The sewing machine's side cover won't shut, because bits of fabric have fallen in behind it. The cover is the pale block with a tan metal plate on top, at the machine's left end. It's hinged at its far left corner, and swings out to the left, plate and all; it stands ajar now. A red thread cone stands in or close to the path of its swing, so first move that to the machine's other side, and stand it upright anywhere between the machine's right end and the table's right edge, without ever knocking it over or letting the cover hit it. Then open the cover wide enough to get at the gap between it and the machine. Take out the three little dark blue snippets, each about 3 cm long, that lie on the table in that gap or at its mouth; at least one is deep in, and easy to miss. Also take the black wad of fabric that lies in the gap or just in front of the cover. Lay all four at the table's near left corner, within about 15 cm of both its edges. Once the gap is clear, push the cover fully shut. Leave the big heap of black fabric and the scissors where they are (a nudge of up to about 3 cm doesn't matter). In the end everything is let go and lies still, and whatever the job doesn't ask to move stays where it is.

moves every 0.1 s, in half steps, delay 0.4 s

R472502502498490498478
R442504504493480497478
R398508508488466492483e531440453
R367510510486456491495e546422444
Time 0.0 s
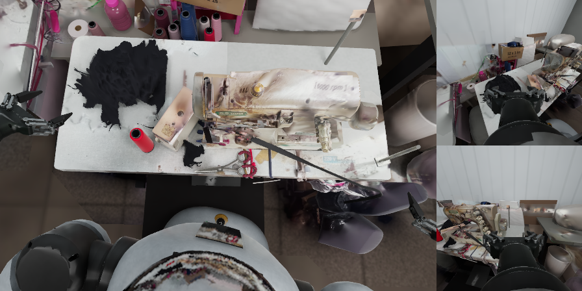C575 R621675272484528594599502516102e566684153 L399673324548558566582498443102e372641185

R349516508484450489500
R347512509484450491500
R349510510486452491500e579432486
R349512510488452490500e593424495
R346516507488454492500
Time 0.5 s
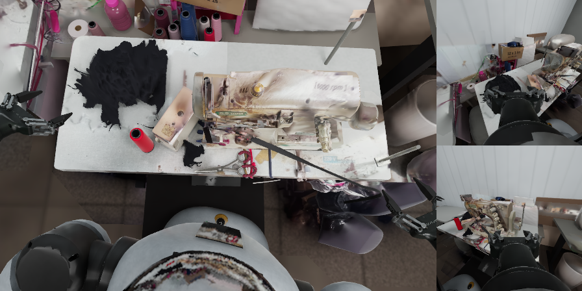C575 R600676274463537585592499540081e573675146 L399673324548558566582498443102e372641185

R347512509491456496500
R349510512495460497500
R350510514498464498500e606456568
R349512512500468500500e611448584
R349518508498470498500
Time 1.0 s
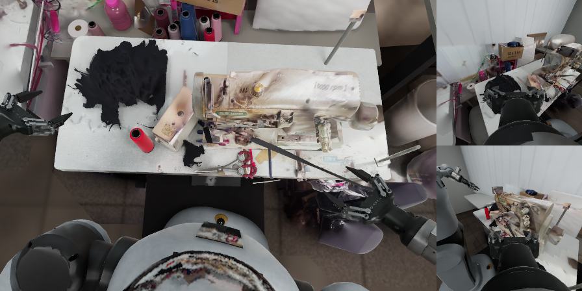C575 R564679277437548560569500573081e592661147 L399673324548558566582498443102e372641185

R350520506498476498500
R354526503498482498500
R355532501498488498500
R345534509497494496500e464666634
R321530512500498500500e474634683
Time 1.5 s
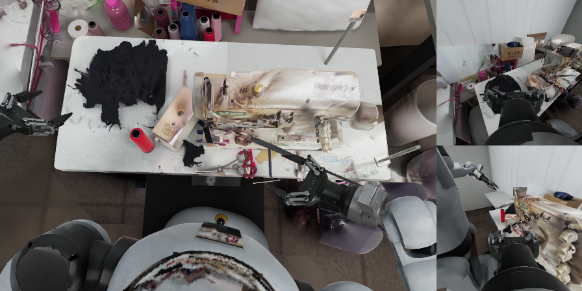C575 R528682282424549542548500588081e616654168 L399673324548558566582498443102e372641185

R310526508502498500500e491568737
R316542511501498496500e482528773
R316560519500498492500e445530784
R329574531500496488500e414534758
R349576539500494488500e395536709
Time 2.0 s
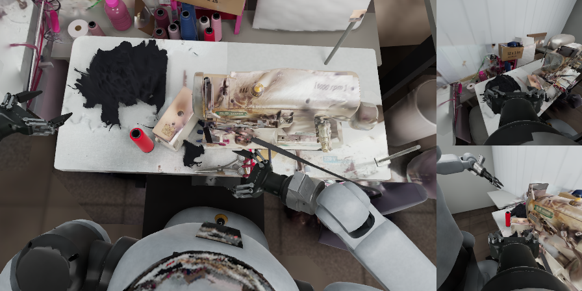C575 R498689286423550540547502588081e620666199 L399673324548558566582498443102e372641185

R384560552501492494500
R412550569500496498500
R433542564500496498500
R451534553e460480565
R478518531e484476544
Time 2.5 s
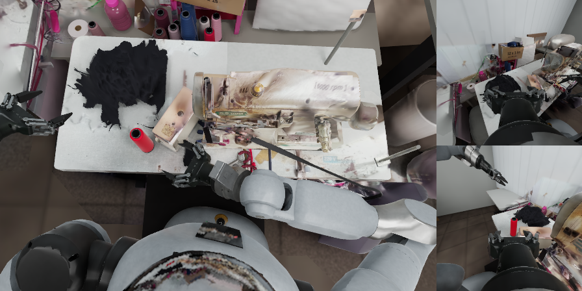C575 R462700295424552539546500589081e607675247 L399673324548558566582498443102e372641185

R495510513
hold
hold
hold
hold
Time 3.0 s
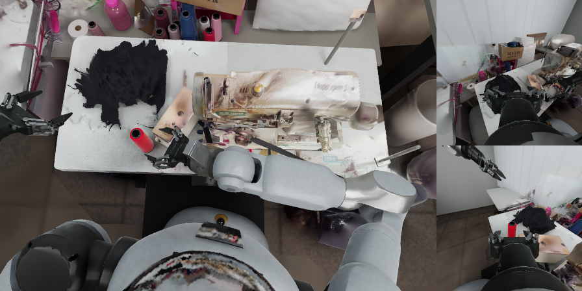C575 R449707306424553537544500590081e595675261 L399673324548558566582498443102e372641185

R482518510
R463534520
R450544526e457492541
R446546527e453486548
R453536530502498498486
R458526525502498500486
R476512515500500500460
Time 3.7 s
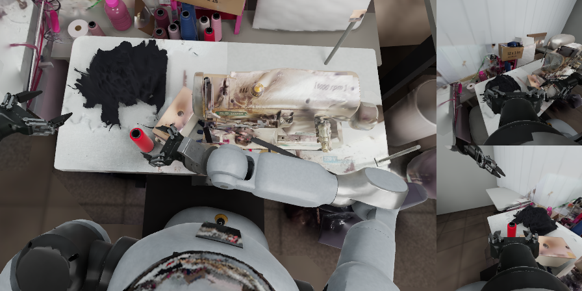C575 R444711309424553537544501590081e591676264 L399673324548558566582498443102e372641185

R493506506500500500460e492478522
R500502500500500500468e502478518
R502502502502500498486
R500502500500500498489
R500502500500500500489
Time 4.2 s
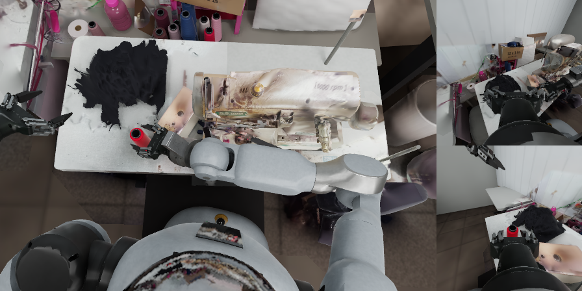C575 R434717314423552537543500590052e582675271 L399673324548558566582498443102e372641185

R502502500500500500489
R502476500
R502450500
R498404502 Le494456493
R495376503e501446536 Le493442493
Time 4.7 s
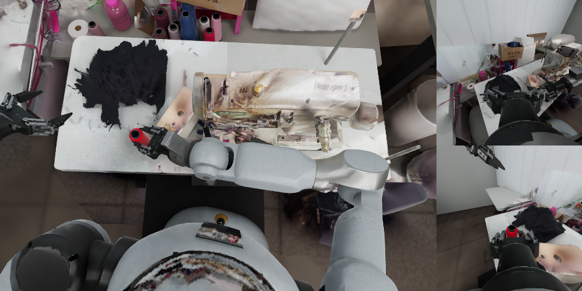C575 R434717314423552537543500590041e582672274 L399673324548558566582498443102e372640184

R504362497e509436537 L498504498
R514366491
R555398470 Le495454497
R589424454 Le493446497
R614458438e620442445
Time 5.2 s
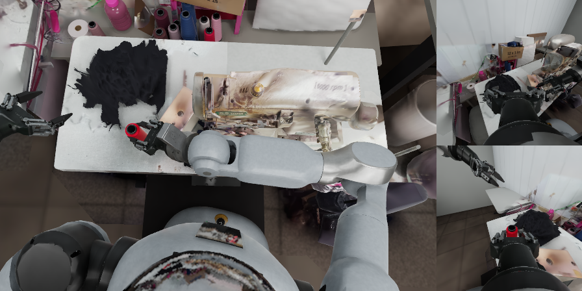C575 R436701313424554536544501590041e584666276 L399673323547558566582498443102e371635184

R618468435502498502490e628432427
R624484436
R626486438500496500490
R630488447 Le498478500
R632490457 Le498480500
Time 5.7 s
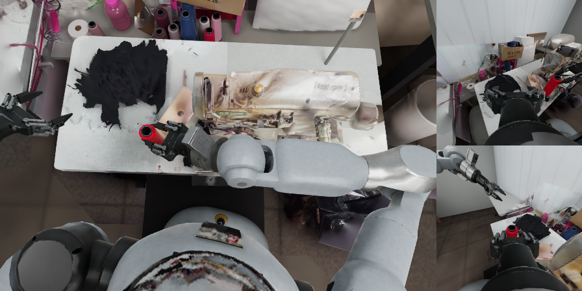C575 R454683304424553537544501590041e601655270 L399673323548558566582498443102e371630183

R636494466502500500490e580418308
R637496472e553422297
R641498482
R639498482500502500490
R642500486
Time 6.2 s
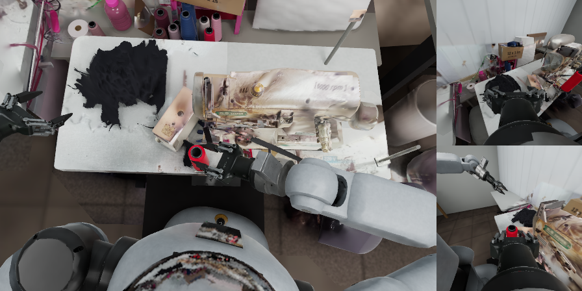C575 R486681290422553534540501591041e629639235 L399673323548558566582498443102e370627183

R645502491
R646504493502512500490
R646506497502516500490
R646510495500520498490e456442413
R647512499500526498490e458440433
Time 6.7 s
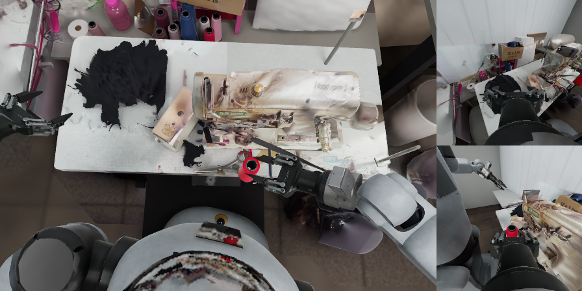C575 R520680283421553532538501592041e632622190 L399673323548558566582498443102e370627183

R647514501500530498490 L516514497498510502460
R646514503500534500490 L532528496497520505460
R646516503498538500490 L557554488494534509460
R643518502498538500490e472458475 L573570485492544512460
R640522508500542500490e479460486 L582576483492548512460e459514578
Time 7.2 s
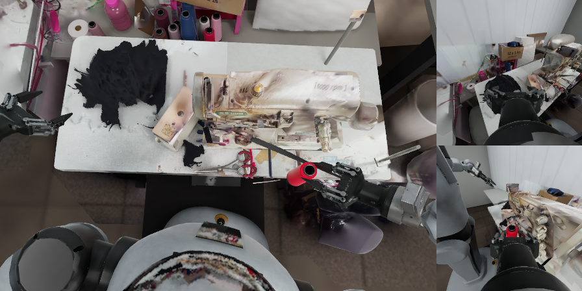C575 R555682281427553544552500585041e622610166 L400673324548558566581498442098e370627185

R642530514500548498490 L580578484493548514460e460524586
R623536522500552500490 L583574485492550512464
R604542528500552500490 L585574485492550512477
R579548539500550500490 L584576483493548514491
R568554552500550502490e527510531 L590578480491548516500e478502631
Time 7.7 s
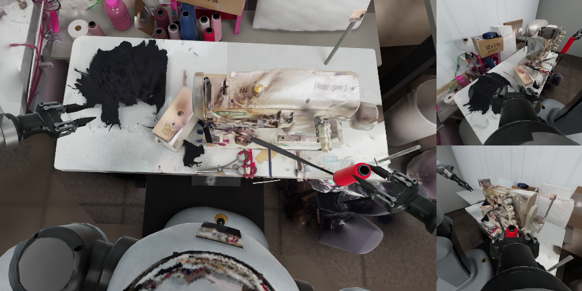C575 R590686283447553566578500563041e615602158 L416688321561566544557502418030e361625199

R535552571501540504490e545526552 L600562480491532518500e488504621
R514554579498530502490 L611546482493518518500
R497552586500520502490 L618528476495506517500
R493550587502516502490 L618518476495498517500
R495552556502510502490 L598514478498500511500
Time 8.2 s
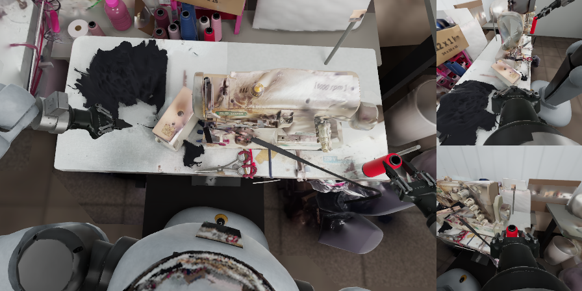C575 R616698294483553583598499520041e617603162 L439707317563576513518501402000e354625229

R495556526 L578516482499502506500
R501548506 L555520491
R500534502 L549520490
R501512504500502500523 L525514493
R500504502500502500523 L507506494
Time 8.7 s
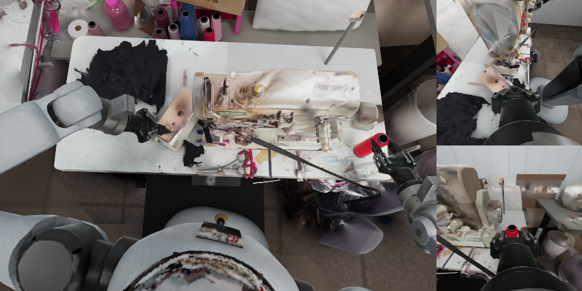C575 R617712311496552585600500505041e628614177 L465713315553584509516501401000e356623255

R498500500500500500518 L497502496
R496500501500500500506 L499502496
L499502496
hold
hold
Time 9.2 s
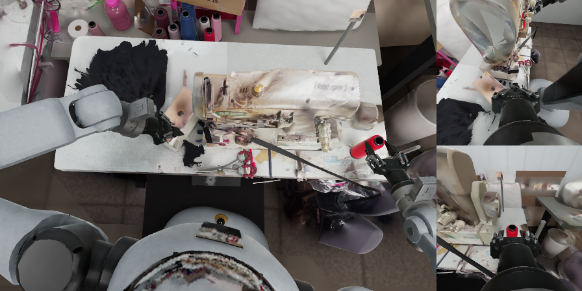C575 R617717311497553585600500504059e630617181 L473716314552585509516501401000e359621265

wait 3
R501490484 L502516498
R501480467 L505534497
R504470448 L507542494
R503464442 L504542497
R505460442500498500500 L493538497
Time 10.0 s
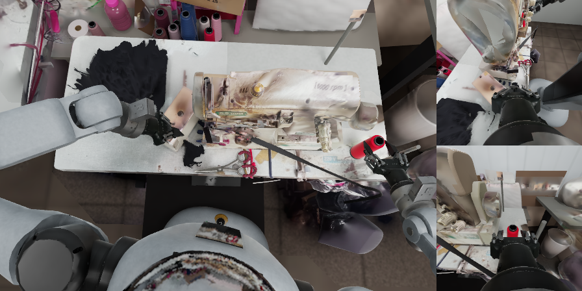C575 R617717311497553585600500504062e629616180 L473716313552585509516500401000e359621265

R507458444 L485534499
R512442438500496500500 L468520504e493494483
R513426434502494500500 L454508505e486494462
R521418432502494498500e434420446 L435500513
R521418434502492498500e432420455 L424502517
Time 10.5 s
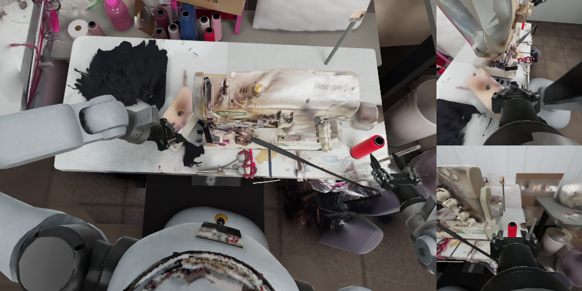C575 R617710298496553585600500505062e623607169 L473725312552585508516500401000e360622268

R518434447500494498500 L418502527
R517452462500496498500 L419502535
R507474482 L427498541
R507490494 L435500544
R504496501 L450500537
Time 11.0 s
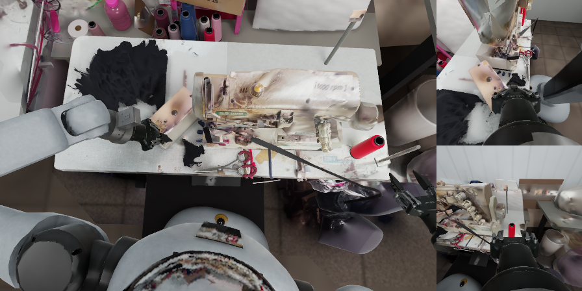C575 R620692282490553584599501511062e609592156 L460727312552585507515500401000e356622258

R504496501 L460500533
R504496499 L478498521
R504498499 L488498513
L495498507
L497498505
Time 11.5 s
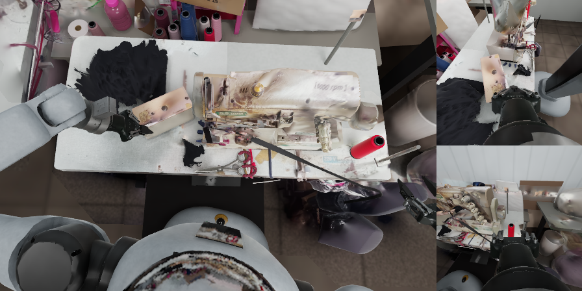C575 R620688279489553584599500513062e604588153 L446727319552585508515499401000e355623250

L497498505
L497498507
L499498504
hold
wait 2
L509498482
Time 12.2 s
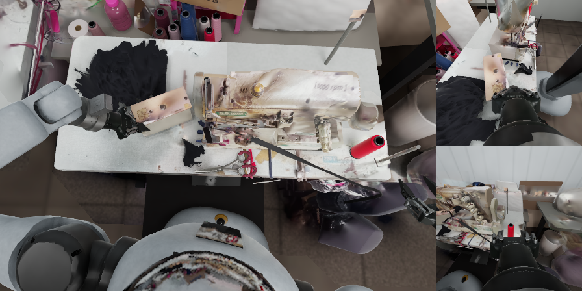C575 R621688279489553584599500513062e604588153 L444727321552585508516500401000e355624250

L517496462500502498500
L540502437502504487540
L554510426502506479540
L566524421500510467540
L570530435502512461540
L545534452500508469540
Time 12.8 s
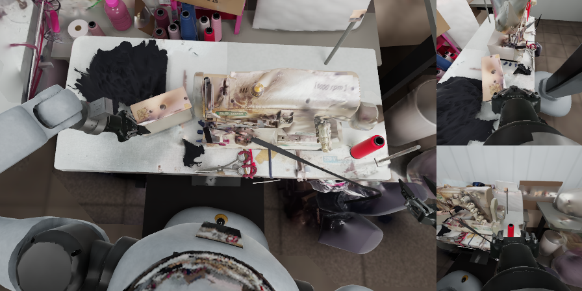C575 R621688279489553584599500513062e604588153 L446727318553584510516501401003e354624248

L528528466498506480540
L511516484498504492536
L500510490498502498522
L499504496500500500511
L501504494
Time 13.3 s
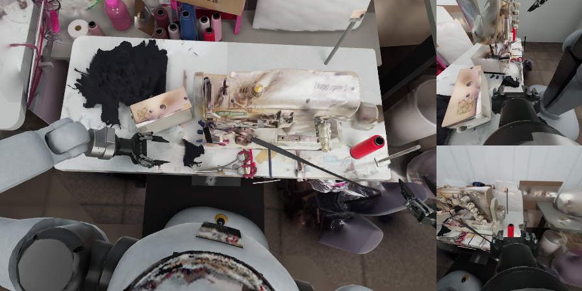C575 R621688279489553584599500513062e604588153 L461731303575566507508501400071e354623248

L501504494
L503502493
L501502496
hold
hold
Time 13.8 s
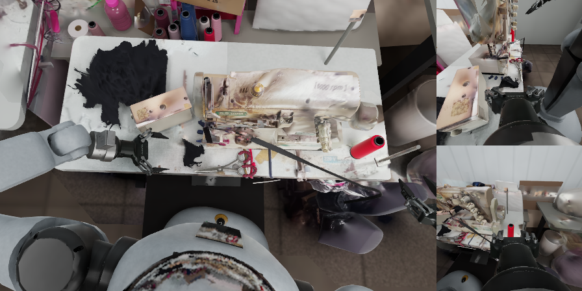C575 R621688279489553584599500513062e604588153 L461732303576564506507501400099e355623250

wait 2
L515512505
L529524512
L540540518
L546552523
L540550516
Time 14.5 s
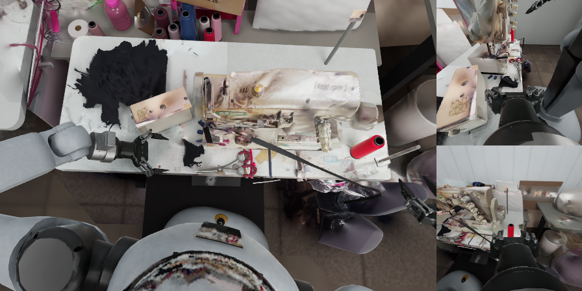C575 R621688279489553584599500513062e604588153 L462733302576564506507501400099e355623253

L531546510e553494601
L524540507e552492587
L520534506
L509520506500500502460
L501508504498500500460
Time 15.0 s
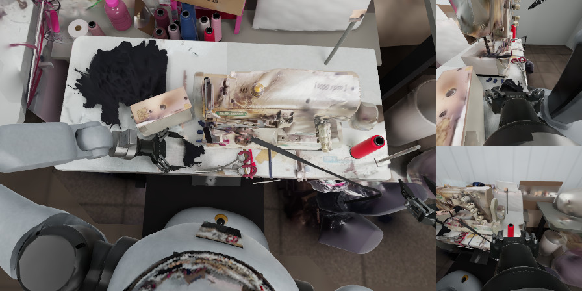C575 R621688279489553584599500513062e604588153 L474742306577564506507500400099e363622276

L498502509500498500460
L497502507500500502460
L497502505500500502460
L499500504500500500460
L497502505502500500462
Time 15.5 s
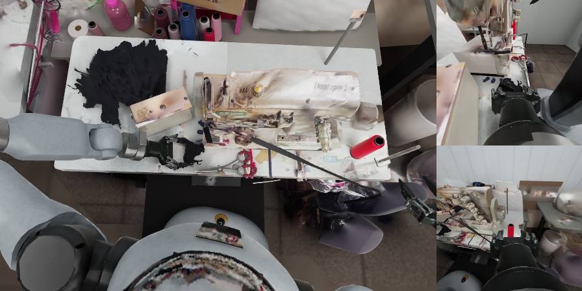C575 R621688279489553584599500513062e604588153 L477747306577564505507499400066e371622288

L498502502502500500472
L498500500500500500473
L500500500500500500473
L500500500500500500474
hold
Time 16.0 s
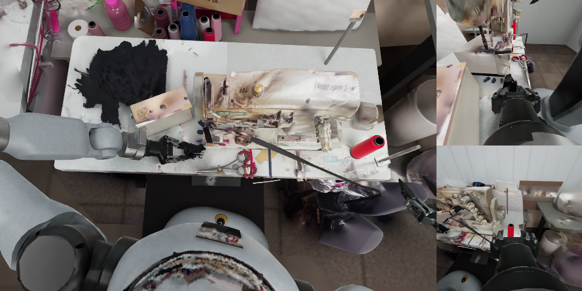C575 R621688279489553584599500513062e604588153 L477748307577564505507500400028e371622288

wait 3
L496488501
L494476501
L489456496e476474464
L486444491e464476442
L492462491
L503484493
L505496493
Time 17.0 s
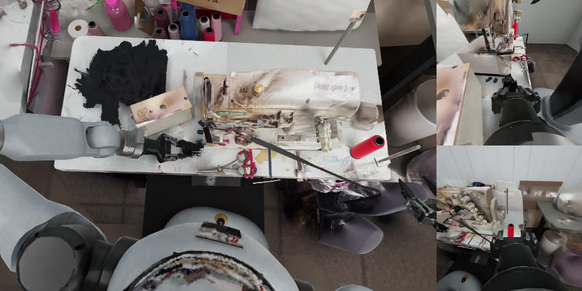C575 R621688279489553584599500513062e604588153 L475745308576565506507500400027e369621285

L503498495
L503498495
L503498495
L504498497
hold
hold
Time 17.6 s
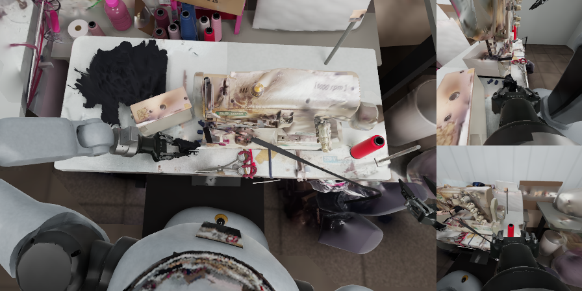C575 R621688279489553584599500513062e604588153 L474739307576564506507500400027e365618278

hold
L473496499500496502490
L445492499500492502490
L402488497498486502490
L376482501499482504490
L363480507499478504490
L360476516503478504490
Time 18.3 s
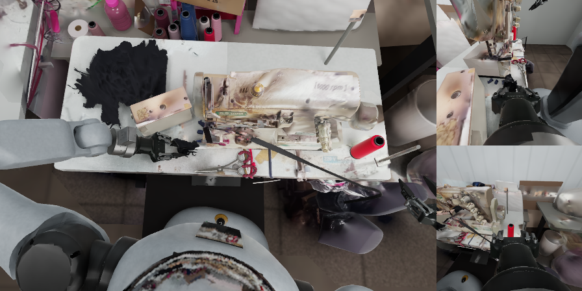C575 R621688279489553584599500513062e604588153 L471738307576565507508500400027e362620271

L352486516501478506490
L350494516499480506490
L348500527499484506490
L347506531499484506490
L346514537499486506490
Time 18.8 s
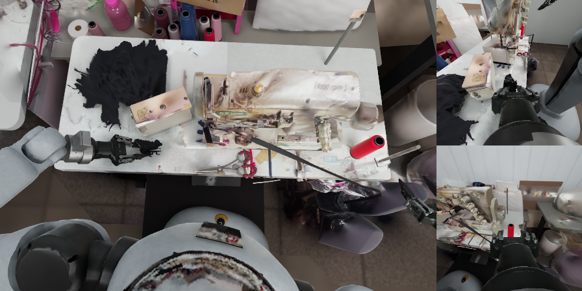C575 R621688279489553584599500513062e604588153 L440734306573567516522499402027e354631227

L347518539499486506490
L350522545497488507490
L356524543497488507490
L387538529499490506490e496510550
L419550514499492504490e497510546
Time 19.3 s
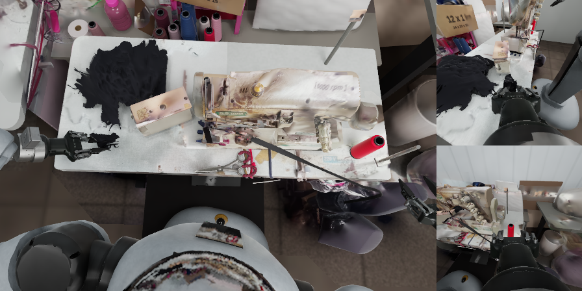C575 R621688279489553584599500513062e604588153 L405734312568569523533500406027e355631219

L454552503
L466550505
L480532500498498502535
L487512498498500502535
L494502501500500502531
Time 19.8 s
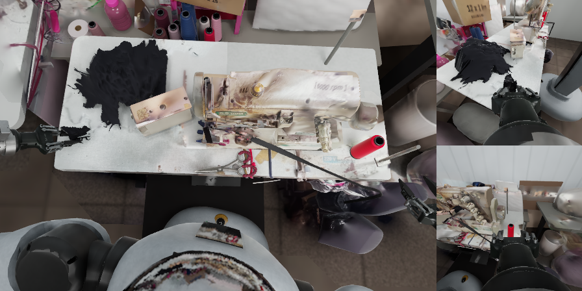C575 R621688279489553584599500513062e604588153 L381742319565571527539500408027e354632230

L496502501500500500513
L496500501
L494500501
hold
hold
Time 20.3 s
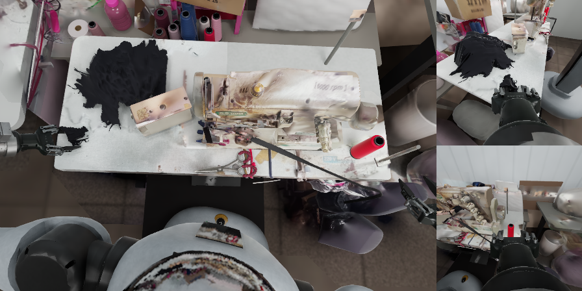C575 R621688279489553584599500513062e604588153 L378747319564572527539500408059e354632236

hold
hold
hold
hold
hold
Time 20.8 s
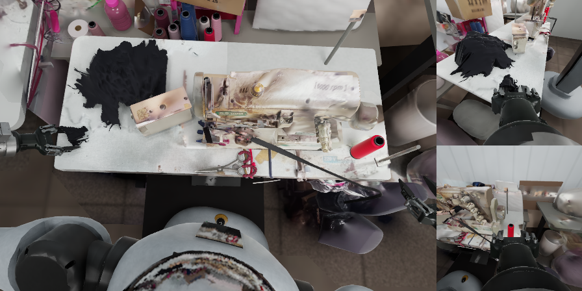C575 R621688279489553584599500513062e604588153 L377747319564572527539500408061e354633236

hold
L500500498500500500539
L498498498500500500539
L495494497500500500530
L491492496500498502511
L484484491
L482474489
L478452490
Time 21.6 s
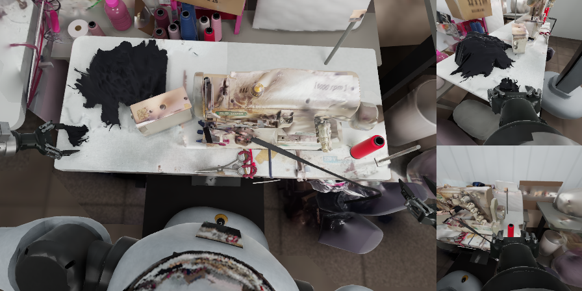C575 R621688279489553584599500513062e604588153 L377746319564572527539500408093e354632235

L473436489
L485456495
L496484499
L503500495
hold
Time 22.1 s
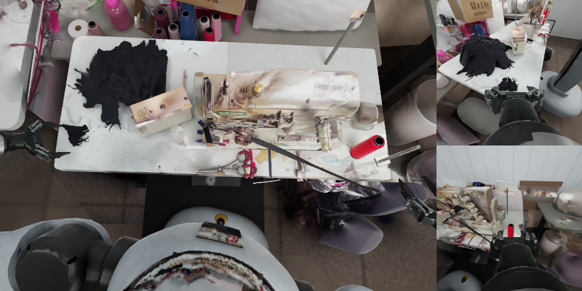C575 R621688279489553584599500513062e604588153 L372739317563573527540500408099e354632230

hold
hold
hold
hold
hold
L523494493502500498460
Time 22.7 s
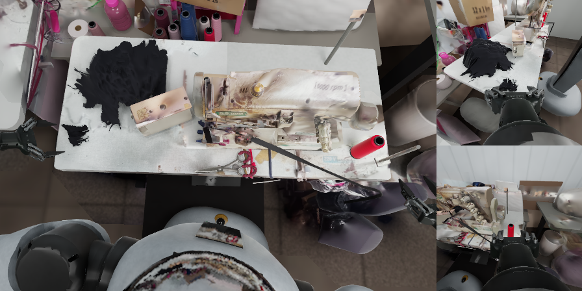C575 R621688279489553584599500513062e604588153 L371735317563572528540500408099e354631227

L546486485503498493460
L589484474504498489460
L618484470506498489460
L643492471505500487472
L649500478505498487483
L649508478505498487495
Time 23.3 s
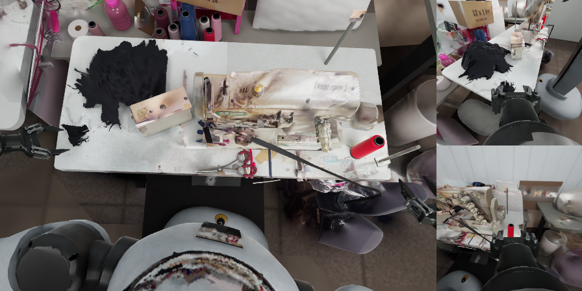C575 R621688279489553584599500513062e604588153 L377734315565570529541500409066e355632222

L646510477505500487500
L647508482504504489500
L646508485504508489500
L647510491504518489500
L644514495502524489500
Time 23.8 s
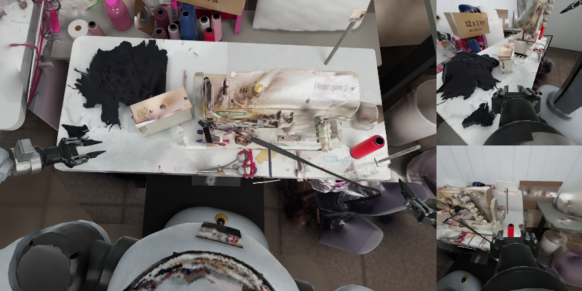C575 R621688279489553584599500513062e604588153 L409734309570562535545501411033e358634210

L634512508502524491500
L625516513501524494500
L608516521502516498500
L589516529502510500500e516564550
L572512524e522570520
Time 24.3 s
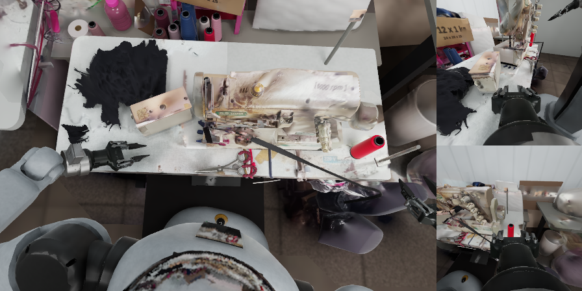C575 R621688279489553584599500513062e604588153 L444738307578555529535500406033e357640220

L559506527
L529508514
L509504504
L498504500
hold
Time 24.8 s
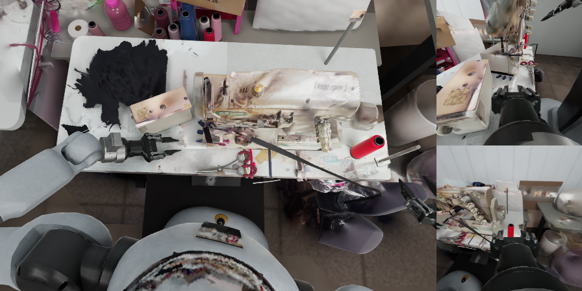C575 R621688279489553584599500513062e604588153 L468741313582553521524500403033e359651235

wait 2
L518508507
L537514513
L556516515
L561518518
L547520513
L531524510
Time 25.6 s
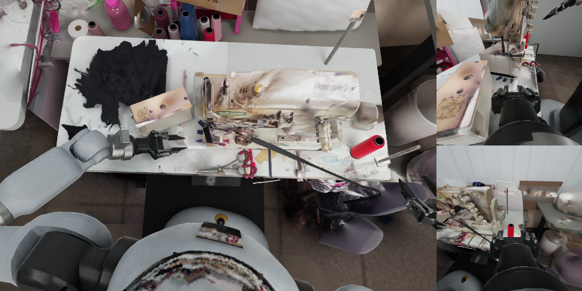C575 R621688279489553584599500513062e604588153 L472743315582554521524500403033e361658237

L511524504
L502518502
L498510502500498500495
L498508500498498500495
L496508499498500500492
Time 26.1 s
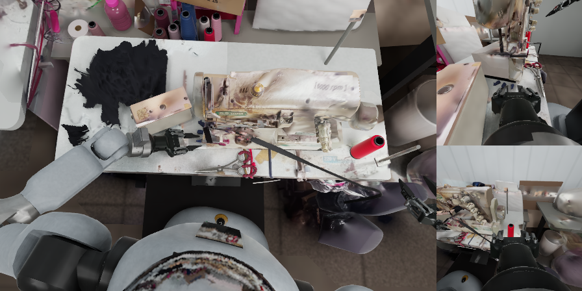C575 R621688279489553584599500513062e604588153 L484748318582553521524500403033e368669239

L496508499498500502492
L494510501498498502492
L496510499500498502492
L496508499500500502492
L494508499498500502492
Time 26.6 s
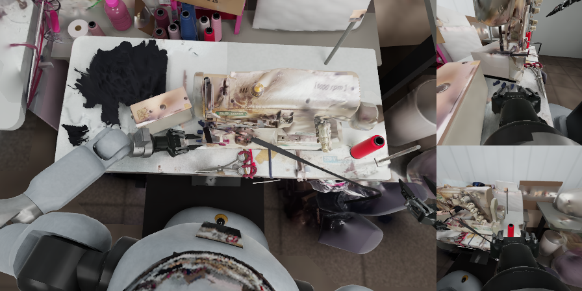C575 R621688279489553584599500513062e604588153 L484748318583552521524500403026e369671239

L494508499498500502492
L494510501498500502493
L494510501500498502494
L494510501500498502495
L494508499498500502495
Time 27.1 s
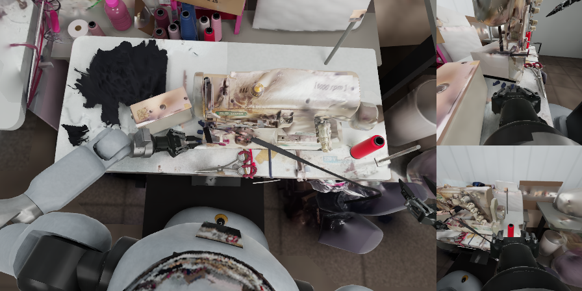C575 R621688279489553584599500513062e604588153 L485749318583552521524500403015e369671239

L494510499498500502506
L492500500
L491492498
L487472495
L488454490
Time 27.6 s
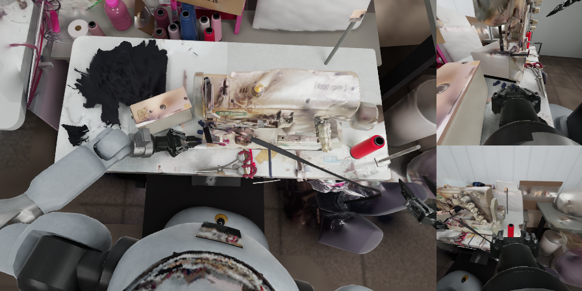C575 R621688279489553584599500513062e604588153 L485749318583552521524500403012e369671239

L499458496e488482490
L508476498e500500492
L510486498
L508488498
L508488498
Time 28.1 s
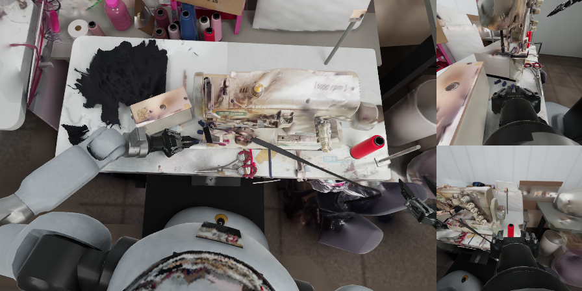C575 R621688279489553584599500513062e604588153 L481745318581555521525500403012e366667238

L508488498
L506490499
L504494499
hold
hold
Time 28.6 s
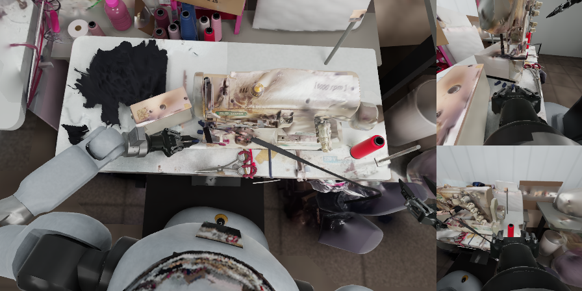C575 R621688279489553584599500513062e604588153 L481744317581554521525500403012e366667237

hold
hold
hold
hold
L476494495500494500500
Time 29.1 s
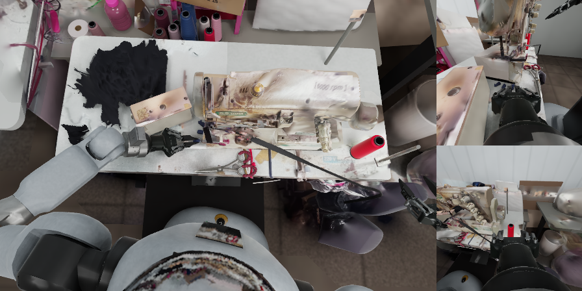C575 R621688279489553584599500513062e604588153 L482743317582554521525500403012e365666237

L451488490500490500500
L410486479500484502500
L383480475500478502500
L369484469499480504500
L368486472499484504500e489426416
L364492474497486507500e504450409
L358500476495484507500
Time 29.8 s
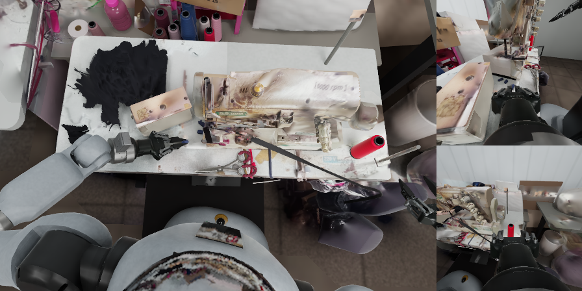C575 R621688279489553584599500513062e604588153 L469740315580553529534500406012e361655230

L357502480497486507500
L355504480497488507500
L354508483497490507500
L352510485497490507500
L350514485497490507500
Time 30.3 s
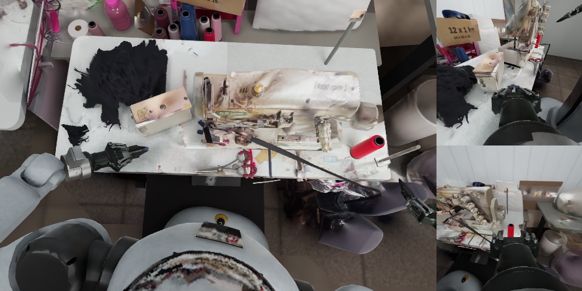C575 R621688279489553584599500513062e604588153 L437736308574555538546499411012e358638212

L350514485497490507500
L356518486495490507500
L362522485495490507500
L396530490497494505500e499524515
L422538497e500534518
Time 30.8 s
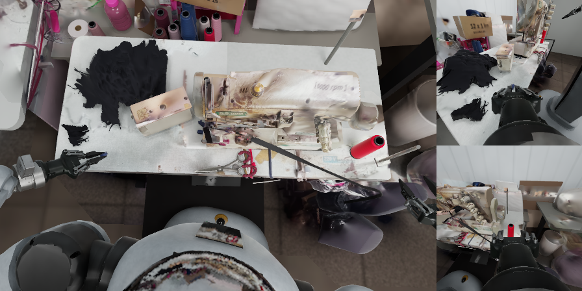C575 R621688279489553584599500513062e604588153 L403737303570558542552500414012e360634204

L449540500
L455542501
L475526499500498502520
L487512498500498502520
L496504499500498500516
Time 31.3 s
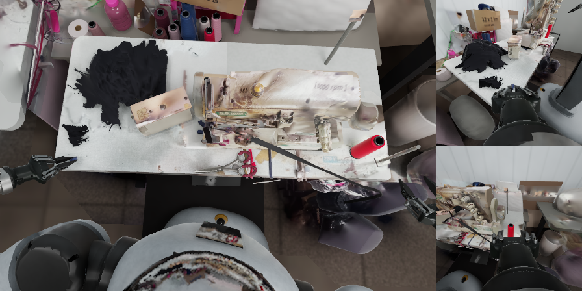C575 R621688279489553584599500513062e604588153 L379743301566561544555500417012e360637206

L496502499498498500505e505510493
L496502499e505510493
hold
hold
hold
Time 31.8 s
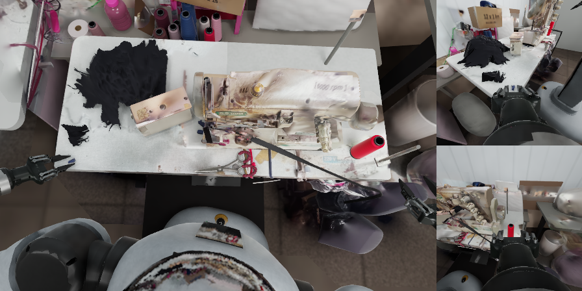C575 R621688279489553584599500513062e604588153 L375747301565561544556500417031e359640209

hold
hold
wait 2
L499474496
L499446494
L545444501502506498500
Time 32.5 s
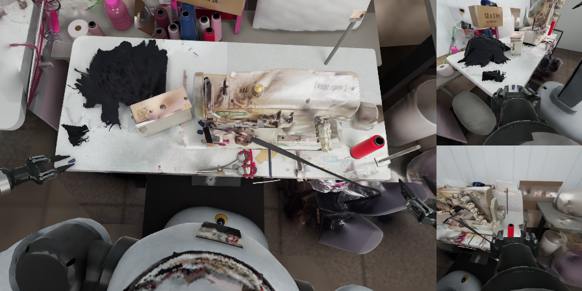C575 R621688279489553584599500513062e604588153 L374747301565562544557500418031e360641208

L593458506502508498500
L635474513503510495500
L652484516503512495500
L658490515503512495500
L658492513503512493500e502518502
L658494515503512493500e500528512
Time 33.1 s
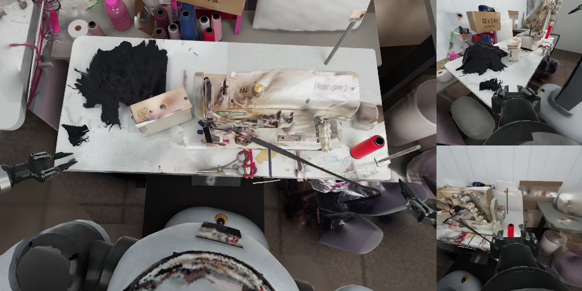C575 R621688279489553584599500513062e604588153 L384737302566561543555500416031e361636203

L657494517503512493500
L658500515503512493500
L656506515505512493500
L647510519503512493500
L636512528501510494500
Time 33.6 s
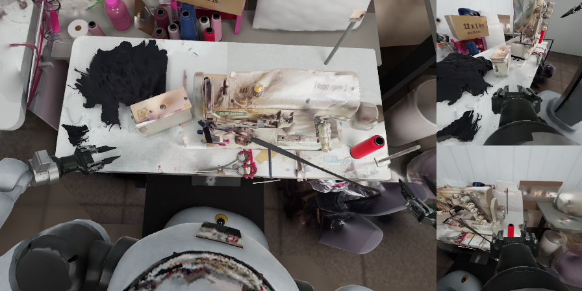C575 R621688279489553584599500513062e604588153 L420737306571558539548500412031e361639204

L615514536501506496500
L599514537501504496500
L577510537
L559512537
L529508521
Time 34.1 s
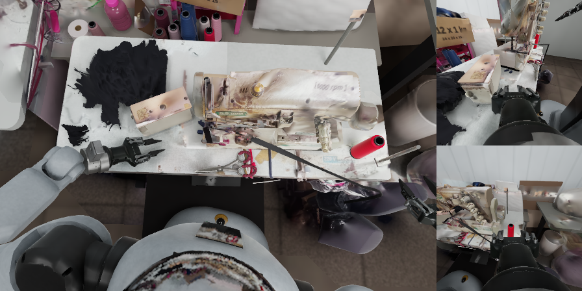C575 R621688279489553584599500513062e604588153 L455739313577554534541500409031e360650219

L509504506
L498506498
L498504498
L498504498
hold
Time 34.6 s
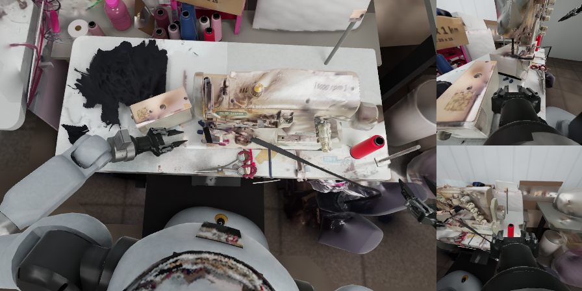C575 R621688279489553584599500513062e604588153 L471741321578552533539500408031e363661229

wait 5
L518506509
L537514519
L553516528
L555518532
L544520524
L528522517
L512522508
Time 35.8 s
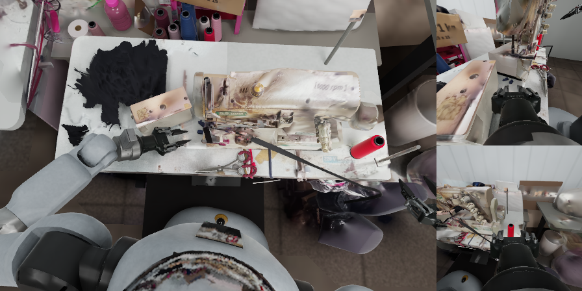C575 R621688279489553584599500513062e604588153 L475743322578553533540500408031e366666230

L503518505
L500510502500500502495
L498508500500500502495
L496506499498500502492
L496508501498500502492
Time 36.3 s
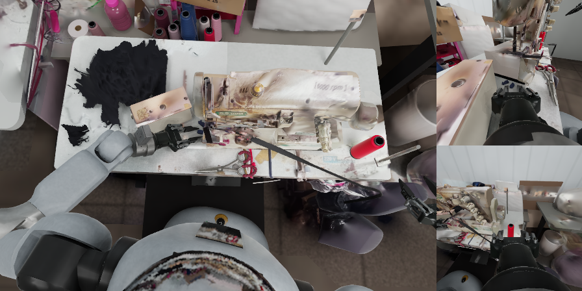C575 R621688279489553584599500513062e604588153 L483748326578553534540500408031e372675234

L496508501498500502492
L494508501498500502492
L494508501498500502492
L494506501500500502492
L494506501500500502493
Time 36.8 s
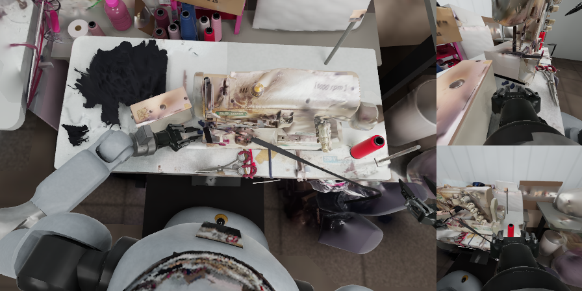C575 R621688279489553584599500513062e604588153 L484748327578552533539500408023e372675234

L494506501500500500494
L494508499498498500495
L496508499498498502495
L494498499498500502506
L493490497
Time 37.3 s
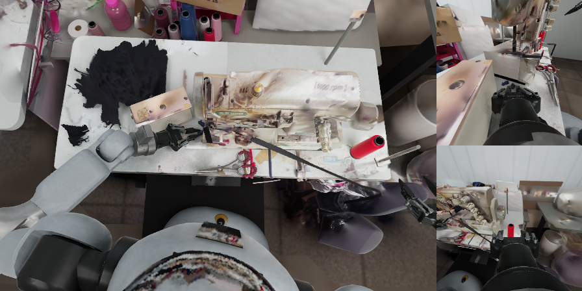C575 R621688279489553584599500513062e604588153 L484748327578552533539500408015e372675235

L489472494
L490452492
L499456496
L508474498
L508488498
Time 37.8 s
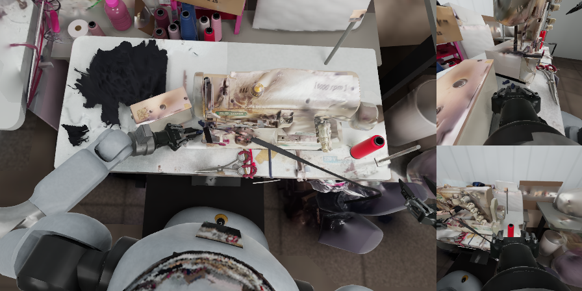C575 R621688279489553584599500513062e604588153 L482748327577554533539500408015e371674234

L506488501
L508488500
L506490501
L504492501
L502496502
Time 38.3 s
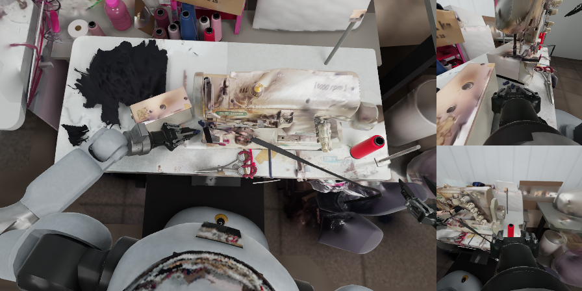C575 R621688279489553584599500513062e604588153 L480744326577554533539500408015e369671234

hold
hold
hold
hold
hold
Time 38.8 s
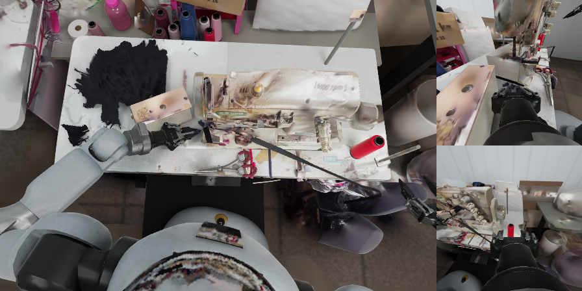C575 R621688279489553584599500513062e604588153 L481743326578553533539500408015e368670233

hold
L479496486
L458490474
L423486454
L402480440
L386484441498496502500
L381486448499492504500
L376490460497490505500
L371492469497490505500
L363500477497488507500
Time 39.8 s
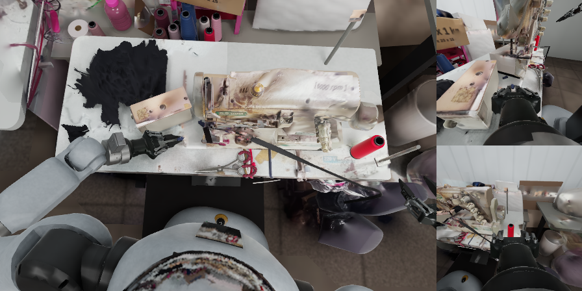C575 R621688279489553584599500513062e604588153 L464739317578553534540500408015e361656225

L359504480497486507500e515472434
L360506481497488507500
L358508482497488507500
L356510482495488507500
L356512482495488507500
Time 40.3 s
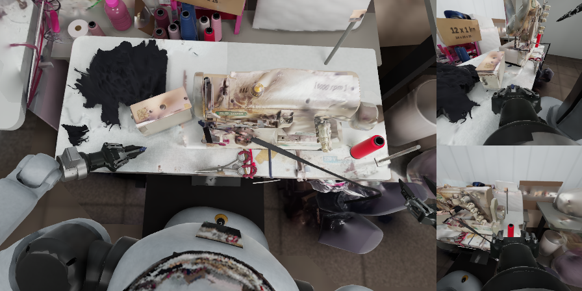C575 R621688279489553584599500513062e604588153 L434736308574556538546500411015e359640209

L367516486497490507500
L374522485497490505500
L402532489496492503500
L426536497
L453540497
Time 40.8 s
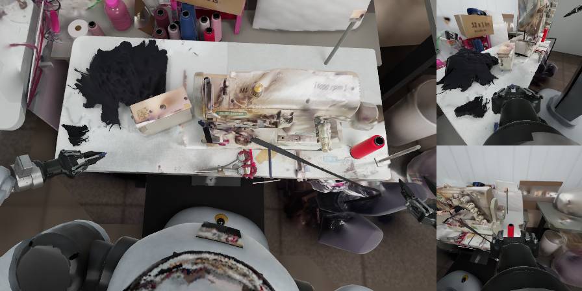C575 R621688279489553584599500513062e604588153 L401737303568560542553500415015e361636202

L459540498
L477524498500498502525
L487510498500498502525e505514495
L498502498500500500519e505510493
L498500500500500500506
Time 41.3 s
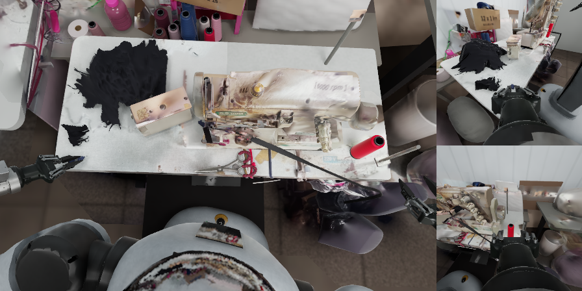C575 R621688279489553584599500513062e604588153 L383745302566561544556500417015e360639205

L496500501
L496502501
hold
hold
hold
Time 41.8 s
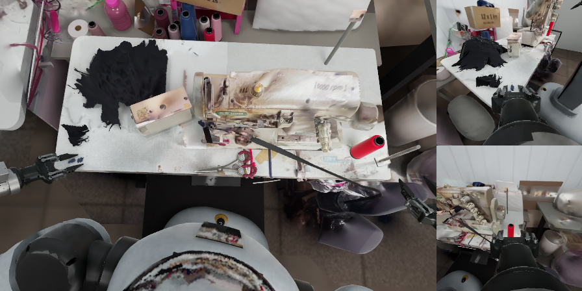C575 R621688279489553584599500513062e604588153 L381747302566561544556500417038e361641206

hold
L499472496
L499444494
L547442501502504498500
L595456507501508496500
L637472513503512495500
L651482518503514495500
L660488517503512493500
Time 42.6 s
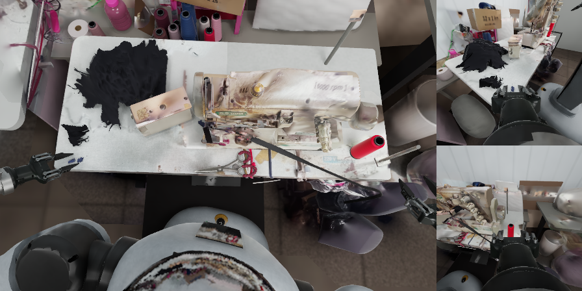C575 R621688279489553584599500513062e604588153 L381741301565562544556500417038e361638203

L659488519505510493500
L660494517506498491500
L659498517506486491500
L660502515506470489500e537564460
L659502521508462488500e555588450
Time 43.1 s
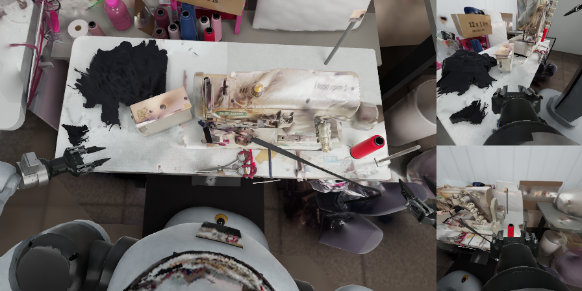C575 R621688279489553584599500513062e604588153 L412737305569560541551500414038e362638201

L646502526506470489500
L628498535504480491500
L605500546503488493500
L599502547503494493500
L579502547
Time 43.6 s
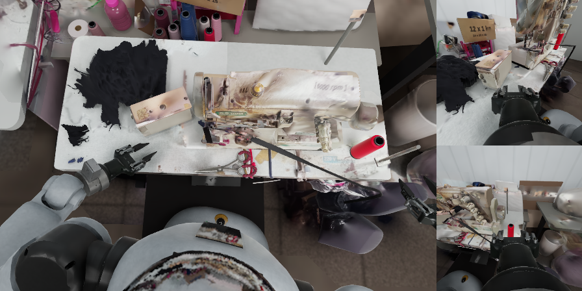C575 R621688279489553584599500513062e604588153 L447740311561554559569501427038e369652196

L563506538
L533504522
L511500506
hold
hold
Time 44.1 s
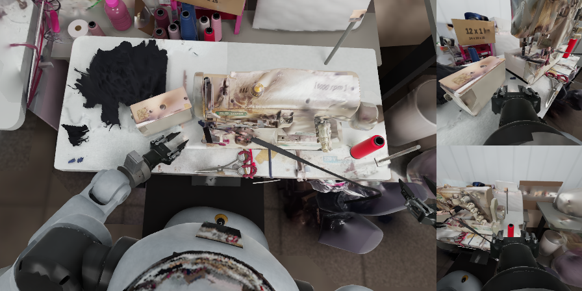C575 R621688279489553584599500513062e604588153 L471741322558550565575500433038e378672201

hold
L515506515
L529512531
L539516543
L542522547
L534524536
L521526524
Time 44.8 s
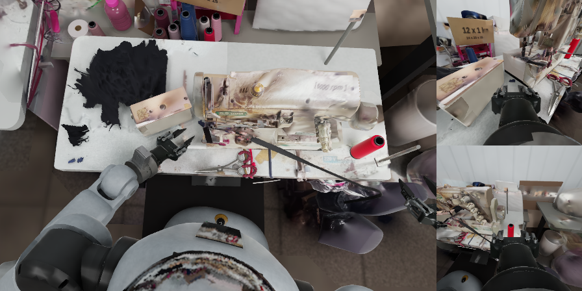C575 R621688279489553584599500513062e604588153 L475742326558550565575500433038e381677205

L508526511
L503520504
L500510500498502502495
L502506498498502502495
L499506496498500500492
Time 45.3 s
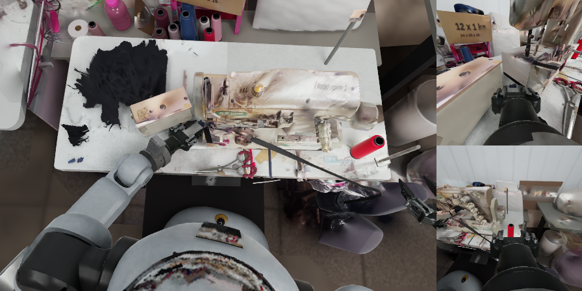C575 R621688279489553584599500513062e604588153 L483747334558550565575500434038e387687213

L499506496500500500492
L497506496500500500492
L498508498498500500492
L498506498498500500492
L498506498498500502492
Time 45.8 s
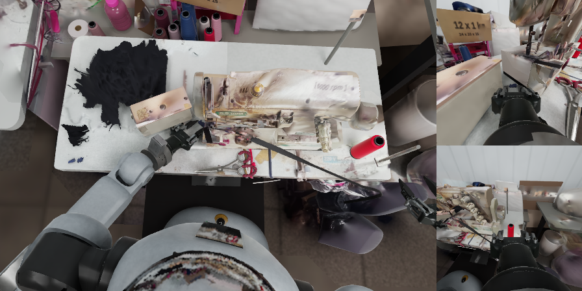C575 R621688279489553584599500513062e604588153 L483748335558550565574500433032e387687214

L498506498500500502492
L498506498500500500492
L496506499500500500492
L496508499498500500492
L496508499498500500495
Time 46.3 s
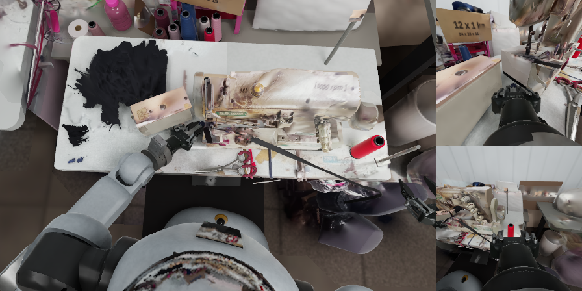C575 R621688279489553584599500513062e604588153 L484748335558550564574500433021e387687214

L496506499498500502495
L496498499498500502506
L495490497
L488470492
L487450488
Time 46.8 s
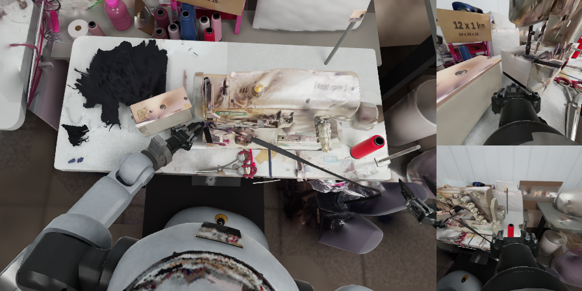C575 R621688279489553584599500513062e604588153 L484748335558549564574500433018e387687214

L497454496
L507468503505500497500
L507482505
L509482504
L509482504
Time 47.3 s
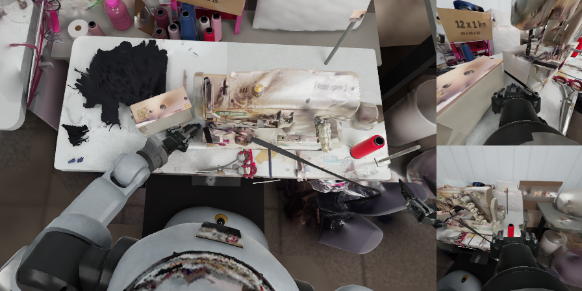C575 R621688279489553584599500513062e604588153 L480746332557553563574500433018e385685213

L509482504
L507486503
L505492503
L502496502
hold
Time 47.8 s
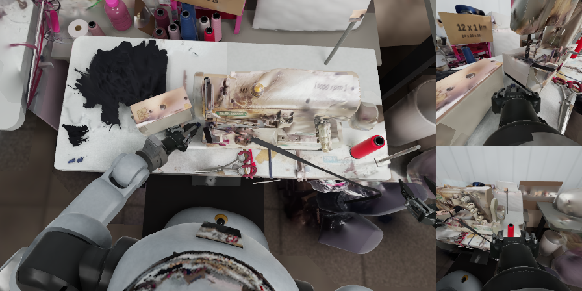C575 R621688279489553584599500513062e604588153 L480744333557552564575500433018e385684212

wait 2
L480494482
L458490464
L425488433
L404482417500504500500
L385484417496512503500
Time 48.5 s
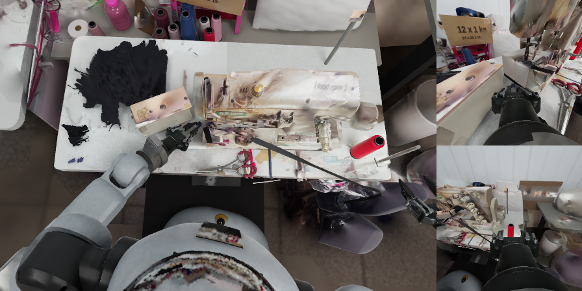C575 R621688279489553584599500513062e604588153 L481742332557550565575500434018e383682211

L376486429497518505500
L363490450496526509500
L353502460492532512500
L346502476494528511500e469432519
L344510476494522511500e482454512
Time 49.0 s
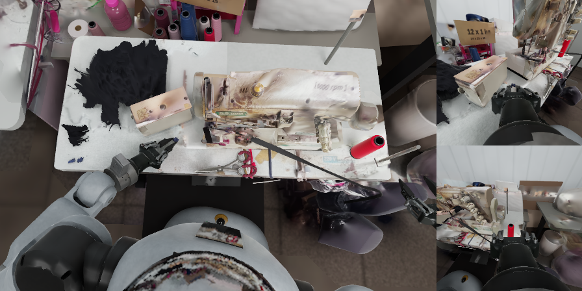C575 R621688279489553584599500513062e604588153 L460738316561550561571499429017e372661199

L345514478494510509500
L343514481494500509500
L349518480494492509500
L356520482495490507500
L389530486497492505500
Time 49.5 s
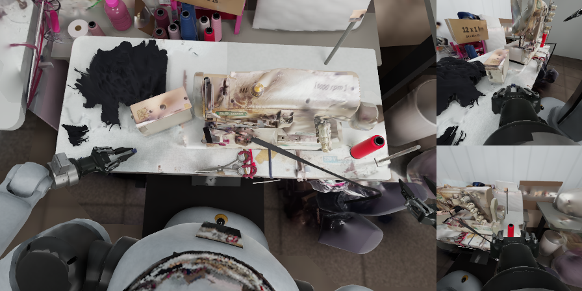C575 R621688279489553584599500513062e604588153 L426736306571556543552500414017e363641200

L414540491497494505500
L446542497
L457544499
L475528499498498500525
L487512498498498500525
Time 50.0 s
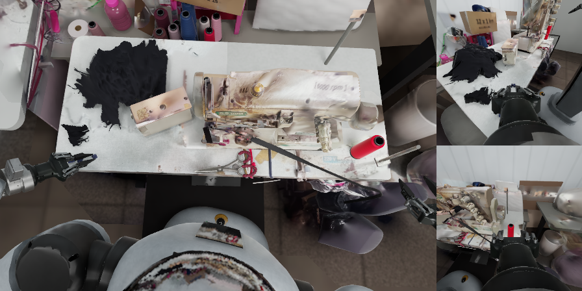C575 R621688279489553584599500513062e604588153 L394740302566561544555500417017e362638200

L498502500500500500519
L498502500500500500506
hold
hold
hold
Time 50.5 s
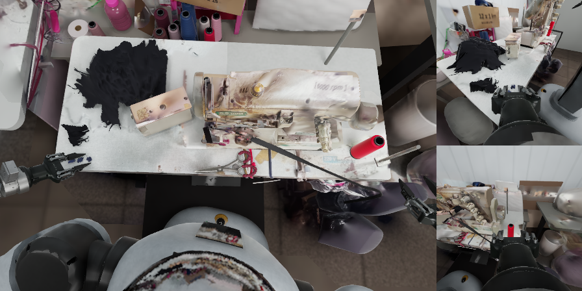C575 R621688279489553584599500513062e604588153 L388746302565562544556500417038e362641204

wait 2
L495478497
L493454493
L499428506498504502460
L507414517499508504460
L538424558498518513469
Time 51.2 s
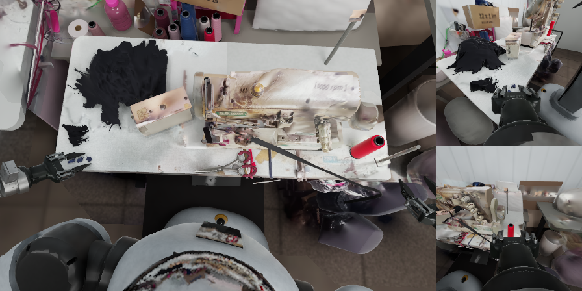C575 R621688279489553584599500513062e604588153 L387746302565562544556500417041e361640204

L564448585494526520488
L585458605494532520500
L580466602494530520500
L576468603494528520500
L576466603494528520500
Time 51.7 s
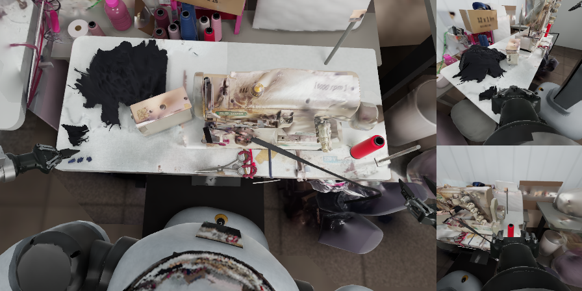C575 R621688279489553584599500513062e604588153 L390731308564568537550500413000e359632206

L578476594496526519500
L576486591495524517500
L576506564496516513500
L572520545498508509500
L558530515
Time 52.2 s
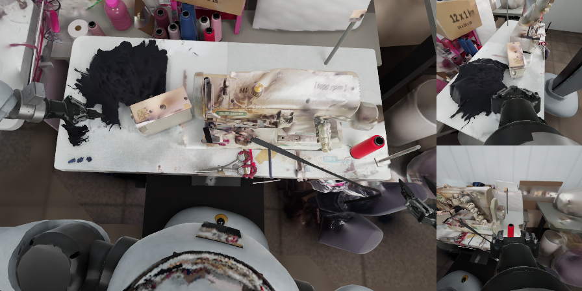C575 R621688279489553584599500513062e604588153 L410723334558580516526501403000e354626239

L551528508
L524520499
L511508496
hold
hold
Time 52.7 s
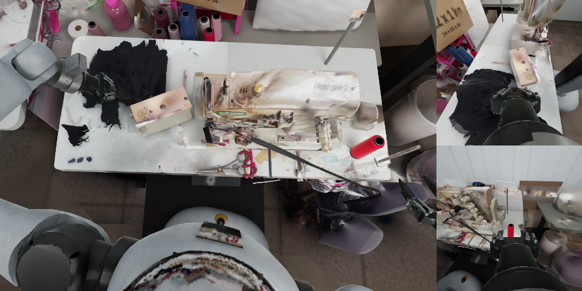C575 R621688279489553584599500513062e604588153 L428725347552585509516501401000e358621264

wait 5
L507500482
L512500469
L520500455
L527498450
L540498437
L549496431
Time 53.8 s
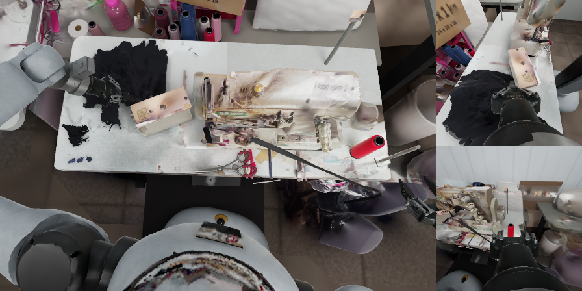C575 R621688279489553584599500513062e604588153 L430727345552585508516500401000e359621265

L560496433
L565496438
L570496445
L573498446
L577498456
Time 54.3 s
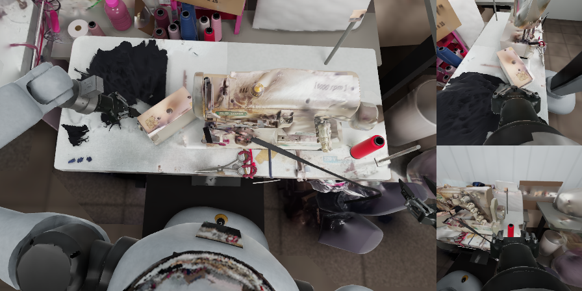C575 R621688279489553584599500513062e604588153 L438727332552585509517500401000e356622257

L580498463
L574498473
L565498479
L548498486
L535500491
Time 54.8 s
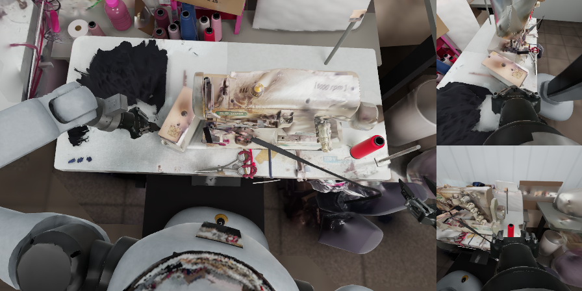C575 R621688279489553584599500513062e604588153 L455727321552585509517500401000e356622258

L524500497
L520500498
L512498500
L506498499
L504496499
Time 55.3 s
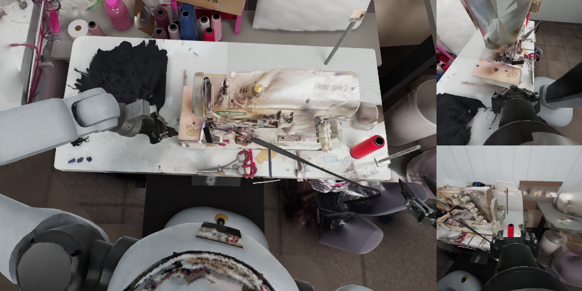C575 R621688279489553584599500513062e604588153 L468727317552585509516500401000e360620268

L504496499
L504496499
L504496499
L504498499
L504498499
L504498499
L504498499
L504498499
L504498499
L504498499
L480488500
L455478499
L427462513502500498540
L413448522501500494540
L408434541504500489540
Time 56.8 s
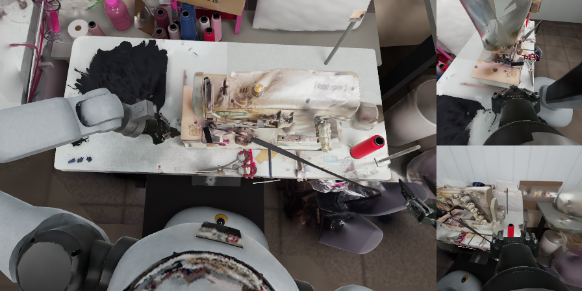C575 R621688279489553584599500513062e604588153 L469727317552585508516500401000e360620268

L406426552504500489540
L422438548502498491540
L437454541503496493540
L464480522502496498526
L480496514502496500512
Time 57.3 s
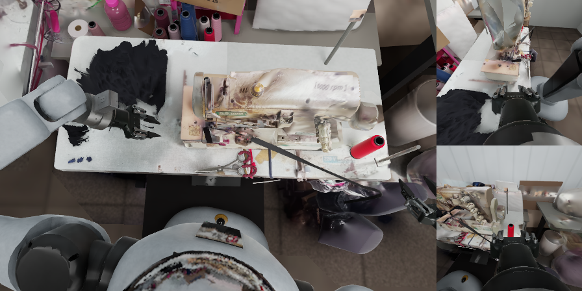C575 R621688279489553584599500513062e604588153 L452714319558581506511499401044e354625248

L493504506
L493504506
L493504504
L493504504
L493504504
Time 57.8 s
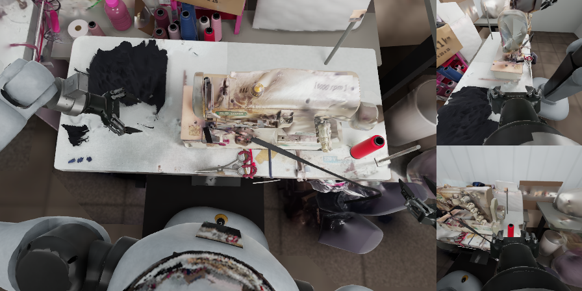C575 R621688279489553584599500513062e604588153 L444705324561579507511501401089e354628242

L495502503
hold
hold
hold
hold
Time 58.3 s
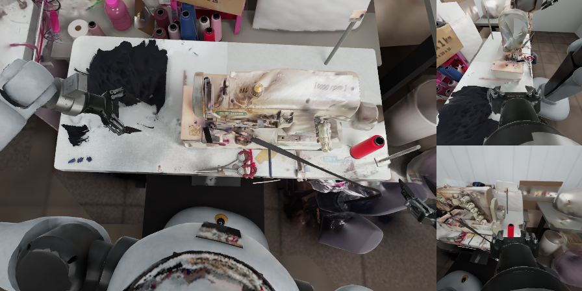C575 R621688279489553584599500513062e604588153 L443706324561579508512501401089e354628242

hold
hold
hold
hold
hold
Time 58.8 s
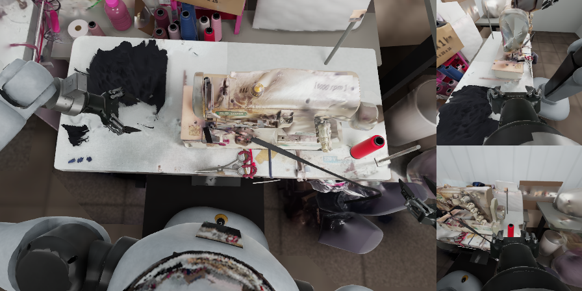C575 R621688279489553584599500513062e604588153 L443706325561579508512501401089e354628242

hold
hold
hold
hold
hold
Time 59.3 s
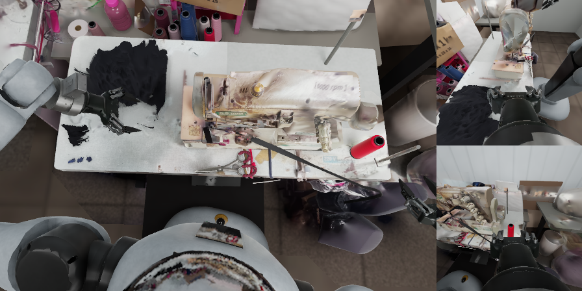C575 R621688279489553584599500513062e604588153 L443706325561579508512501401089e354628242

done
